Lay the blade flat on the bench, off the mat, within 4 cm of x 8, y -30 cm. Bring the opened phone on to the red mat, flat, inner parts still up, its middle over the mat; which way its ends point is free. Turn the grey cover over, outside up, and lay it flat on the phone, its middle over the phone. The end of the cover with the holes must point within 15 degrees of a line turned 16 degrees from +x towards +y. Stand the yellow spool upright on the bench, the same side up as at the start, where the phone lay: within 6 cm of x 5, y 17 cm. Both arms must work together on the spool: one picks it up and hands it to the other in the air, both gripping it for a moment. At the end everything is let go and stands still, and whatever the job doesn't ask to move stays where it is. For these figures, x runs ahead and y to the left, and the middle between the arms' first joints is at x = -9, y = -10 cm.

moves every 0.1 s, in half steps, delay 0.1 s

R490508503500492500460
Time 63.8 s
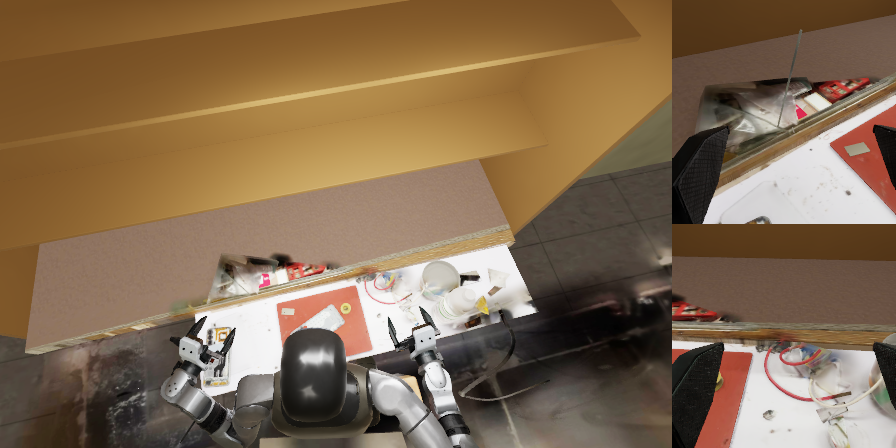C566 R542737297471525592595501530082e559702215 L423740291536525590593494464082e439748227

R481516507501484502460
R456538515499468503467
R437556518498456501486
R413576519496442496495
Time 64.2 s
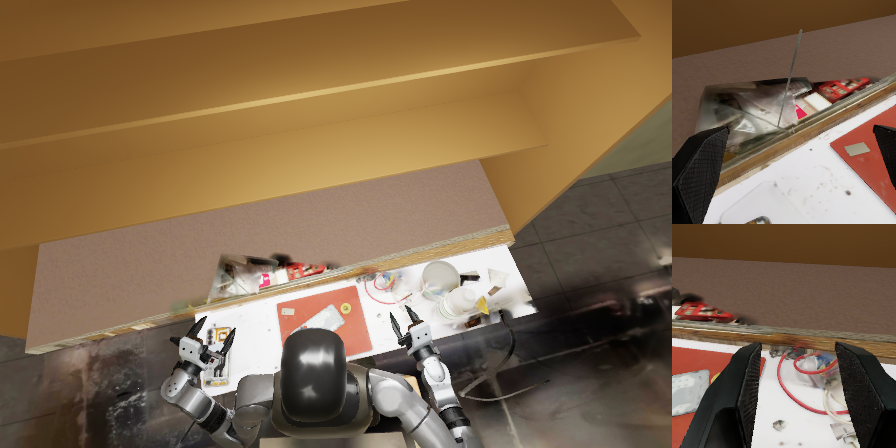C566 R535740300454521586589502546035e563709222 L423740291536525590593494464082e439748227

R402590518495434491500
R388596514491434482500
R386600509490438476500
R380596502487442466500
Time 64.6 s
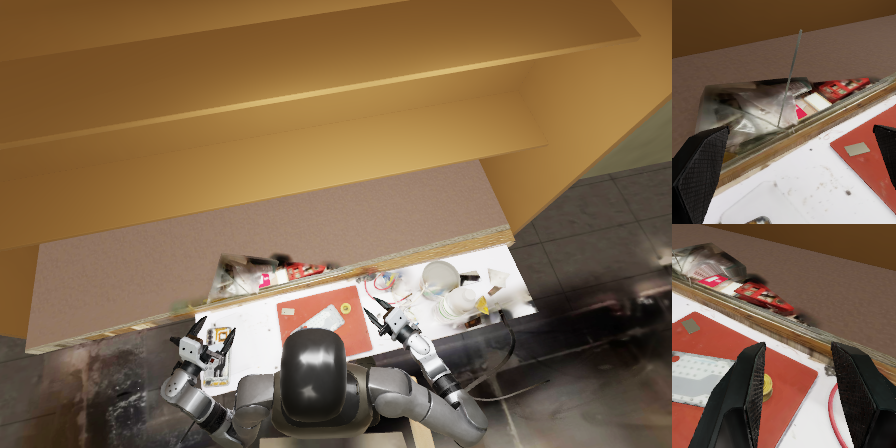C566 R518751305428523566567496574035e568722237 L423740291536525590593494464082e439748227

R379592501485446458500
R381584495482452451500
R385578491482458446500
R390570486480464443500
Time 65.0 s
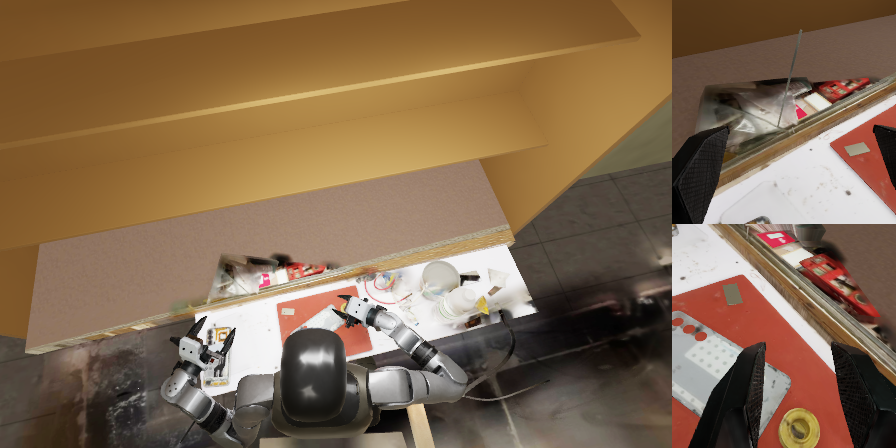C566 R494763308418543538537489592035e563734258 L423740291536525590593494464082e439748227

R398566489478470439500
R407560489475476437500
R418558492473482433500
R436548494475488441500
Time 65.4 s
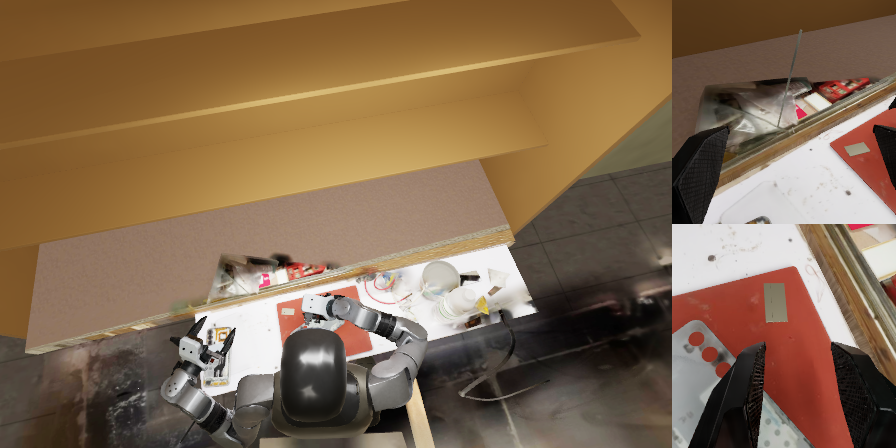C566 R472771306431570515512491599035e544739282 L423740291536525590593494464082e439748227

R453540499479494450500
R475526504486498467500
R486512507492500479500
R498502510497502490500
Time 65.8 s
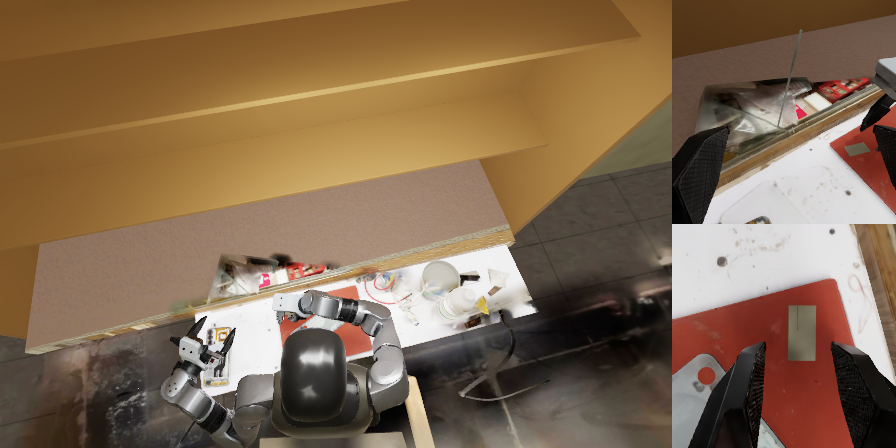C566 R463778304451587502505501600035e523735291 L423740291536525590593494464082e439748227

R496494506
R497490508
R496488509
R496488509
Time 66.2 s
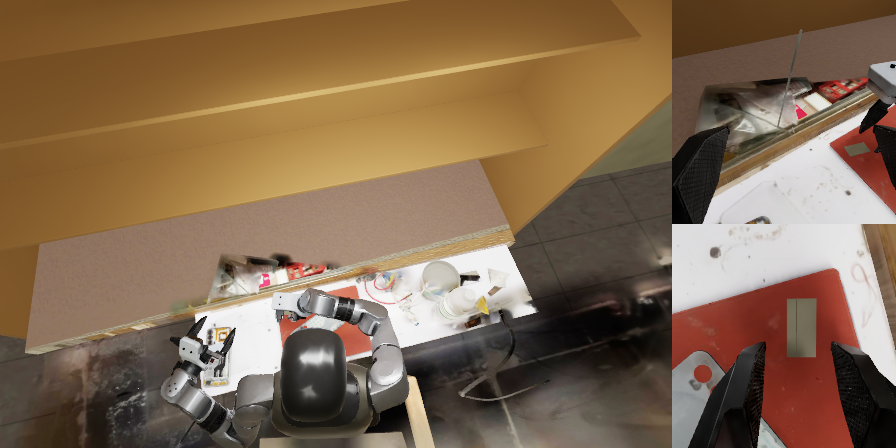C566 R463779305454589501507502600035e522734291 L423740291536525590593494464082e439748227

R495488507
R495486507
R495486507
R495486507
R493486508
R493486508
R495490507
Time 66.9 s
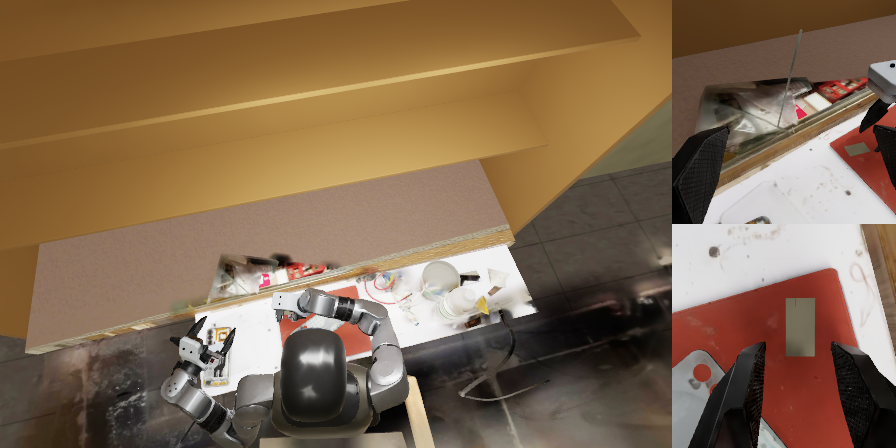C566 R463779305454589501506502600035e522734292 L423740291536525590593494464082e439748227

R495490507
R495490507
R495490507
R495490507
R494490505
R497494504
R498496501
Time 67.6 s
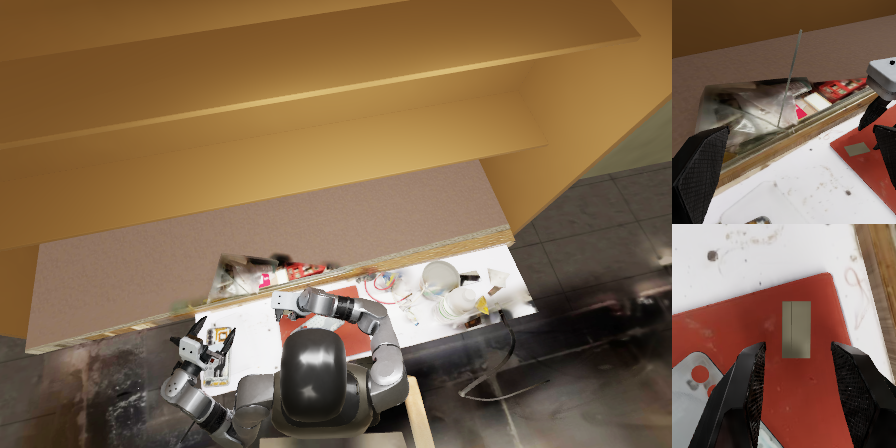C566 R463778305454589502506501600035e521733292 L423740291536525590593494464082e439748227

R499496503
R499496503
R499496503
R499496503
R499496503
R499496503
R499496503
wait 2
R498506501
R496514502
R495526503
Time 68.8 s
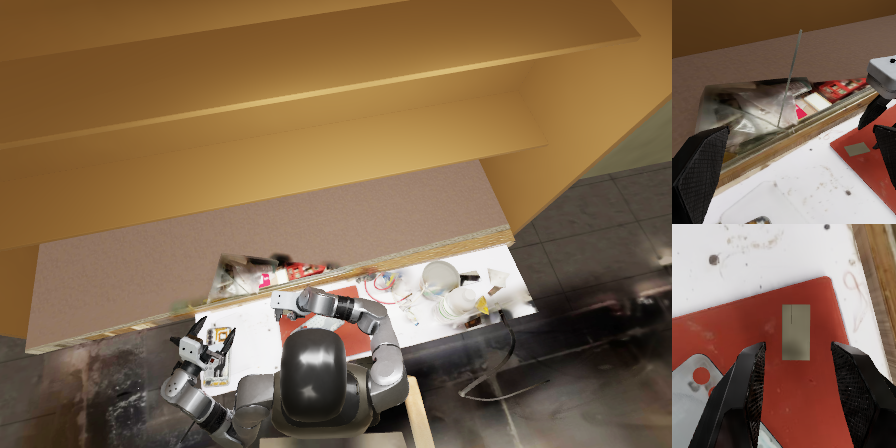C566 R462777306453588502506501600035e521733292 L423740291536525590593494464082e439748227

R495538498
R497540499
R500536500
R500524500
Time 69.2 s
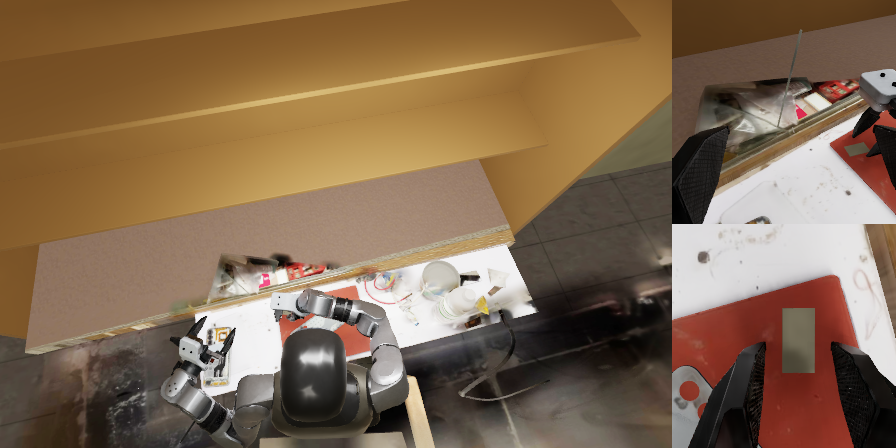C566 R461783305453588501507502600035e521735291 L423740291536525590593494464082e439748227

R500516500
R499512498502500499474
R501512497502500499475
R502512495501500497487
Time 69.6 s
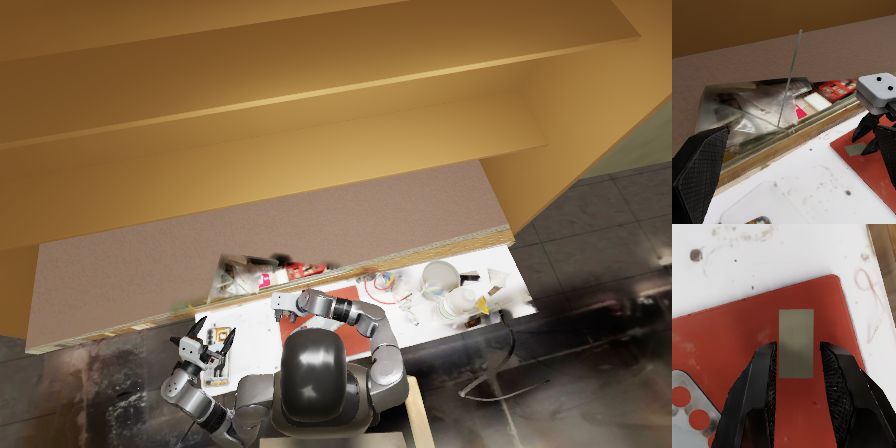C566 R461784306452588501506502600020e521735291 L423740291536525590593494464082e439748227

R506512499503502496491
R506510499503500496491
R506510499501500497491
R505510497
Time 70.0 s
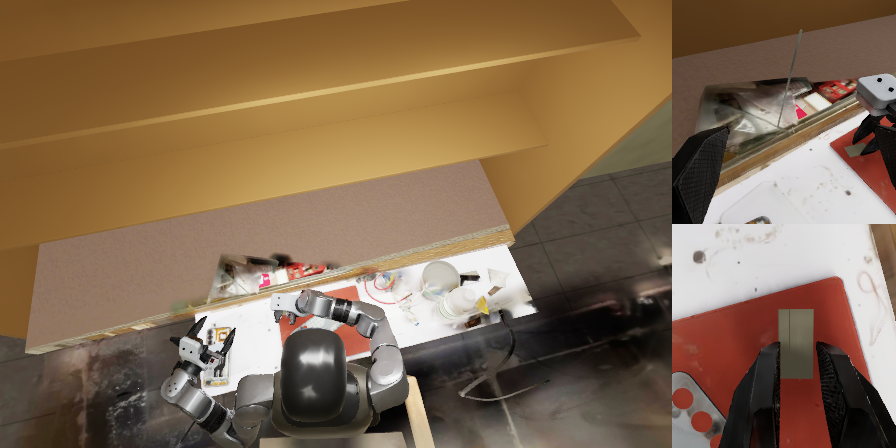C566 R461784305452588501506502600018e520735290 L423740291536525590593494464082e439748227

R506510499
R506510499
R505508497
R506494499
R506482499
R504466498
R500456500
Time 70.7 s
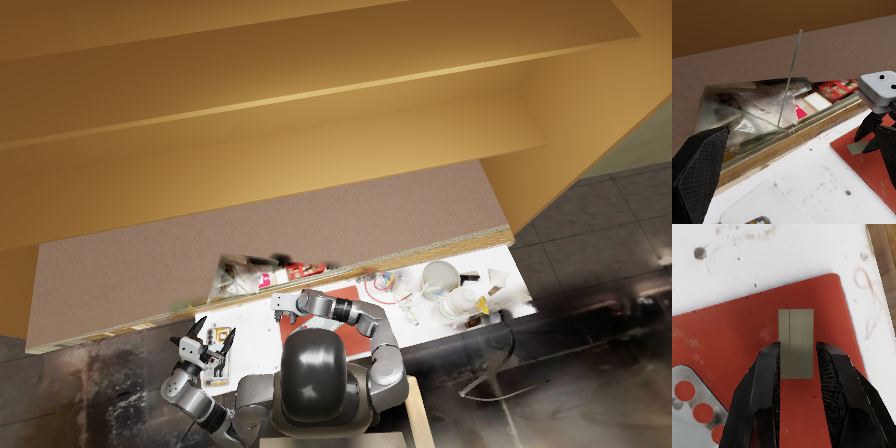C566 R461782306454589502506501600018e521734291 L423740291536525590593494464082e439748227

R499468498
R502482499
R502494499
hold
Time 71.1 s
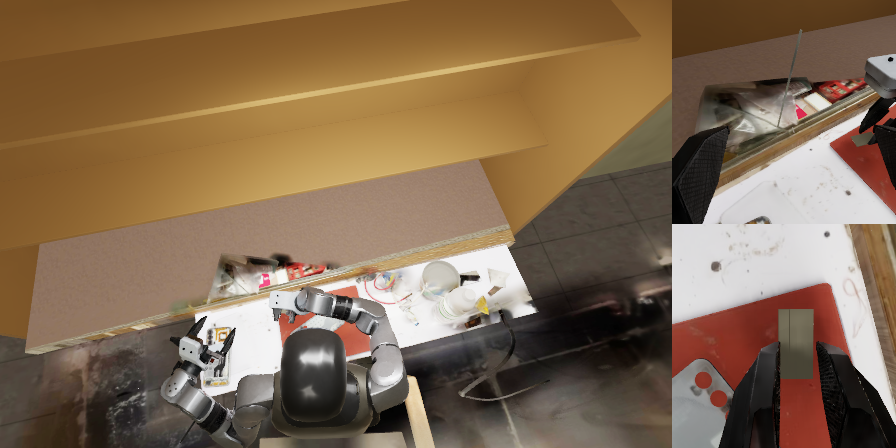C566 R461777305453588501506501600018e520733292 L423740291536525590593494464082e439748227

hold
hold
hold
R512498501502506504490
R524494499501510506490
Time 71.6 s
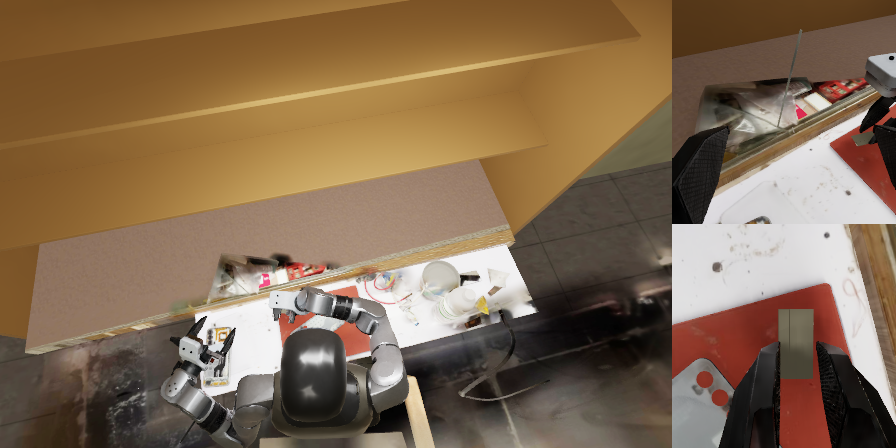C566 R461776305453588502506501600018e522733292 L423740291536525590593494464082e439748227

R552488496499518516490
R572482495498524523490
R598474491499530530490
R608466488501532533490
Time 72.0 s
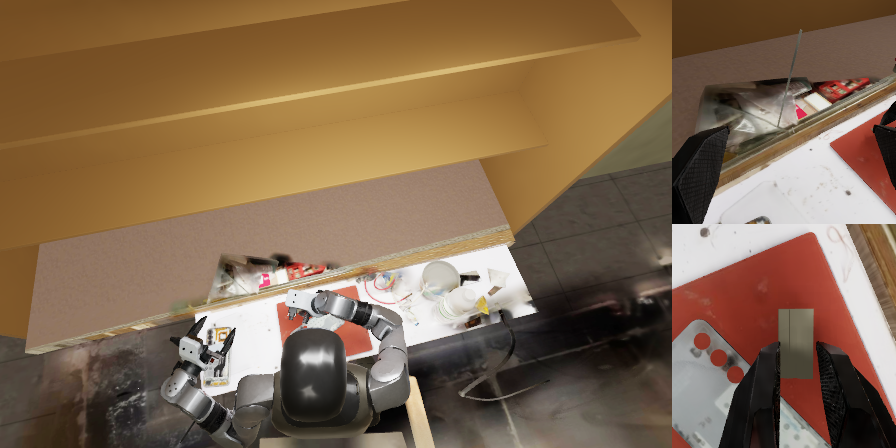C566 R473776305446584507520504598018e534738286 L423740291536525590593494464082e439748227

R621468486501530529490
R621468486501528524490e627470402
R621476481499522516490e612446403
R617482479498518510490
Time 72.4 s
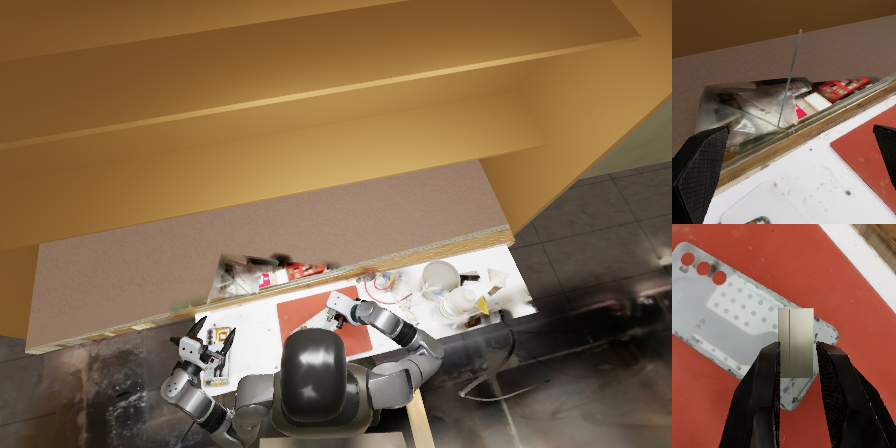C566 R501774302440578519542510590018e559736267 L423740291536525590593494464082e439748227

R617492479499514498490
R623500478501510488490
R620510480503504479490
R618520485504502473490
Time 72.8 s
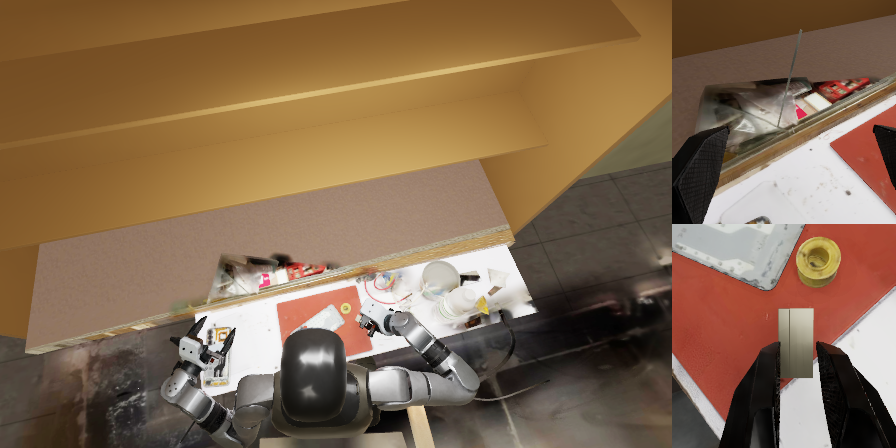C566 R523775296446582521550511586018e570724252 L423740291536525590593494464082e439748227

R591528490505500475490
R572536492504498478490
R544538494501498484490
R529540490497498490490
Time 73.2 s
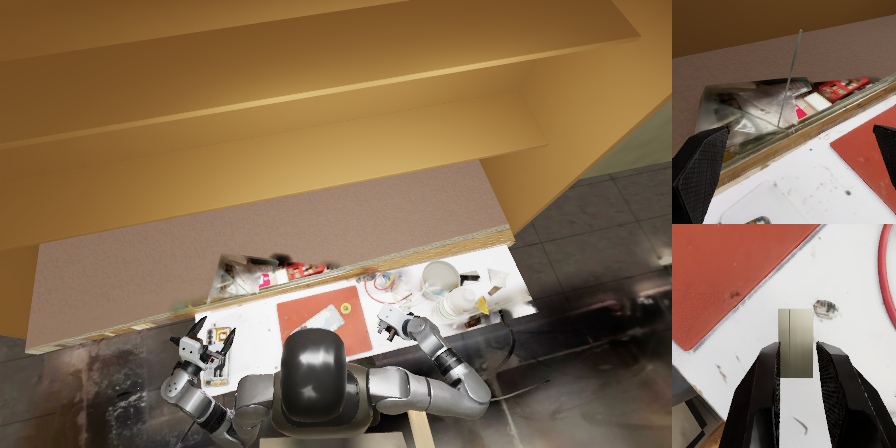C566 R535778295455586524550502586018e572719247 L423740291536525590593494464082e439748227

R513534487496500496490
R509528487496500496490
R509520487496500496490
R509514487494500496490
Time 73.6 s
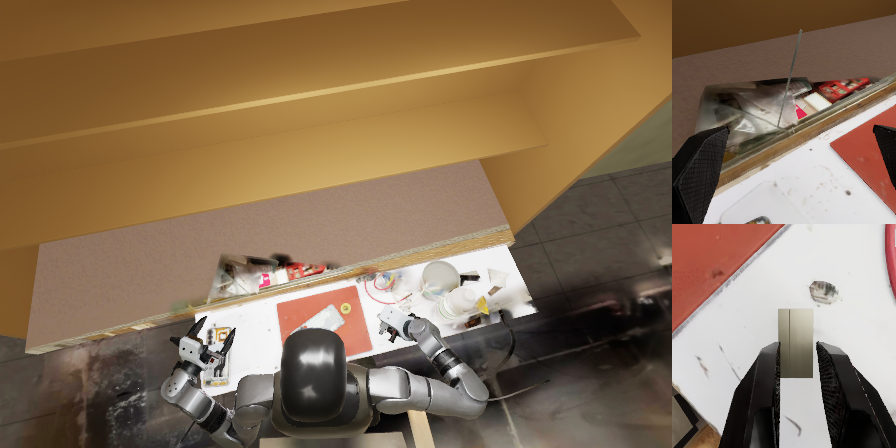C566 R536783295457587524550501587018e571720247 L423740291536525590593494464082e439748227

R510510488
R507510487
R509510487
R509510487
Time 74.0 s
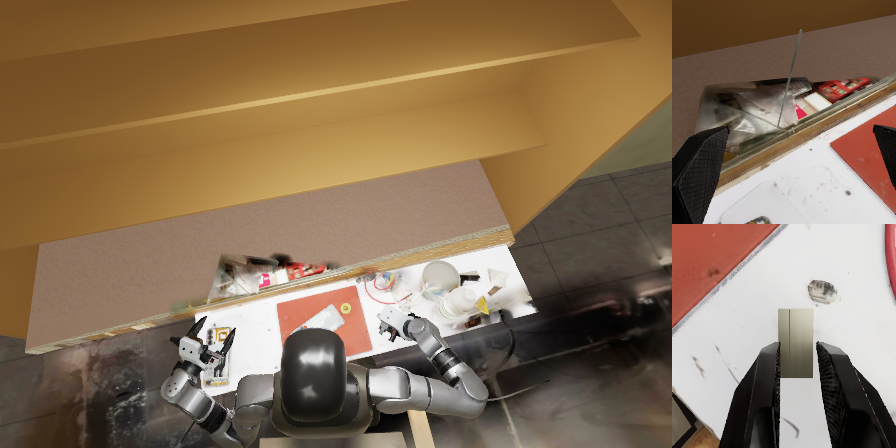C566 R537783295457587524550501587018e571721248 L423740291536525590593494464082e439748227

R509510487
R507508487
R507508487
R507508487
R507508487
R507508487
R505508488
R505508488
R506508490
R506506490
R506506490
R507506492
R507506492
R507506492
R507506492
R507506492
R507506492
R504504494
R503502496
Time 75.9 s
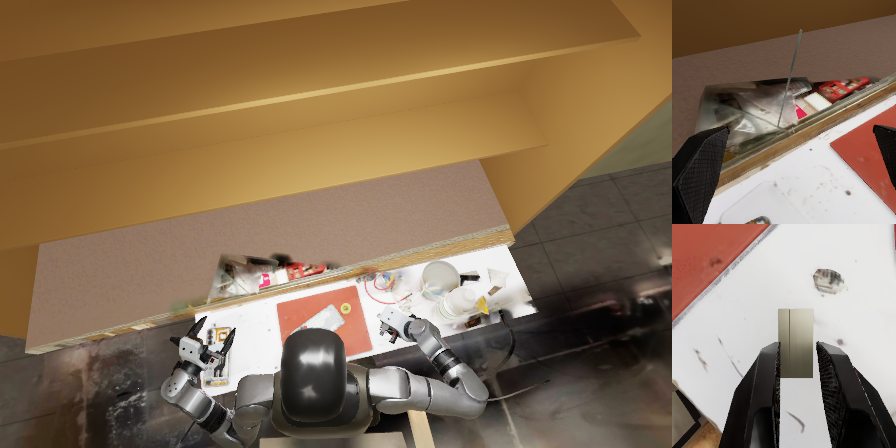C566 R537784294458588522550502587018e571721247 L423740291536525590593494464082e439748227

hold
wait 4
R501502497500500500517
R499500498500500500517
R500500500500500500512
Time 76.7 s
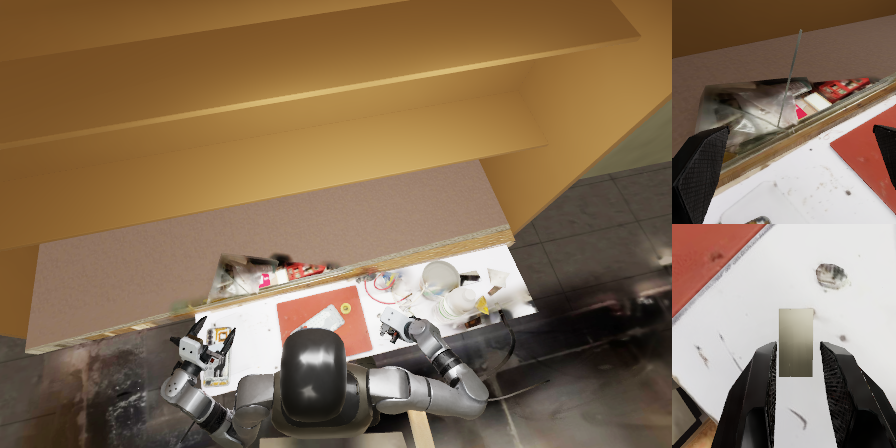C566 R538784293458588522550502587027e571720247 L423740291536525590593494464082e439748227

hold
hold
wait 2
R499498503 L501504497496496504500
R498496501 L504508496493490508500
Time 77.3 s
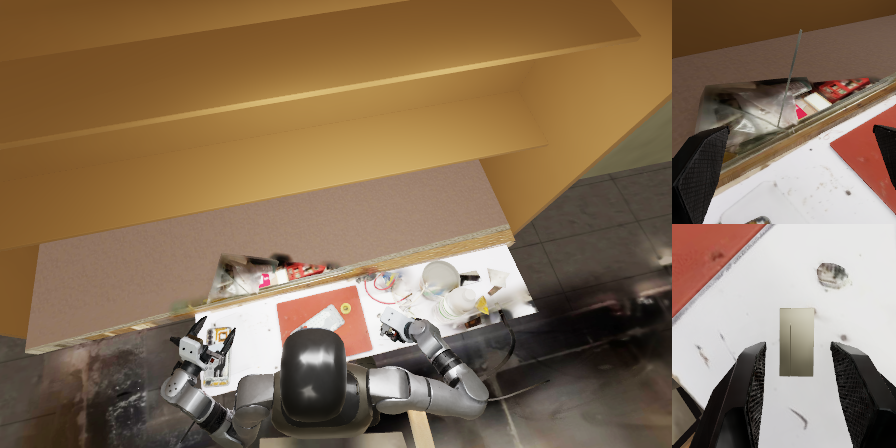C566 R538784294458588522550502587034e571720247 L423740291536526590593494465082e440748227

R498484501 L506516490485480514500
R496472500 L505522488480474519500e527484457
R479460506502490504500 L503528485475470522500e528480454
R462452510502482504500 L509528487476470519500
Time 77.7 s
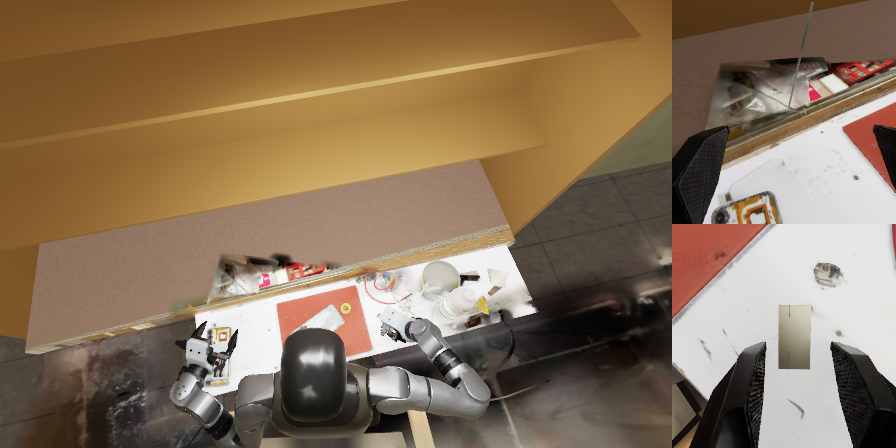C566 R537780294459589521548502588034e572719249 L424744289519540590598501479082e443743220

R434454516502464504500 L505530488477472516500
R415460514500454504500 L506534490476476510500
R397476505496440502500 L502538499476478501500
R393490496495434498500 L491548500473474491500
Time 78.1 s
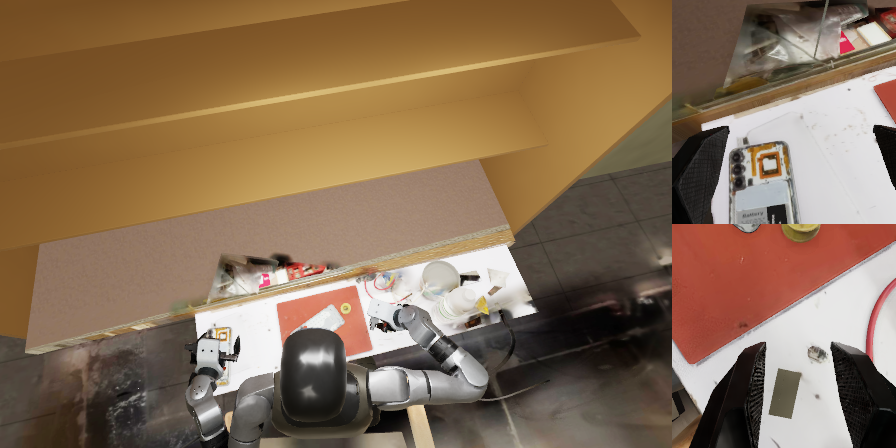C566 R523771299451586512522498597034e570720261 L423751286499557582600508496082e440731209

R386502488494430492540 L470572493460476482500
R389512480495428489540 L452592481447480475500
R395526475496430484532 L439598477444486470500e421486556
R398532471499430480514 L436592476449490465500e429478559
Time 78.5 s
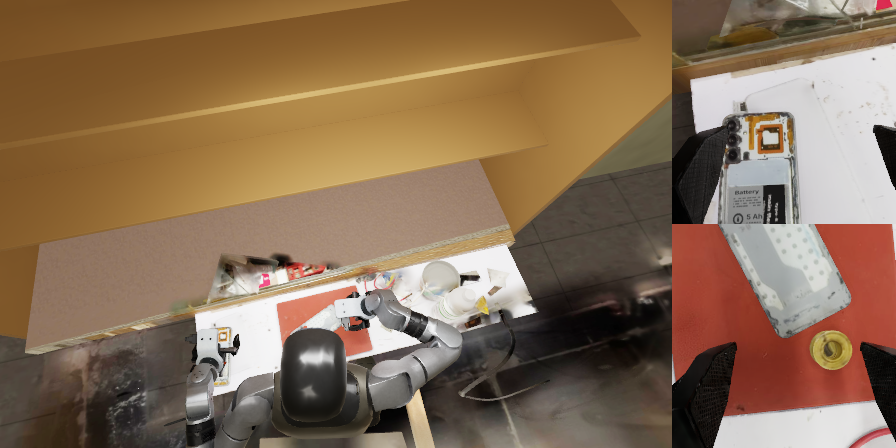C566 R503769299451587493482498598072e561725278 L418762286499574568600498503082e429728214

R412536473501440479505 L448570481462494470500
R432536476503450480500 L459550485474496475500
R459526485502466486500 L472526489486498489500
R471516492503478492500 L480510497494498496500
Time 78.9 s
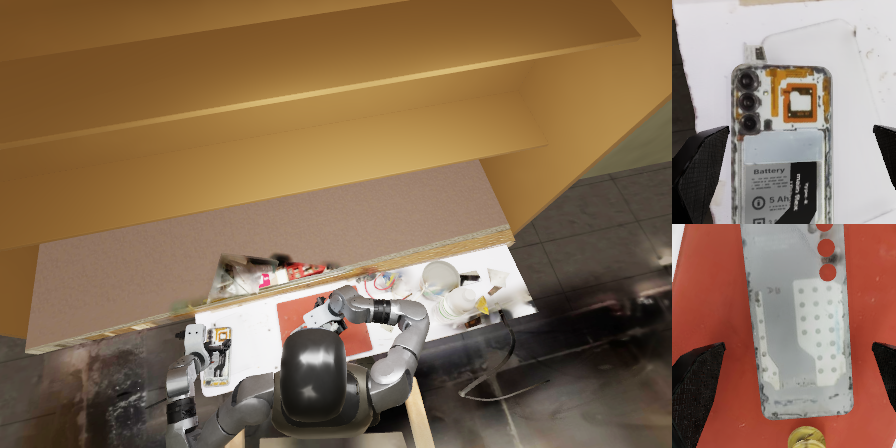C566 R487775294466591478448502585081e545728291 L411774284512586549598482507082e420725222

R486506498503490496500 L489502501
R489500501504494500500 L490498503
R493494504 L491496505
R491494505 L491494505
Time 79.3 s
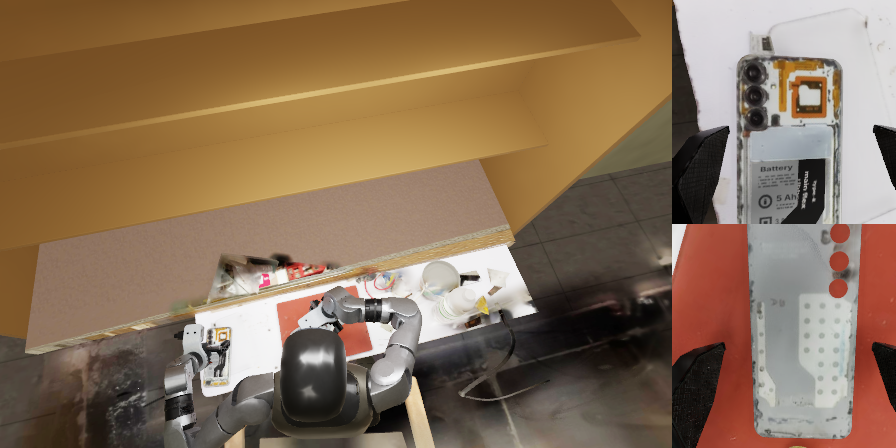C566 R486777292471592475443504582081e541728293 L410776283514587547598480508082e419724223

R491492505 L490494503
R491492505 L490494503
R491492505 L490494503
R491492505 L490494503
R491492505 L490494503
R492494502 L492494502
R494496501 L492496502
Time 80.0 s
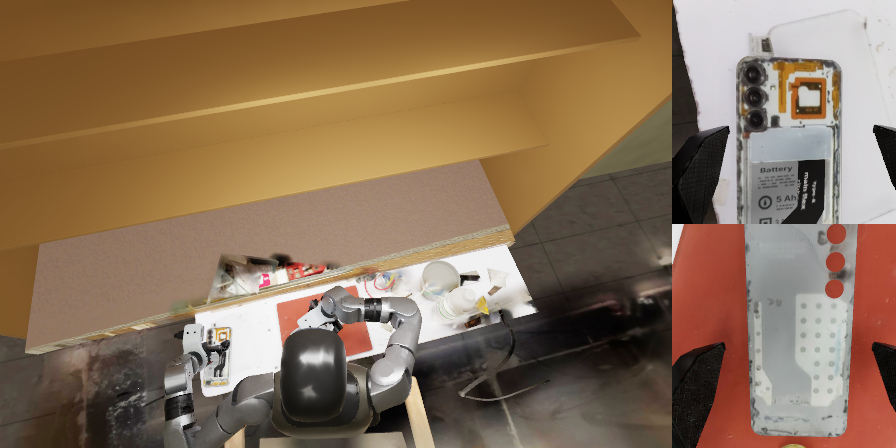C566 R485777293471593476442502582081e540728293 L410775283514587548598480507082e419724224

R496498502 L494498501
R496498502 L494498501
R496498502 L495498503
R496498502 L496498502
R496498502 L496498502
R496498502 L496498502
L496498502
L496498502
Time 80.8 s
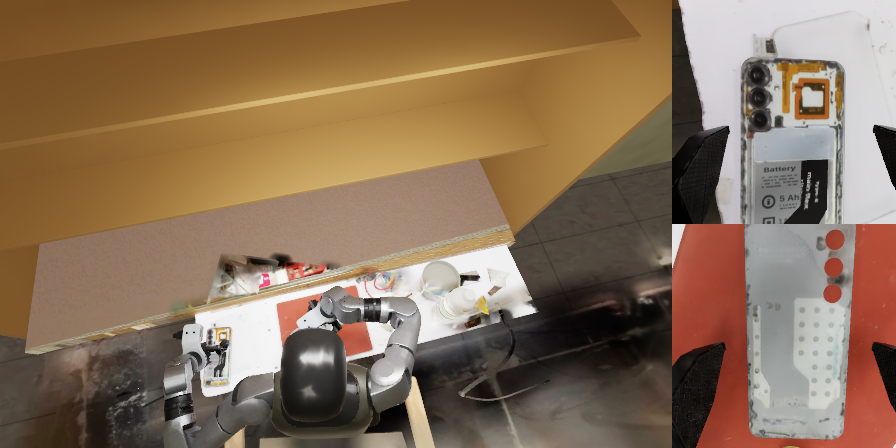C566 R484776293470593476442502581081e540728293 L409775283513587548598481508082e419724223

L496498502
L496498502
L496498502
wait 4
R503506501 L501506502
R502514504 L499512503
R504528503503502501500 L502526504500502500500
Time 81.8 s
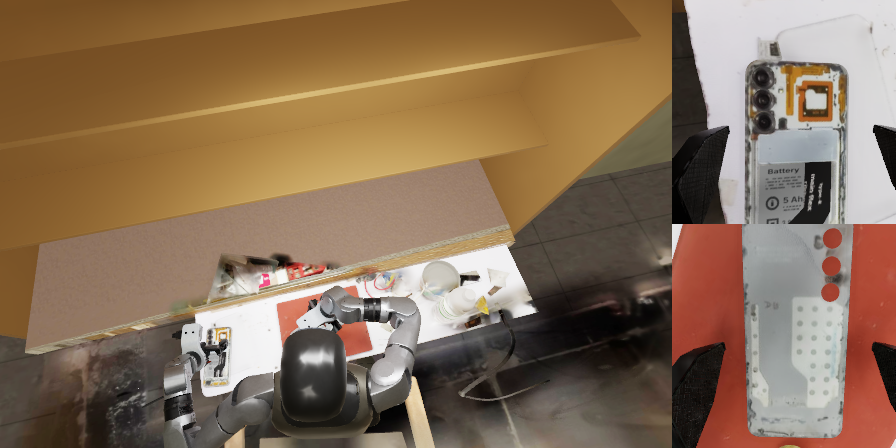C566 R484776293470593477442501581081e540728293 L409775284512587549598482508082e419724224

R505540502504502500500 L503536501
R504542498 L507534501
R504538498 L510530497498502501500
R503528496 L514520497497502504500
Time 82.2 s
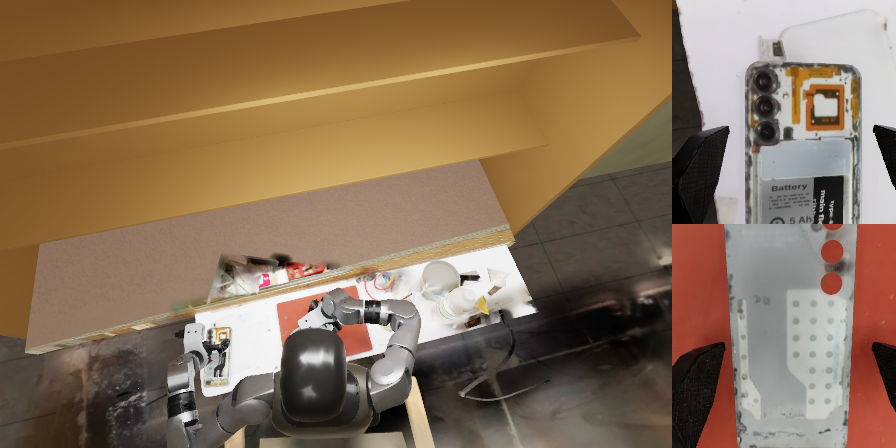C566 R485782294469593480443499582081e540730292 L409780285513586549598482507082e419726225

R503520496 L517514498499500507500
R502512495499498498480 L518510500498502510500
R504512496501500497480 L517510498498502514500
R502512499502502499488 L512512496497502517500
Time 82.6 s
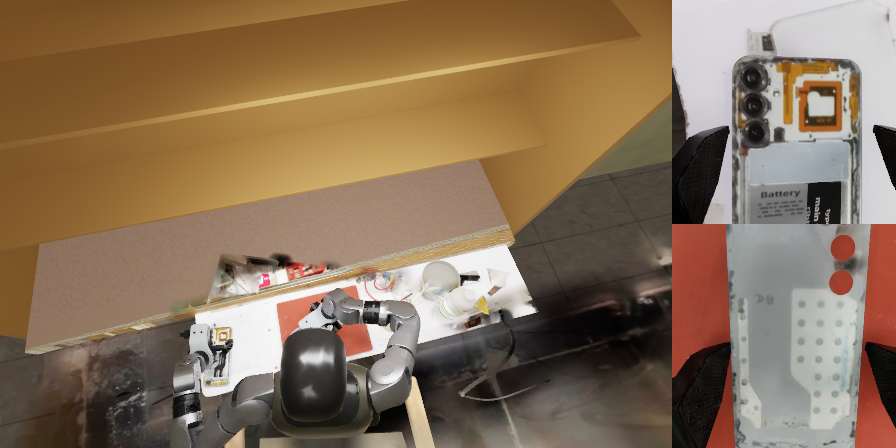C566 R485784294470593478442501581072e540731291 L410782285508587549599487507082e421728224

R502512499502502499490 L510512497498502519500
R503510501502502499491 L505510497497502515500
R503510501502502499491 L505508497496500511500
R502500499 L504506498496500506484
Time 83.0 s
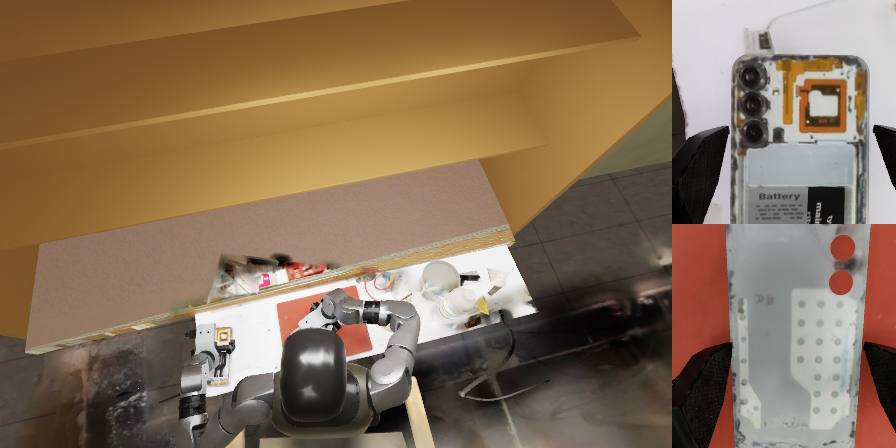C566 R485784294470593478442500581071e540731291 L411783285499588548600497507082e422730223

R502490499 L505506497498502501484
R502472499 L505506497497502499490
R502458495 L505506497497502499490
R501462493 L504500496497500499490
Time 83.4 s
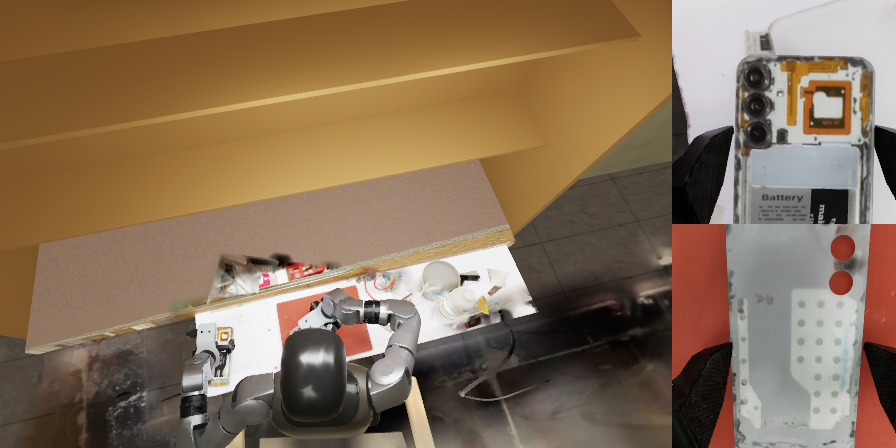C566 R485781295470593481443498582071e540730292 L411783285497588548600499507077e422730223

R500474491 L504496496
R503488492 L504478496
R502494495 L505462497
R502498495 L505458502
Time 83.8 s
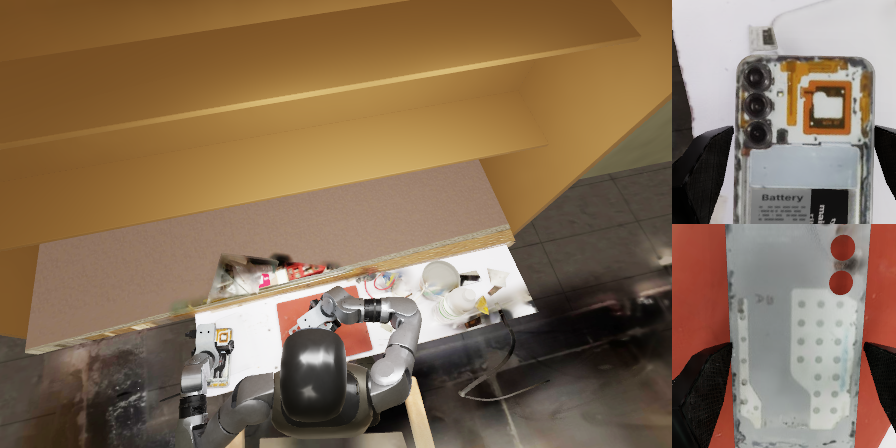C566 R485777295470593481443498582071e540728293 L411780284497588547600499507077e422729223

R502498495 L505464502
R502498495 L503480501
R502498495 L504492500
R502500495
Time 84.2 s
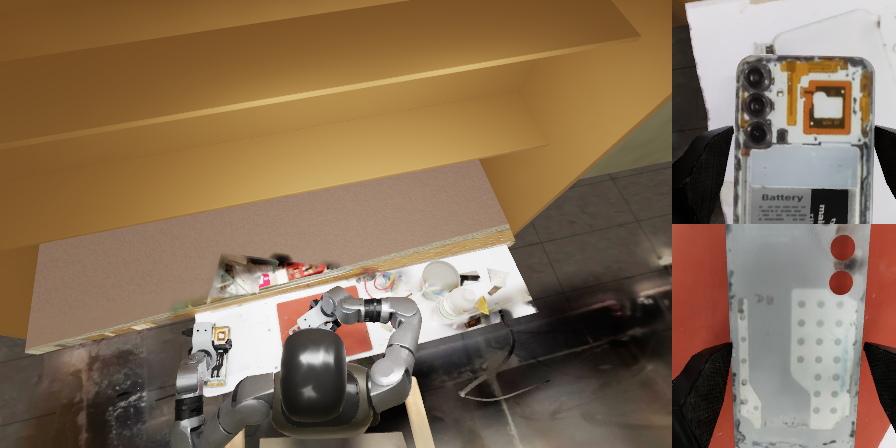C566 R485777295470593481443498582071e540728293 L411776284497588547600499507077e421728223

R502500495 L504500500
R500500496
R501500497
R501500497
R500500496
hold
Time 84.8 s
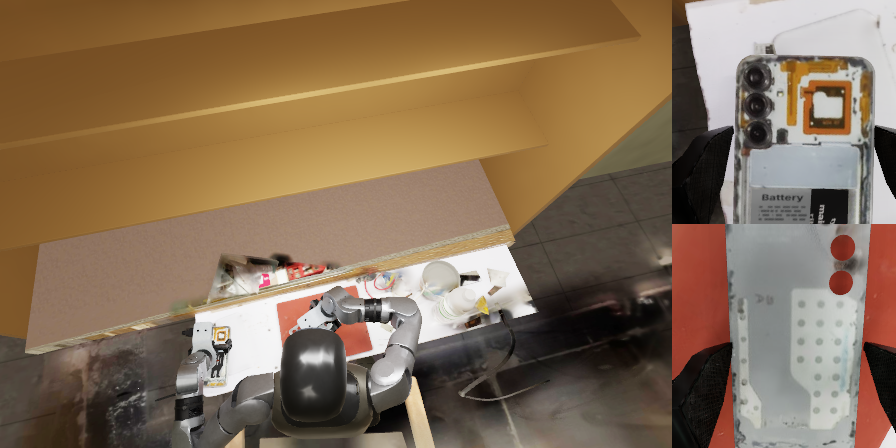C566 R485777295470593480443499582071e541727293 L411776284497588547600499507077e421728223

hold
hold
hold
hold
hold
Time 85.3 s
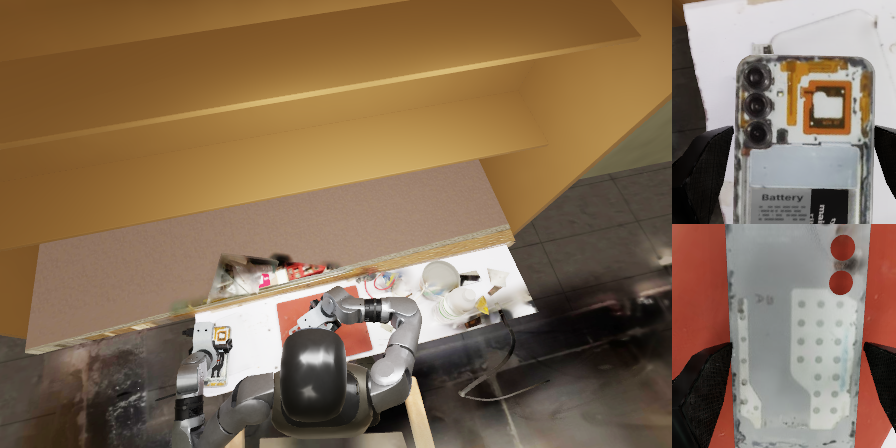C566 R485777294470593480443499582071e541727293 L411776284497588547600499507077e421728223

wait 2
R503494501499502503490
R505486502496504506490
R509470504489512519490 L503498501
R512460505483518529490 L506498504
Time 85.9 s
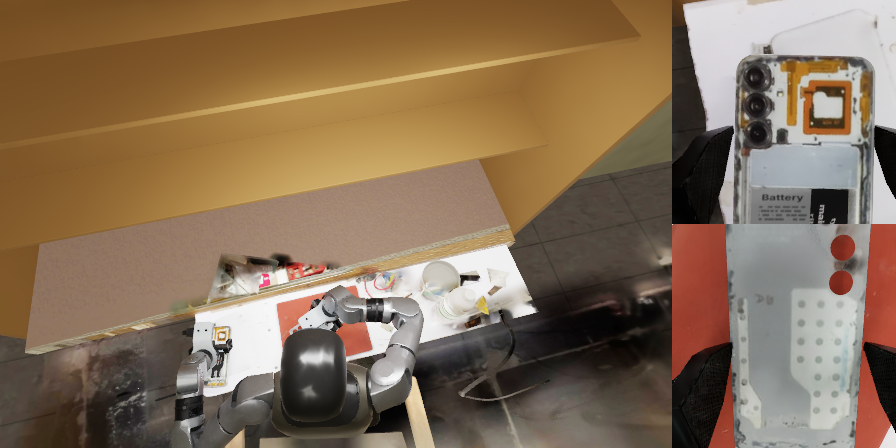C566 R486775294467592479444499583071e543727292 L411776284497588547600499507077e421728223

R514446506474524542490 L519494511503498501490
R513436509471528553490 L530492519
R511436512466530557490 L547488526504496503490
R510436515463532559490 L555488528
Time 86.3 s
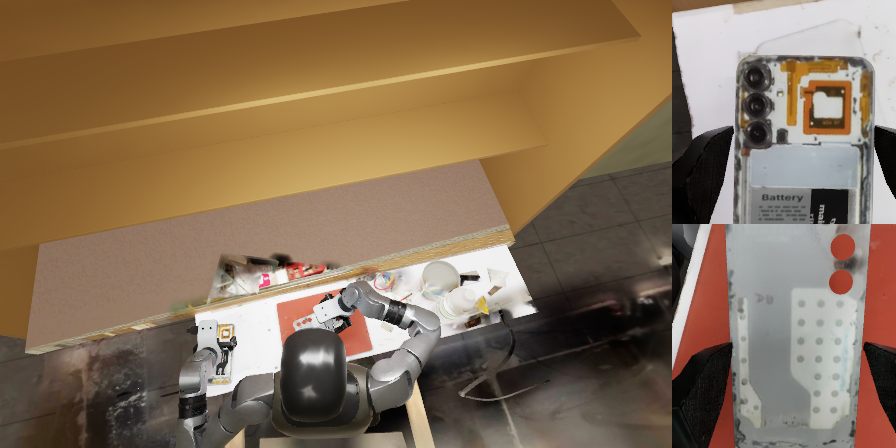C566 R489768295443577472459503591071e553729284 L415775287496587548600500509077e422732225

R508442516460532558490 L562492525501498502490e511542539
R511446517460534558490 L560496517497498504490e500516527
R508452516456534556490 L571498520497496499490
R508456516454534555490 L582498530502496495490
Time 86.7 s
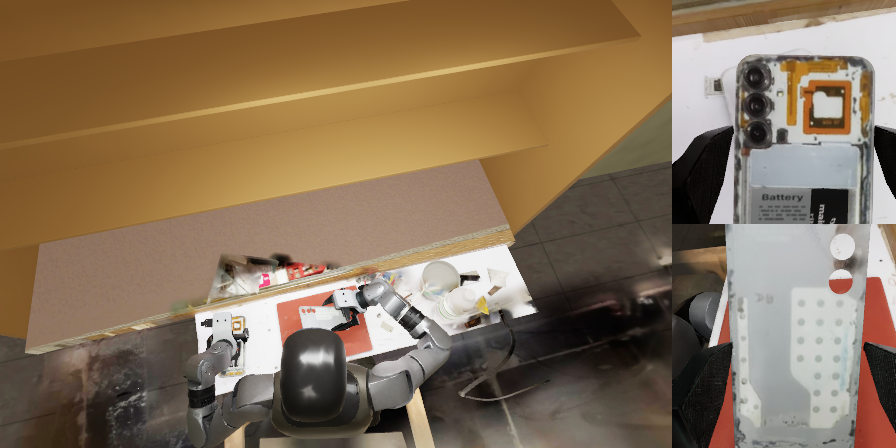C566 R491759296416545471476516596071e559733275 L424773292490586550599504512077e424739232

R506462512453532553490 L593502529499494494490
R508466512452532551490 L602504529500492496490e494510550
R505472511451534549490 L607508526497492495490e504520561
R505474511450534548490 L607514520496490493490
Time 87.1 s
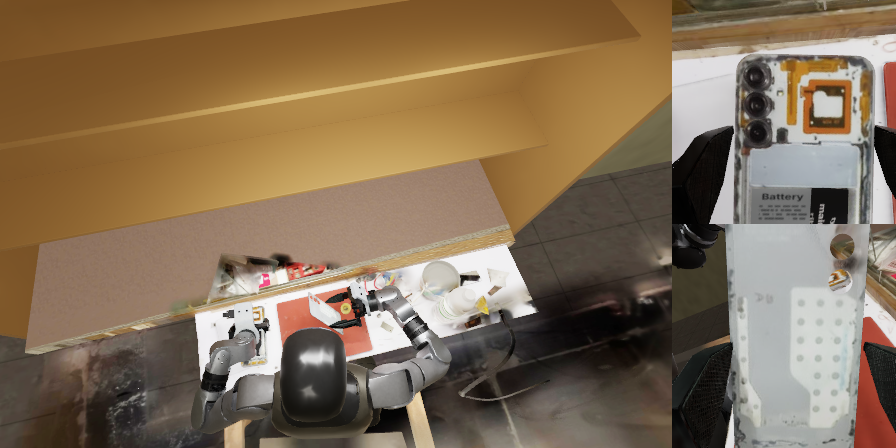C566 R492753298401505484487542590071e558739267 L440772299488585551598504518077e423742242

R505480509456530542490 L601516514494492492490
R505484509464524534490 L588516509494494496490e485482586
R503492505473516523490 L568518506496494500490
R503496501482510514490 L567522500496492496490
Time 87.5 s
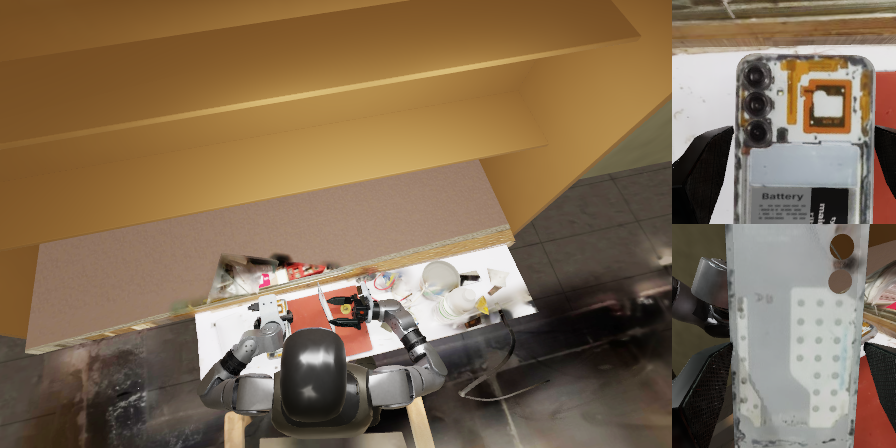C566 R492750300402482500490558581071e556743261 L455773304487586550598502522077e424742256

R502500499490504507490 L555528494493494495490e503468586
R501500497495502503490 L537532493493494499490
L525540487493496499490
L515534499
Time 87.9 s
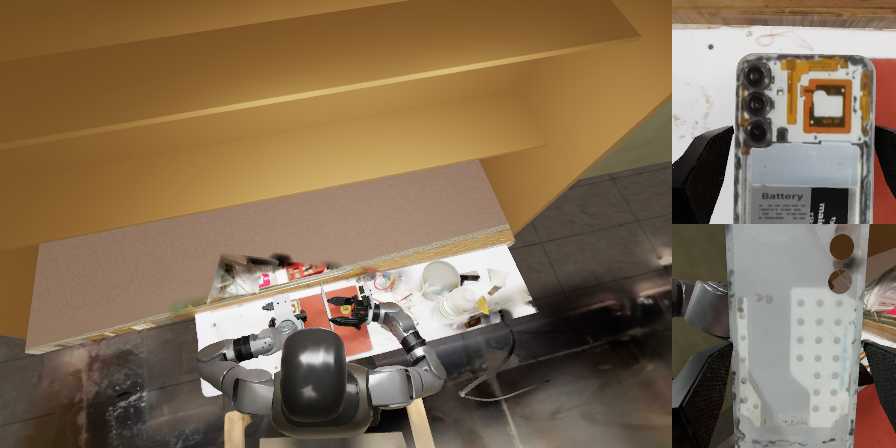C566 R492750300402480503490560579071e556743260 L463778303487588546597501525077e423737267

R500502496 L508526503
R500502496 L507518505
R500502496 L506508508
R500502496 L506502508
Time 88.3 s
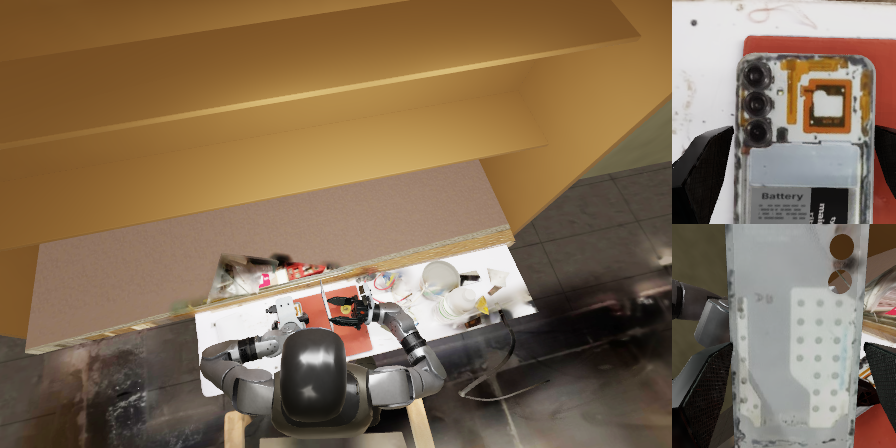C566 R492750300402480503490561579071e556743259 L463782302486588545596502527077e425739267

R500502496 L507500505
L507500505
L505500506
L505500506
L507500505
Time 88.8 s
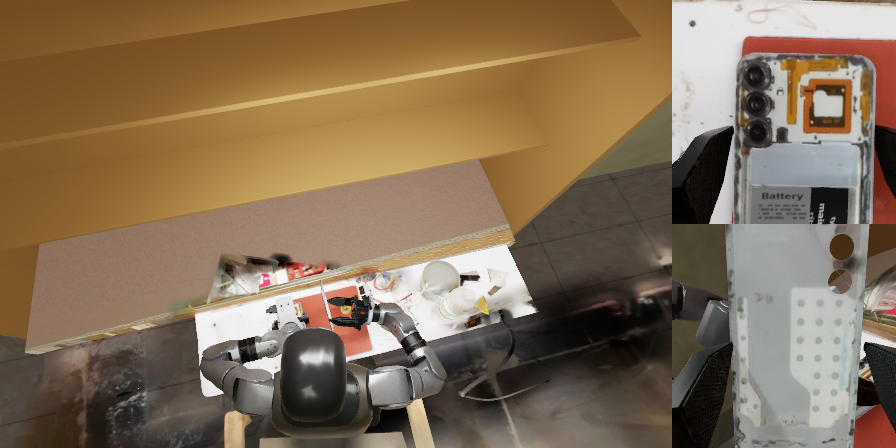C566 R493750300402480504490561579071e556743259 L463782302486588545596502527077e425739267

L507500505
L505500506
L505500506
L507500505
L507500505
L505500506
L505500506
L505500506
L507500505504502498514
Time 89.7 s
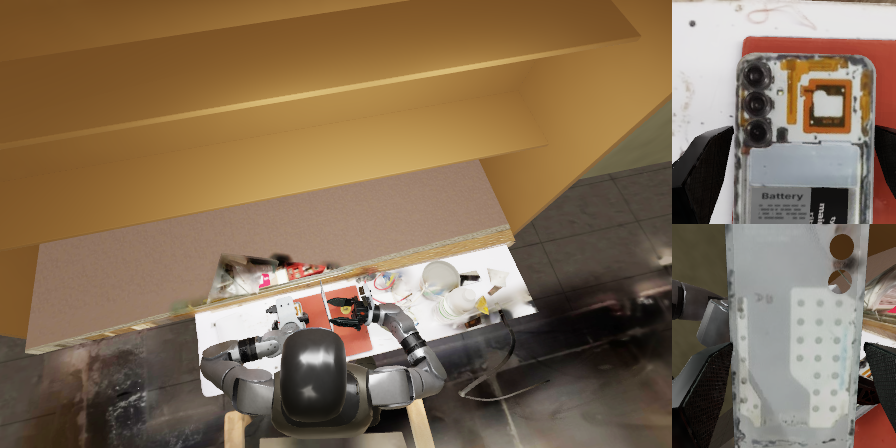C566 R492750300402480503490561578071e556743259 L463782302486588546596502527077e425739267

L507500505504502498506
L507498505
L507496505
L507496505
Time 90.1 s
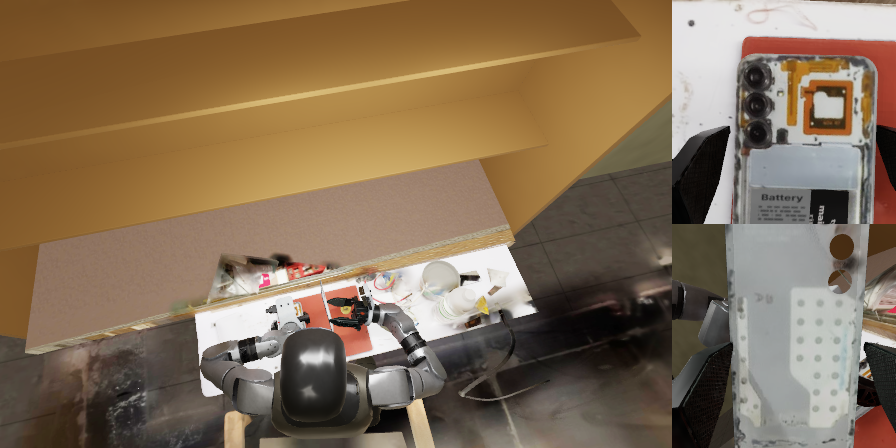C566 R492750300402480503490561578071e556743259 L463783303486588546596501527082e425739267

L507496505
L507494505
L507494505
L506482504
L506472504504504498500
L508458512511510490500
L510450520519514484500
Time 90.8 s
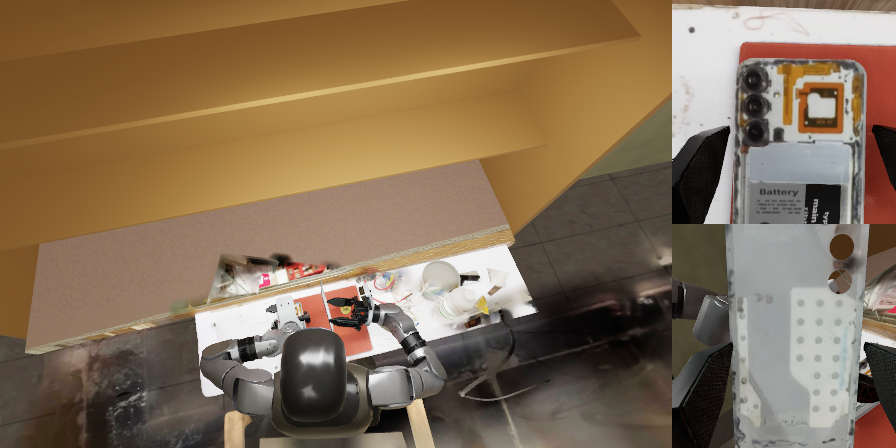C566 R492750300402480503490561578071e556743259 L463780303488587547597500526082e424738267

L515446530533522472500
L524448535541530461500
L525446541549534455500
L532442545553538451500
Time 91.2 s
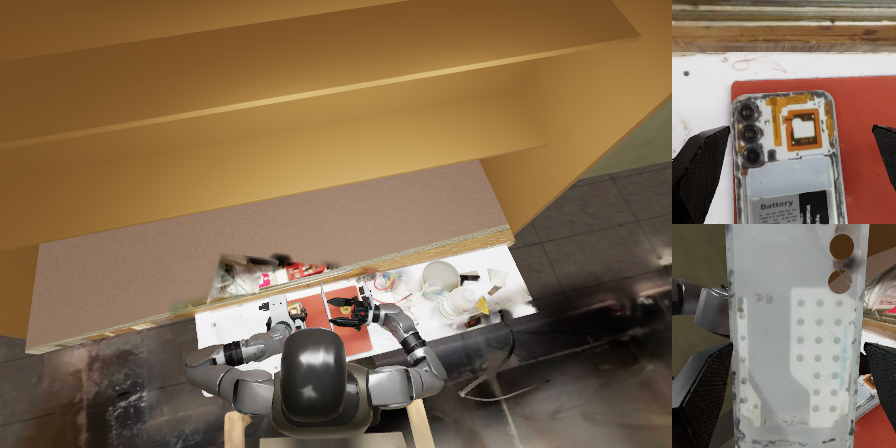C566 R492750300402480503490561578071e556743259 L464773307508579561597481512082e417731262

L533438544555538450500
L530438541555538450500
L528438533552538449500
L524438526550536448500
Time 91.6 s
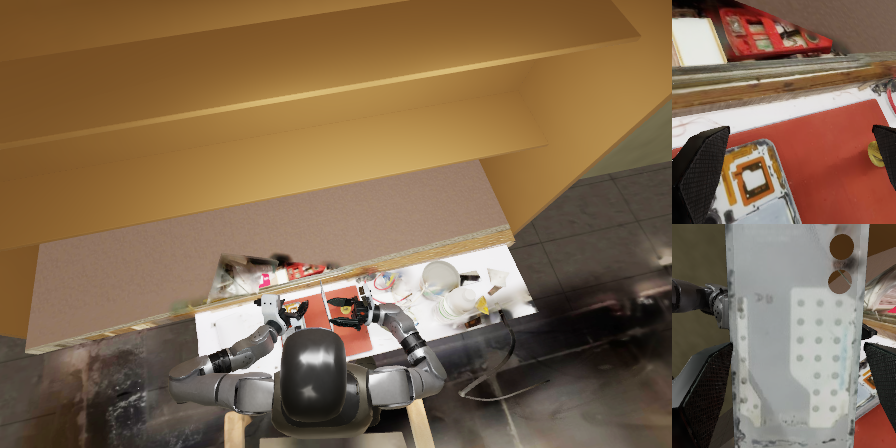C566 R492750300402480503490561578071e556743259 L469765313544550575586452482082e413725255

L524438517549536446500
L525438510546534445500
L526440498544532444500e522552491
L524440490541530443500e529558492
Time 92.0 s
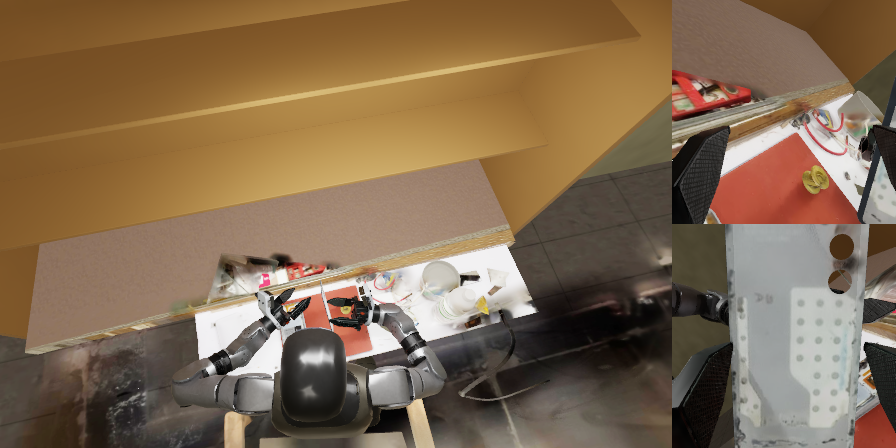C566 R492750300402480503490561578071e556743259 L474755315571509570558436450082e415729253

L524440477540526442500
L527440469537524441500
L522450464528518450500
L519458466523514457500
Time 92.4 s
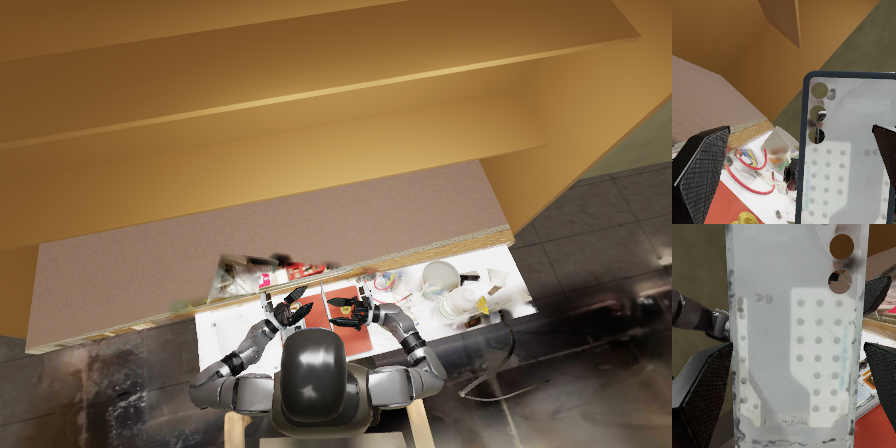C566 R492750300402480503490561578071e556743259 L480745310576467556524434428082e421740252

L513472473515508472500
L511484481509506482500
L506494490504504494500
L506498495
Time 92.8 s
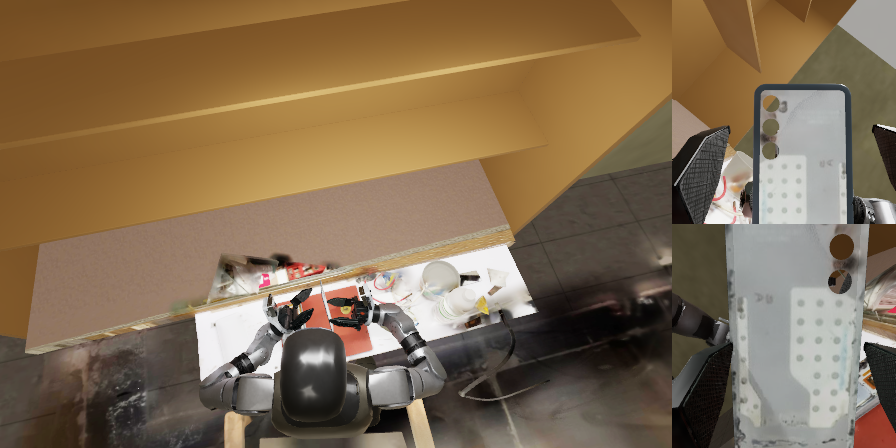C566 R492750300402480503490561578071e556743259 L482740307572450549510438422082e425744251

L504500496
L503498496
L503498496
L503498496
L504498496
L503498496
L503498496
L503498496
L504498498
L504498498
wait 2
L509496500
L514496502
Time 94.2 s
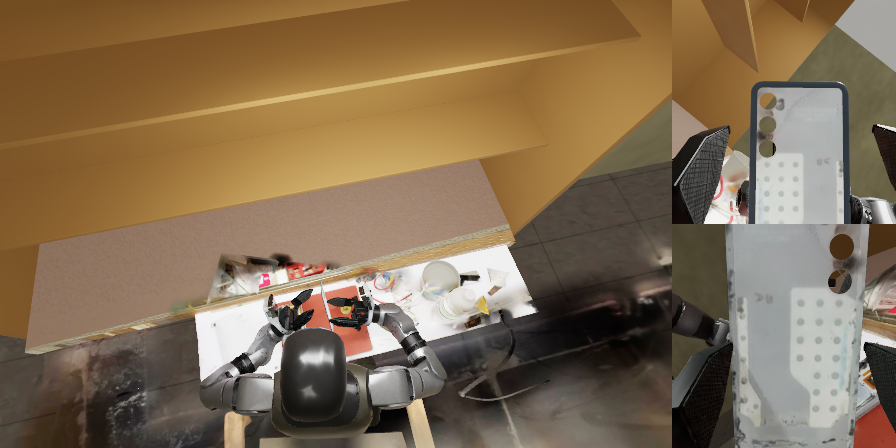C566 R492750300402480503490561578071e556743259 L482740306572450548509438422082e425744252

L525494505
L533494508503500501500
L538494508
L535496507
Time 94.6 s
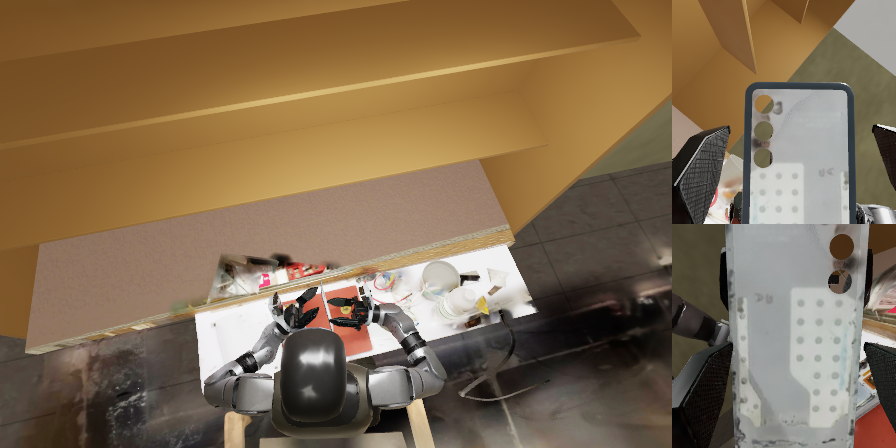C566 R492750300402480503490561578071e556743259 L486739308571448548508438422082e427746253

L527500504
L519502502
L509502500502500504480
L504502500501500502480
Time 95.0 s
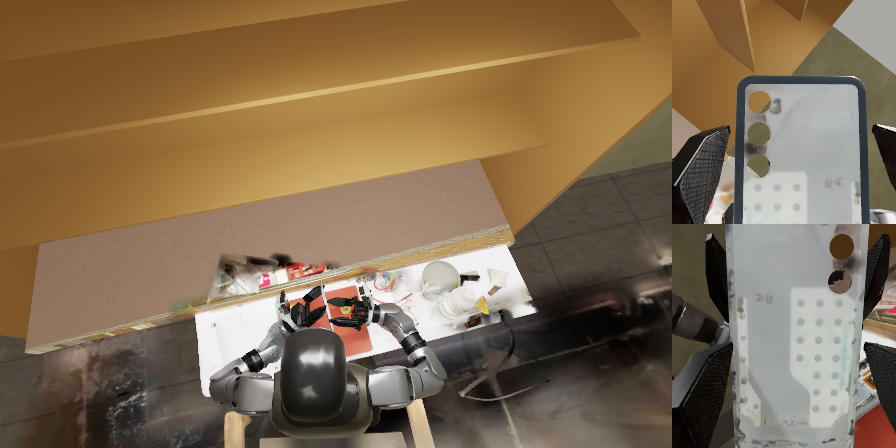C566 R492750299402480503490561578071e556743259 L490738308571449548509438422077e429747255

L504500498501502502489
L504500498501502502491
L504500498501502502491
L504500498501502502491
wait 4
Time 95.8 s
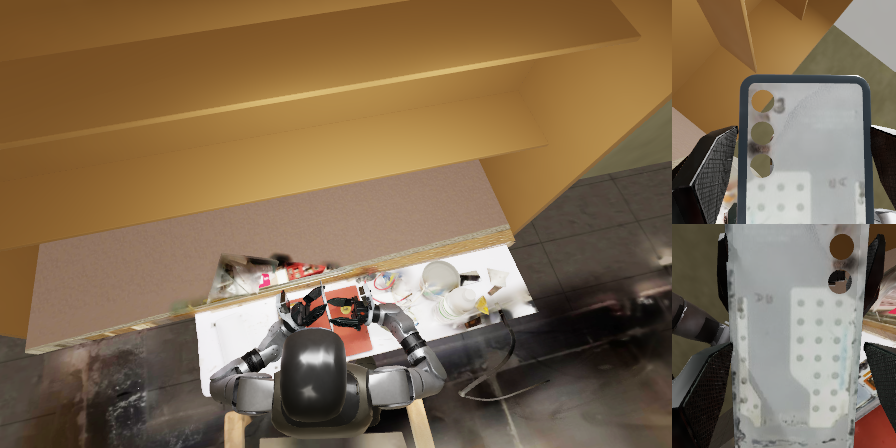C566 R492750299402479503490561579071e556743259 L491738309571449548509439422072e429747255

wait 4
R500500500498500501514
R500500500498500501511
R501498502501500502507
R500496500 L496498504
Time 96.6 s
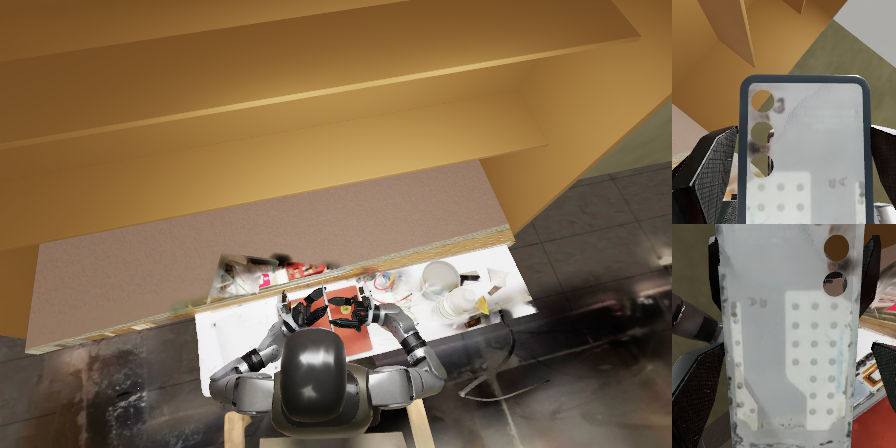C566 R492751300402480504491562578081e556743259 L492739308573450547509439421072e429747255

R500496500 L496498504
R500494500 L496498504
R502494499 L497498504
R503494501 L497498504
R514494502 L496500504498496501490
R525494505503500501500 L494500505
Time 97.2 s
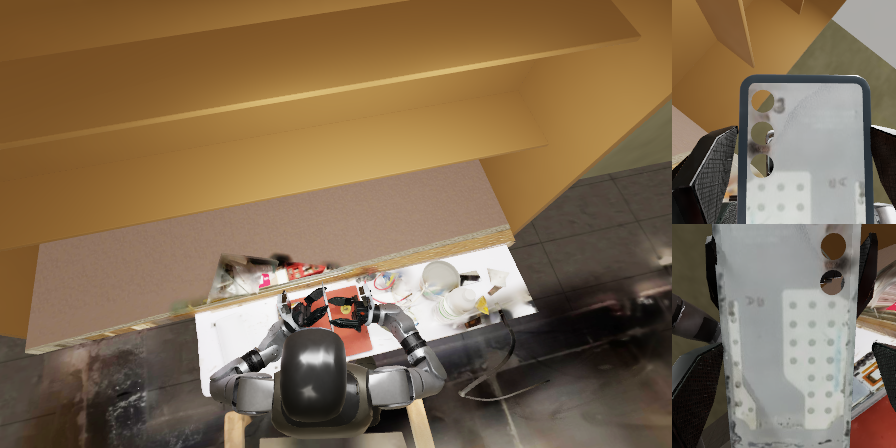C566 R493751300402480504490562578081e556743259 L492739308573450547509439421072e429747255

R534500510507502492500 L489504510489490510490
R537508511511504481500 L484510513480486519490
R530524507519508466500 L477516516472480532490
R522536507523512452500 L475522517463476541490
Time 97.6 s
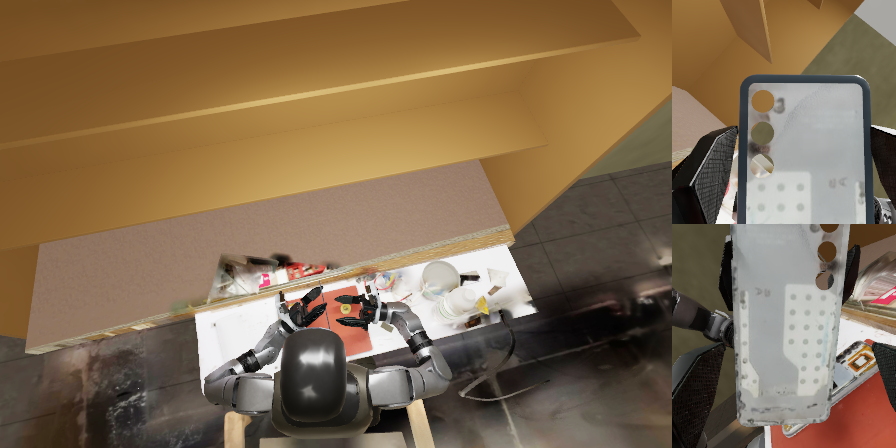C566 R498752301401488505497561579081e559740259 L490740310574461555519434427072e426744254

R513544509529516443500 L469526518459472548490
R513546512533518436500 L468526516458470550490
R513548513534522434460 L465532511456468551490
R514550515534526434460 L463536507457468553490
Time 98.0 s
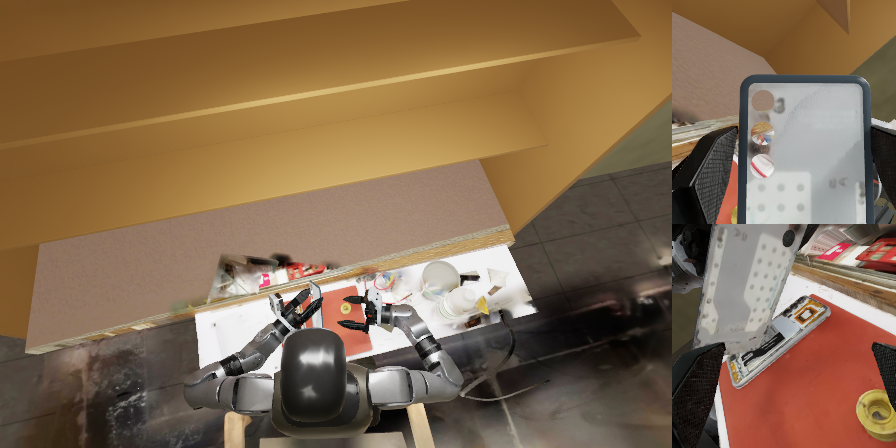C566 R501762302404523516525545586074e564736255 L484746312570500572551429451072e417735252

R518548518531528437475 L459542503457470553490
R522546520527528439494 L457546499456470554490e493486513
R519540515520524447500 L455554491454468555490e503502519
R517534512516522456500 L453556488456470554490
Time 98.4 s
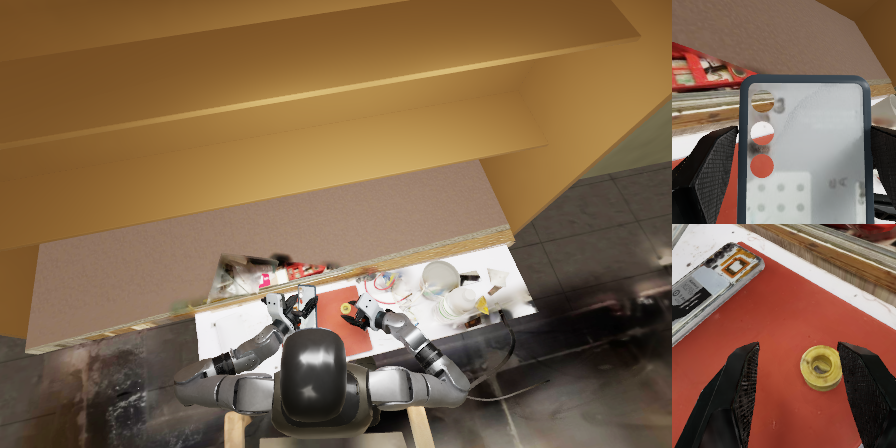C566 R505771305424552537552517583042e566733252 L477754312549541577579442481072e415730255

R513522507511514472500 L450562481456470556490
R504512504508508485500 L446572473453470557490
R501504502505502493500 L448576468454470555490
L446578469456472554490
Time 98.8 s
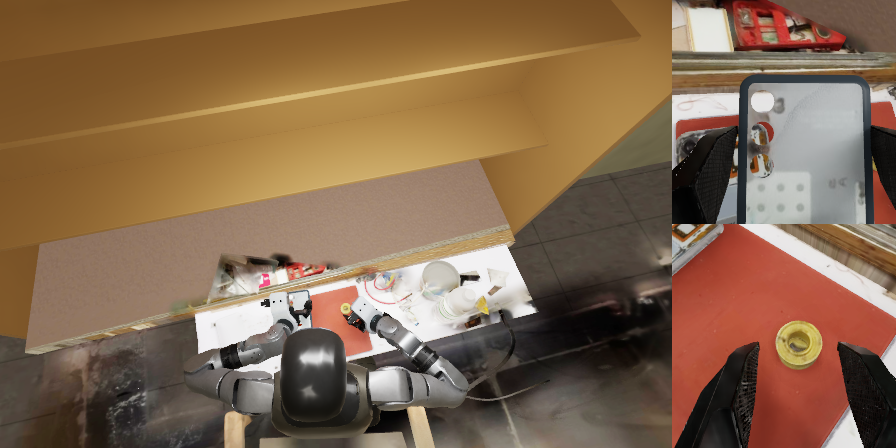C566 R507775306437562546561503579042e565734252 L470764310517571569595470508072e418734261

R498496501 L454572472464476545490
R498496501 L460564478473482536490
R498496501 L472552485484488522490
R499496503 L481542494493492513490
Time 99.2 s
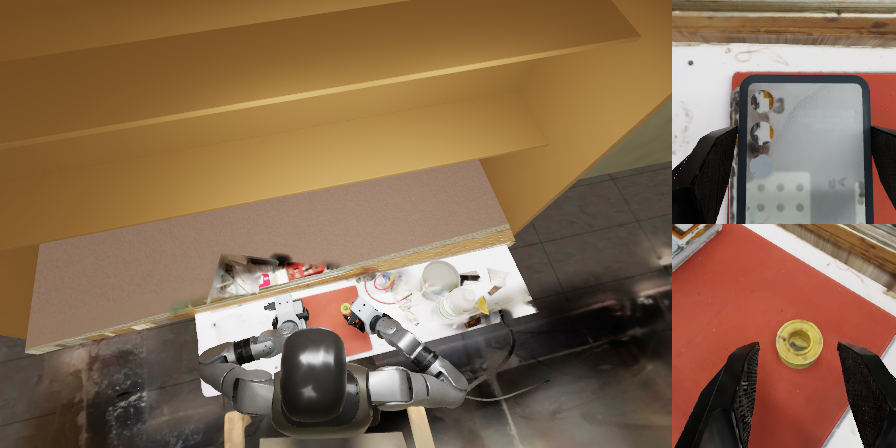C566 R507775306438563547562503579042e565734252 L464775305492584554597495522072e424739265

R499496503 L488530499496496506490
L494520501
L496510500
L496506500
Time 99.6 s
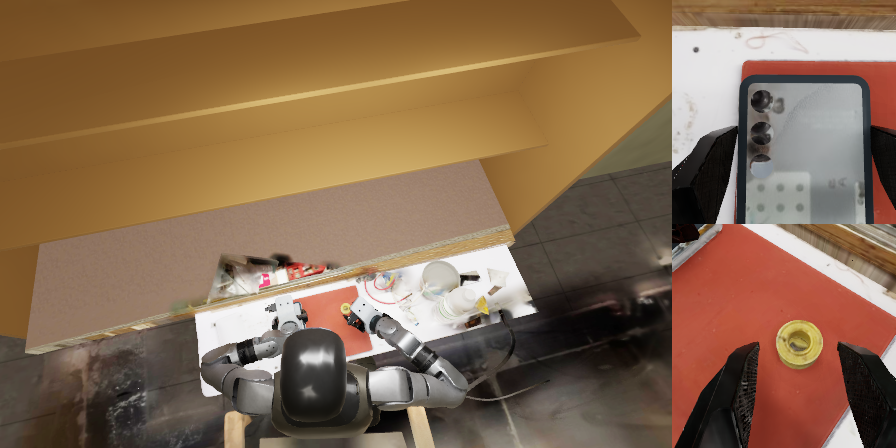C566 R507775306438563547562503579042e565734252 L463780305487585552597500524072e425740265

L496504500
L496502500
L496502500
L496502500
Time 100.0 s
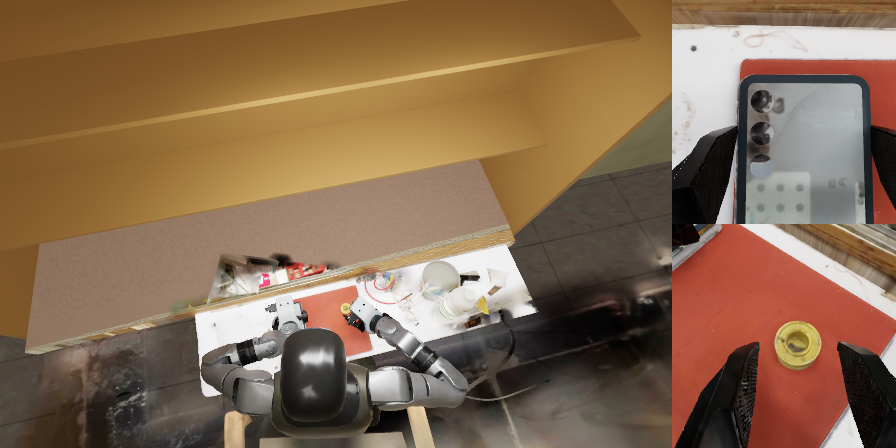C566 R507775306438562547561502579042e565734252 L463780305487585552597500524072e425740265

L496502500
L496502500
L496502500
L496502500
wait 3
R498508501 L498500501500498500514
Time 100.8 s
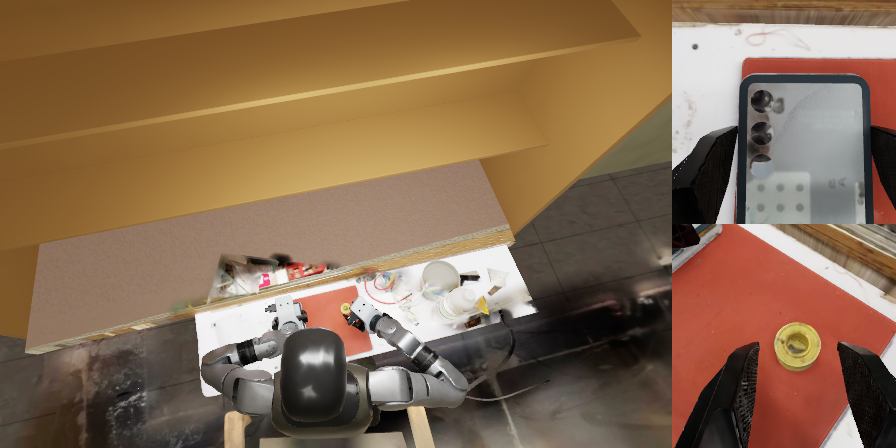C566 R507775306437562547561502579042e565734252 L463781305487585551597500524072e425740265

R498514501 L498500501500498500511
R496530502 L498498501500500500508
R496542502 L500494500
R496544502 L501480502502502499500
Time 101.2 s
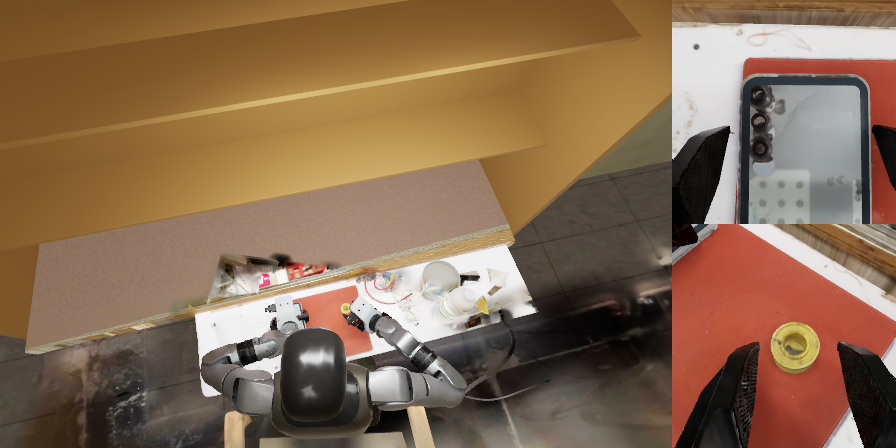C566 R507777307437562548561501579042e564735252 L462781305486585551597500525082e424740265

R496540500 L504468503503504496500
R495530498 L508460507510520493500
R496522497 L513458509516534487500
R498514496497500499476 L522460512523552479500
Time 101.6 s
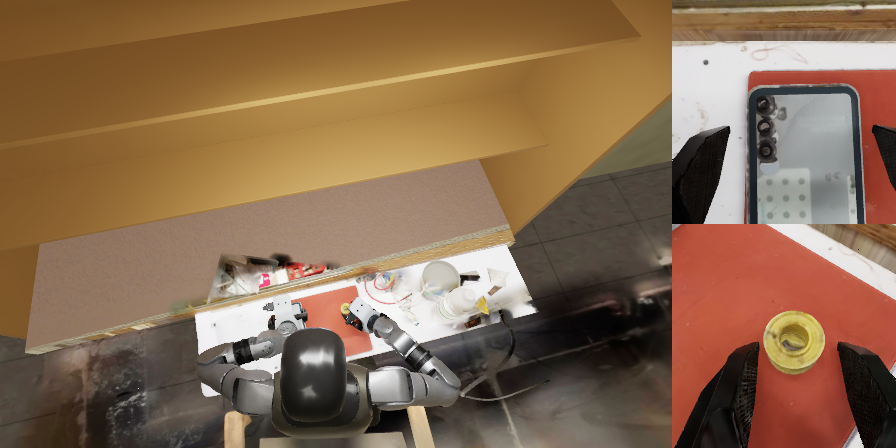C566 R506783308438562548561501579042e562738253 L462776306491583555598498519082e422737264

R497508495498500501476 L530464511528562475500
R497504495498500501488 L530466514531568477500
R497504495498500501490 L534464514533570477500
R497504495497500499490 L533466512533570481467
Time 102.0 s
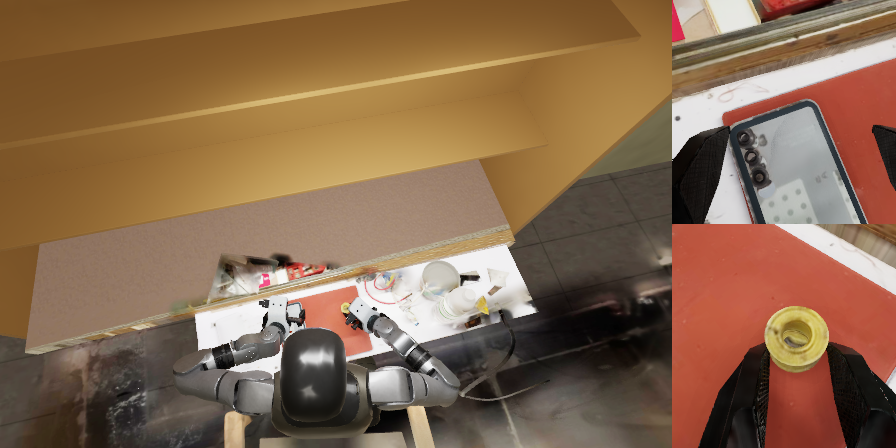C566 R506783308437562548561501579029e562738253 L466770308528570565596484476082e413724259

R497504495497500499490 L528466511534570483467
R497494495 L527466509534570487480
R498484496 L521468505533570490500
R498470496 L520468499530572494500
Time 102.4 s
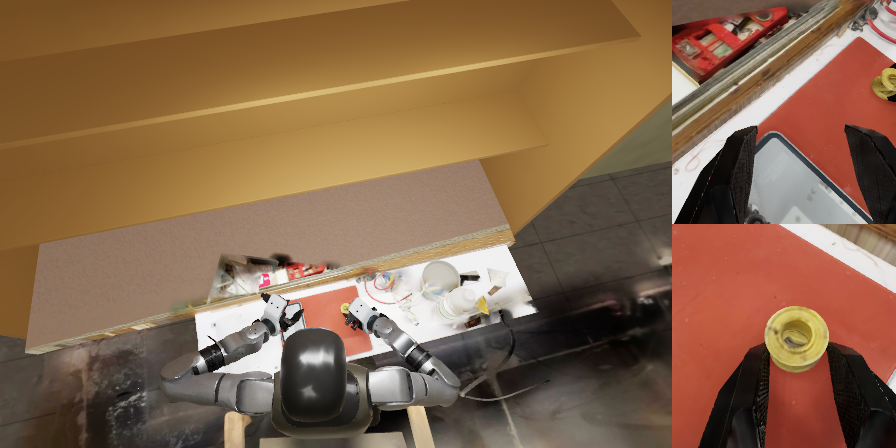C566 R506783307438563547561500580029e562738253 L470765308558556559578483440049e411718256

R497460499 L516468496530572498500
R496466497 L516468487526572503500e502508508
R496476497 L515472481521572505500e505514513
R497488499 L513472478514568511500
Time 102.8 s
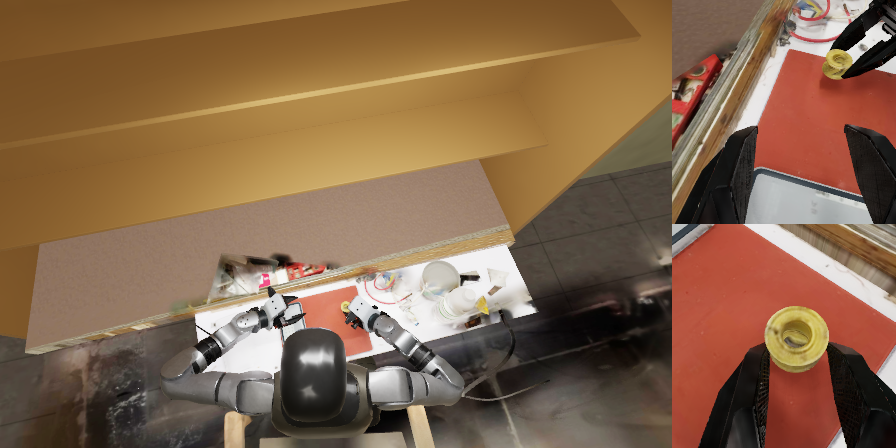C566 R506777307438563547560500580029e564736253 L475760306582546535542494410049e411717258

R499496498 L507478474508562516500
L503486476500544513500
L502492481496530511500
L500496491496514506500
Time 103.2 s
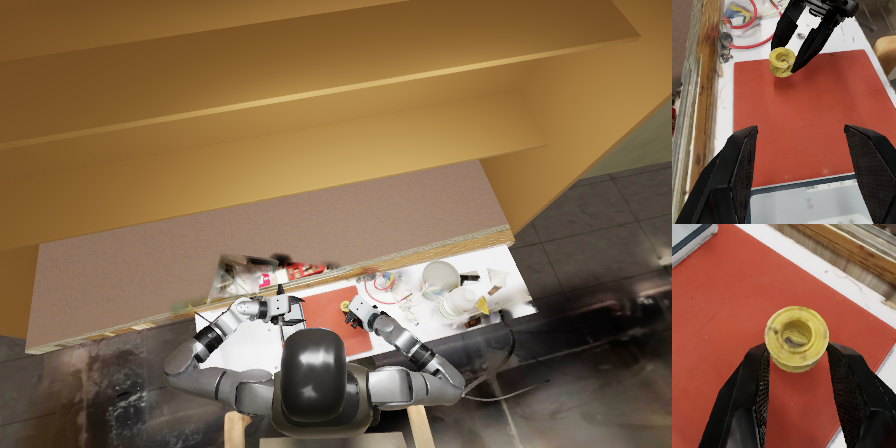C566 R506776308438562547560500580029e564736254 L477757301586551507508501400049e412718262

hold
L497498504
L498496505
L499496507
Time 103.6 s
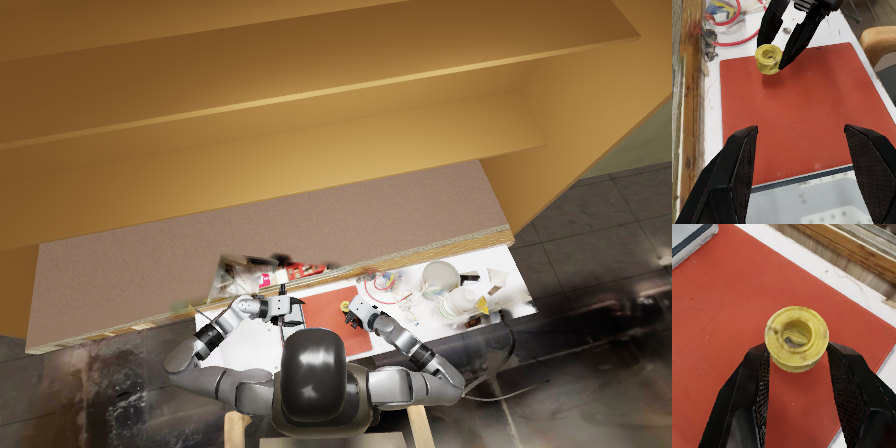C566 R506776307438562547561501579029e564736254 L477757300585553502503500400049e412718263

L499494507
L499494507
L499494507
L499494507
L499494507
L498494505
L498494505
L498494505
R491494500498492501490 L499494507
R481488498496484500490 L498494505
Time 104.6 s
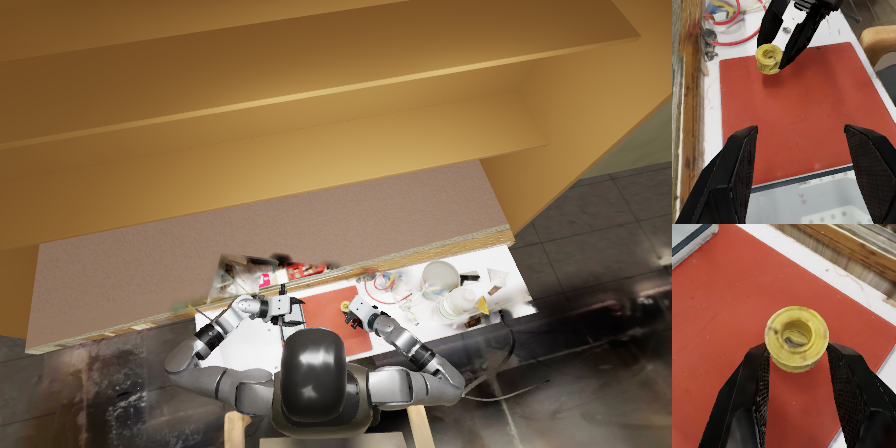C566 R506776307438563547560501580029e564735256 L477757300584554502503499400049e412718263

R462474495494468501490 L498494505
R445468485489454501490 L498494505
R428460474491440500490 L500494504
R419460465491430500490 L500494504
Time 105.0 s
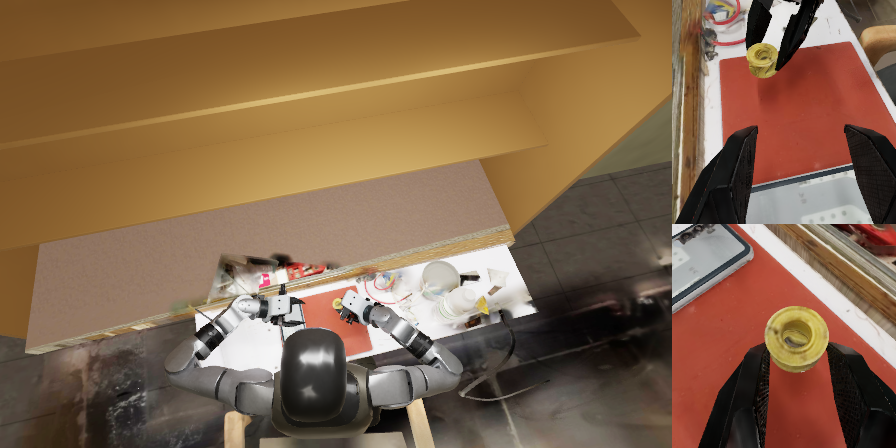C566 R498769308429562532542502591029e563734263 L477757300584554502503499400049e412718263

R426470461495434498490 L500496504
R436480463499442498490 L500496504
R459492472504460498490 L500496504
R472496480504472498490 L500496504
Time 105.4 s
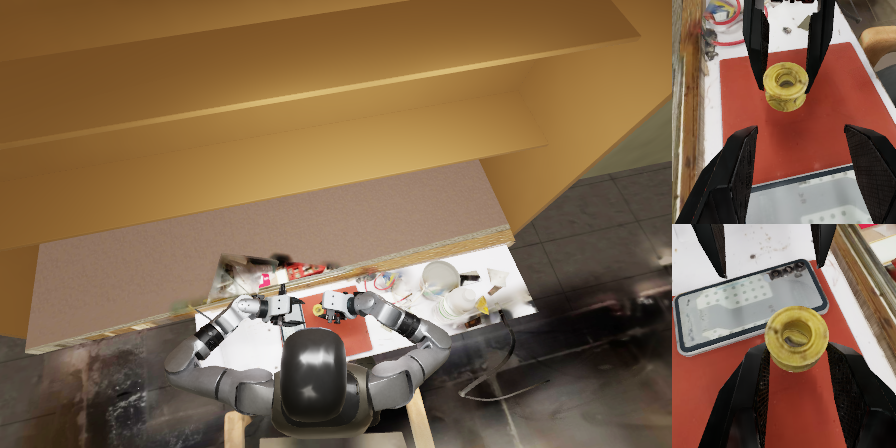C566 R485762302421562501505504600029e558732276 L477757300584554502503499400049e412718263

R487498491504486498490 L500496504
R494498501503494501490 L500496504
R497500504 L500496504
R498500505 L500496504
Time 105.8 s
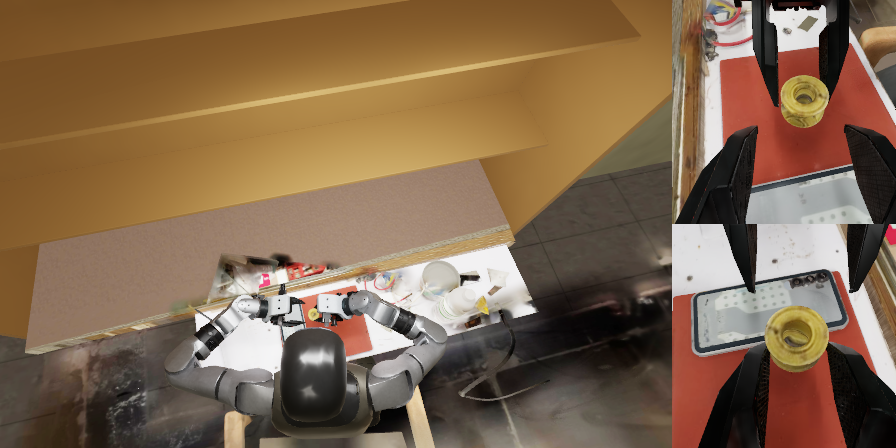C566 R482762299421562495496503600029e556732279 L477757300585553502503499400049e412718263

R498500505 L499498503
R498500505
R498500505
R498500505
R498500505
R498498505
R498498505
R500498504
R498498505
R498498505 L506502499
R498498505 L510504497
R500498504 L519508493
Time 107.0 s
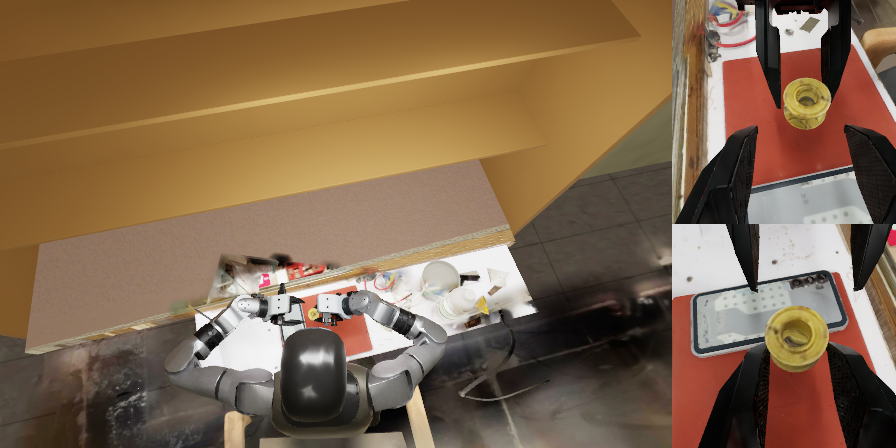C566 R482762299421561495496503600029e556732279 L477756300585553503504500400049e413718263

R500498504 L527514491
L525516492
L521516494
R499498503 L513512495498500501470
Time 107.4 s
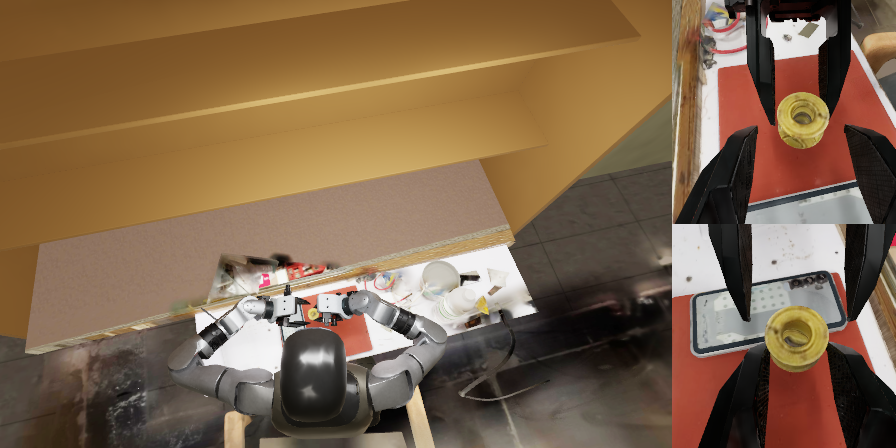C566 R482762299421561495496503600029e556732279 L481758300585552503504500400049e413720264

L509508495500500500470
L504506496501502502483
L504506494500502500490
L504504494498502501490
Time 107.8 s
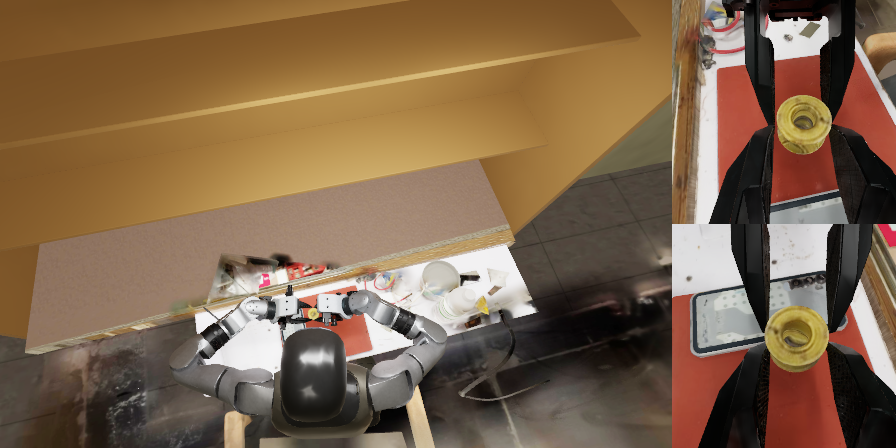C566 R482762299421562495495503600029e556732279 L482758300585552503504500400029e414721264

L504504494498502501490
L504504494
L504504494
L504506494
L504504494
L504504494
L502504495
L503504496
L503504496
L503504496
L503504496
L503504496
L503504496
L503504496
L503504496
L503502496
R498498501500500500514 L503502496
R498498501500500500513 L502502495
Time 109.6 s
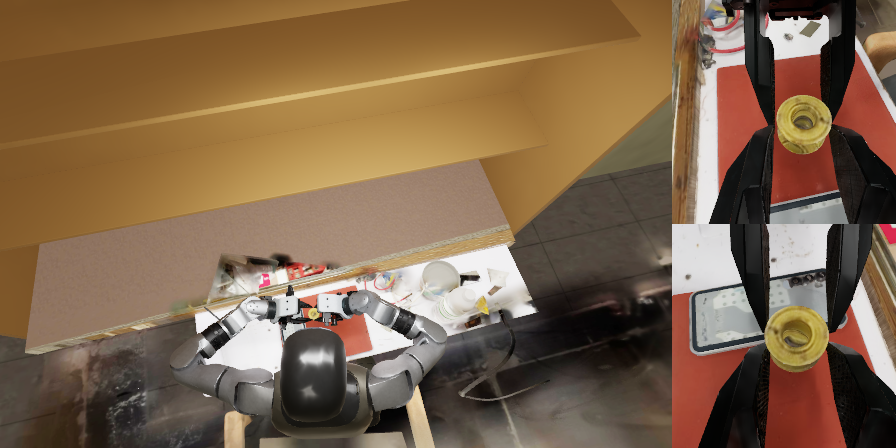C566 R482762300422562495496502600031e556732279 L482759300585553503504500400029e414721265

R500500500500500500508 L500500496
R504504498 L499500498
R504504498
R503504496
R504502496
R505502497
R516494496 L497500499501500497490
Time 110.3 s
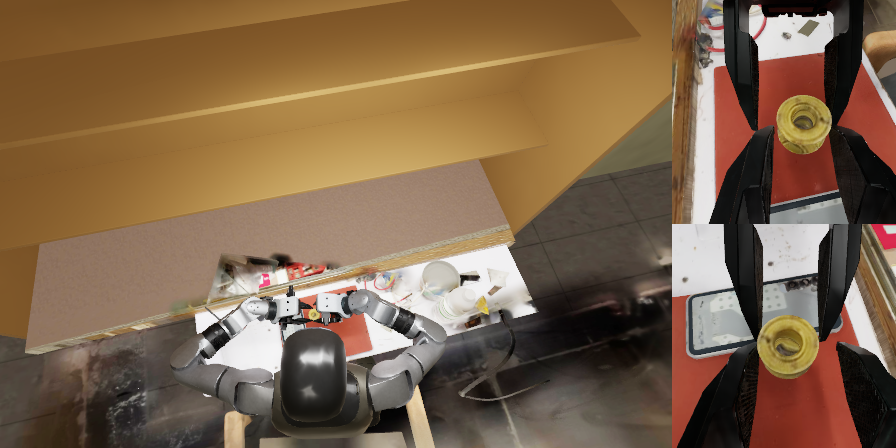C566 R482762300421562496496501600041e556732279 L482759299585553503504499400029e414721264

R526486498 L495500498
R540476500498500496540 L476508497498494492490
R547472501496502497540 L459516494495488487490
R544474494495500498526 L429522493497480477490
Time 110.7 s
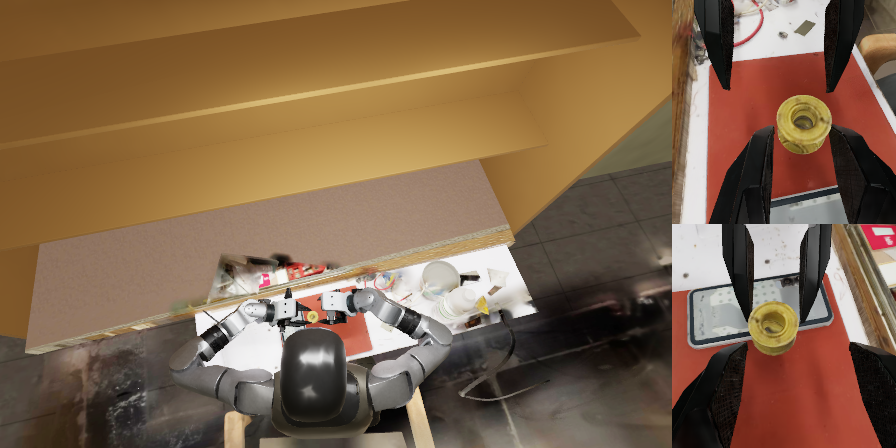C566 R488757301422562498496499600074e560729278 L479762297587550504507495400029e413722261

R535478494494500501507 L411522492499476471490
R521488494 L386524488499470476490
R513496495 L375524487502466481490
R508502494 L364524484502464495490
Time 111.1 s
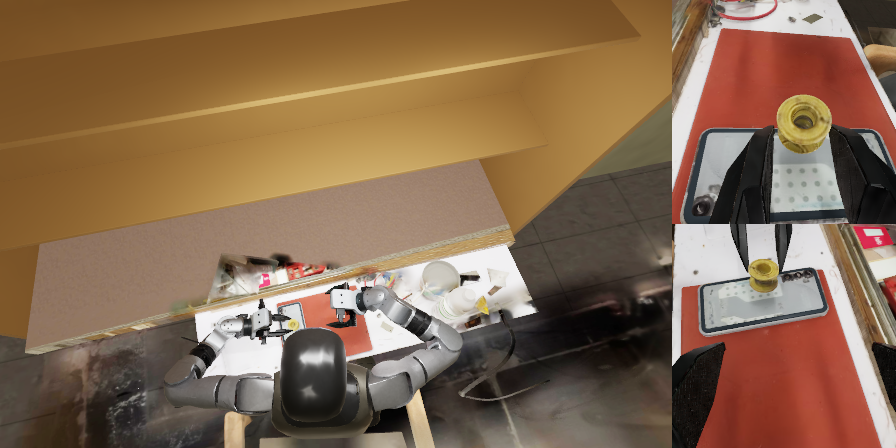C566 R491754301421561497496499600081e563726276 L461768292591537516522488403029e412722252

R509506495496500496500 L359524482504462503490
R509508495496500496500 L359522477504464516490e502504456
R509508495496502496500 L356522477506462526490e503504458
R509510495494502496500 L376522480506468530490
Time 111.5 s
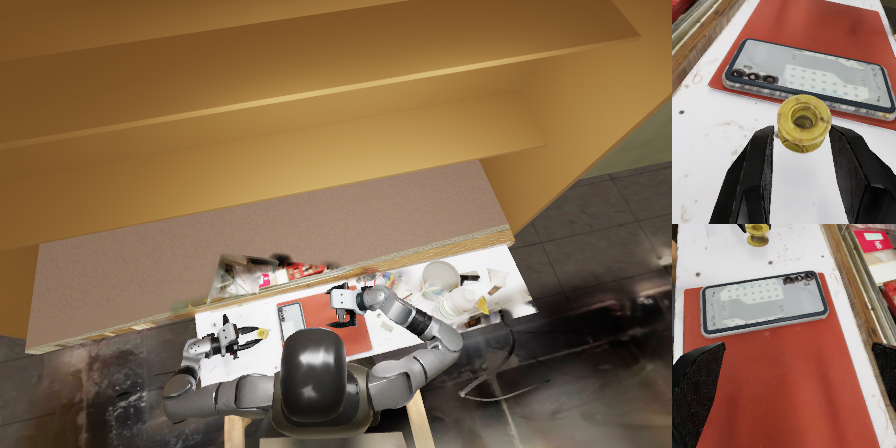C566 R491753301420560497495499600081e563726276 L438774286584542535543489411029e412724245

R509510495494502496500 L392520485508472529490
R510510497494502496500 L427526488505482522490
R510510497494502496500 L449530488501488515490
R510510497494502496500 L471528492500494509490
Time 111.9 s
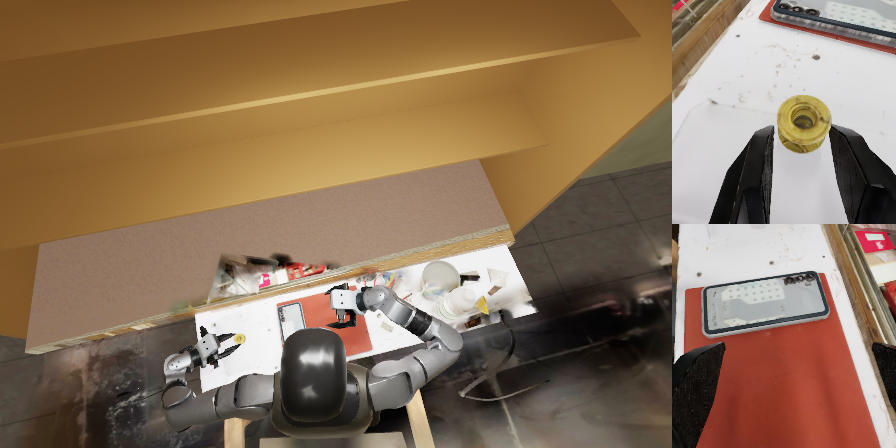C566 R491753301420560497495499600081e563726275 L425778285573550547554499416029e413727242

R510510497496502496500 L480524492497496508490
R510510497496502496500 L487516491496498506490
R508508498496502496500 L489512492
R506508499496502496500 L491510491495498503514
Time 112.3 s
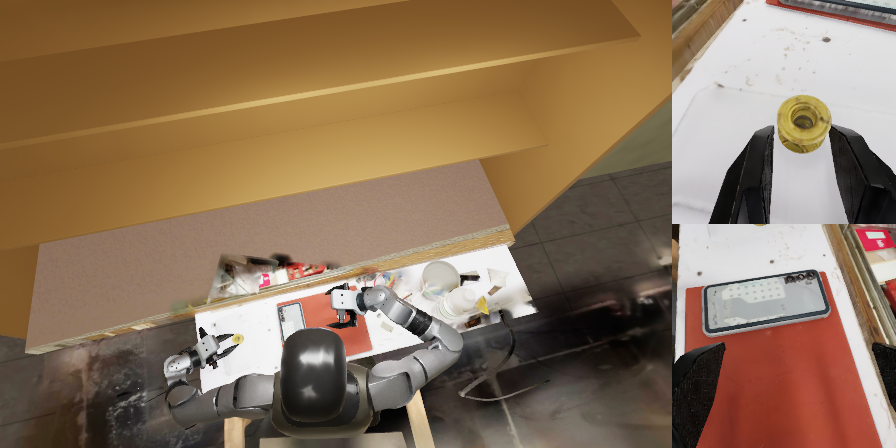C566 R491753301421561496495499600081e563725275 L424780285572550547554501416029e415730243

R506506499496502496500 L490510489494496501513
R505506497 L491508491495496503509
R505506497 L490504494
R505506497 L490502494
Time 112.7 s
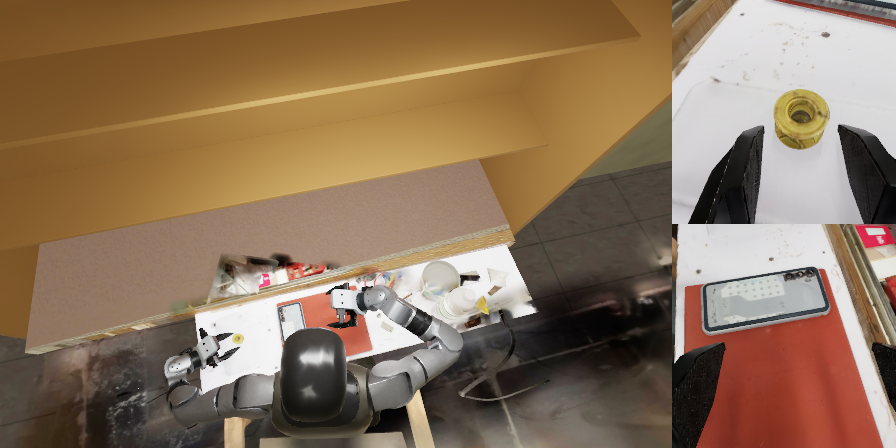C566 R491754301421561496495500600081e563725276 L424781285572551547555500417042e415731243

R505506497 L491504491
R505506497 L491504491
R504504496 L489504492
R505504497 L489502492
R504504498 L486494489
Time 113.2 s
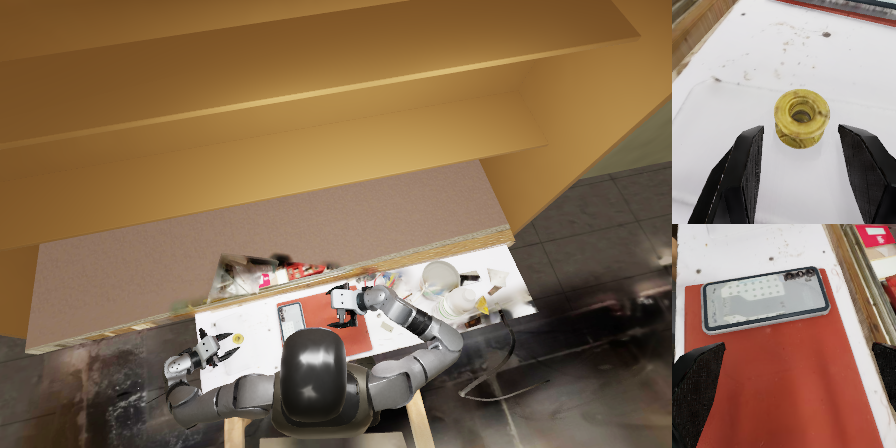C566 R492754301421561496496500600081e563725275 L424781285572551548555500417042e415730242

R504504498 L480488488
R504504498 L471468483
R504504498 L465454480
R504504498 L464444482498498501540
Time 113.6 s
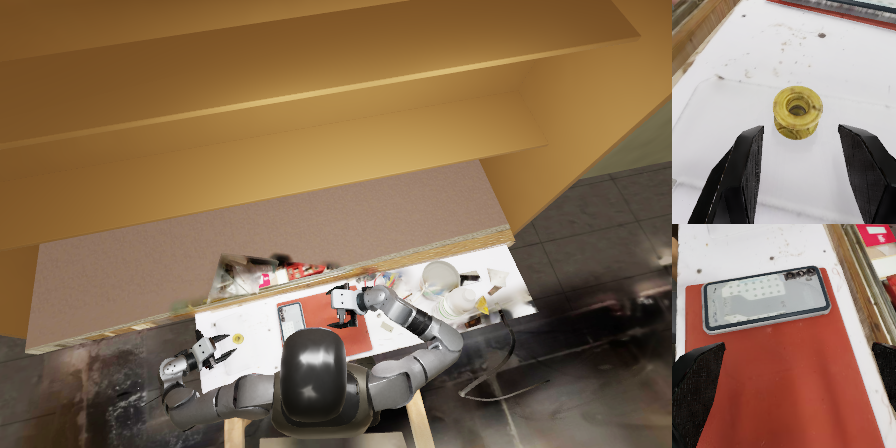C566 R492754301421562496495500600081e563725275 L420777282571553546555499416042e414727241

R504504498 L469442487500498500540
R504504498 L473454491500498500526
L478466493501496502507
L486482498
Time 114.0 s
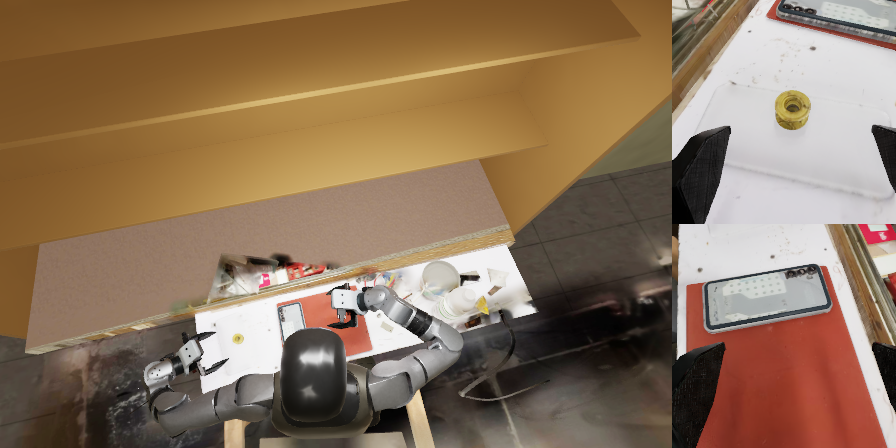C566 R492754301422562496496501600081e563725275 L417769280572552546555499416081e412721240

L489492496
L491496500
L488498499
L490500498
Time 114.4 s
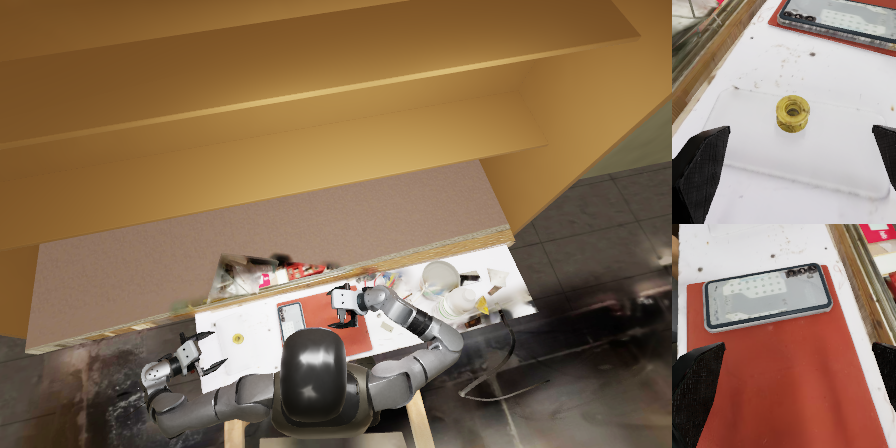C566 R492754301422562496496501600081e563725275 L417767280572551547555499416081e412719239

L489500496
L489500496
L489500496
L489500496
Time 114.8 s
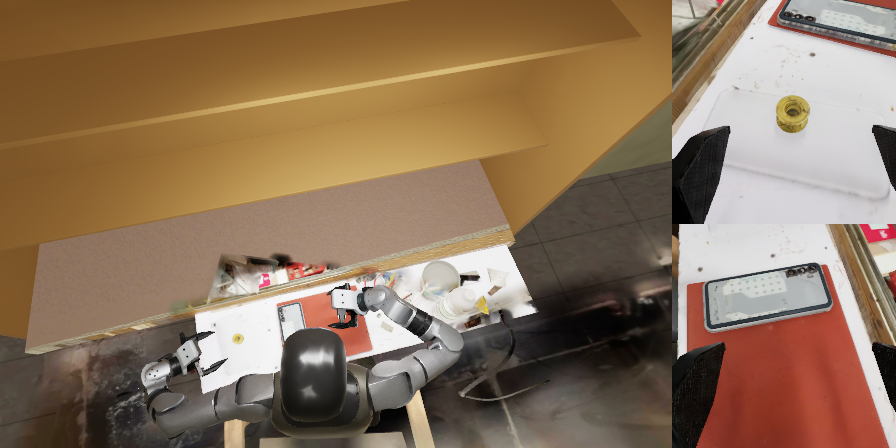C566 R492754301422562496496501600081e563725275 L417767280572551547555499416081e412719239

L490500498
L488500499
L489500496
L489500496
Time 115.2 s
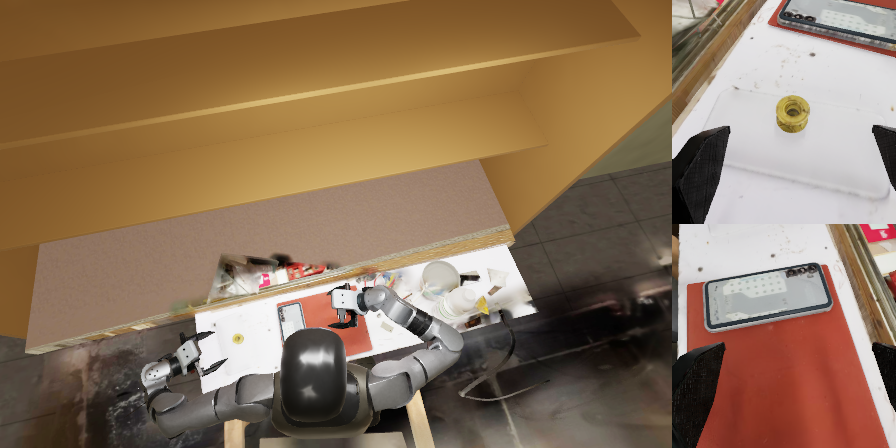C566 R492754301422562496496501600081e563725275 L417767280572551547555499416081e412719239

L489500496
L489500496
L489500496
L490500498
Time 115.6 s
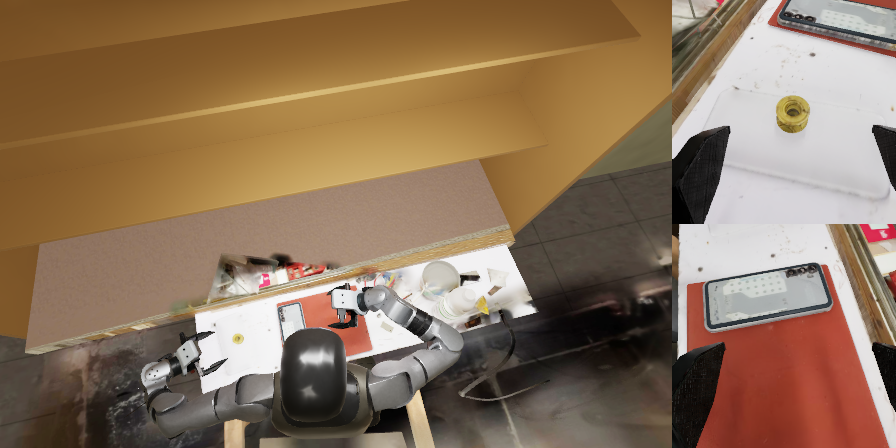C566 R492754301422562496496501600081e563725275 L417767280572551547555499416081e412719239

L490500498
L489500496
L489500496
L489500496
L489500496
L488500499
done
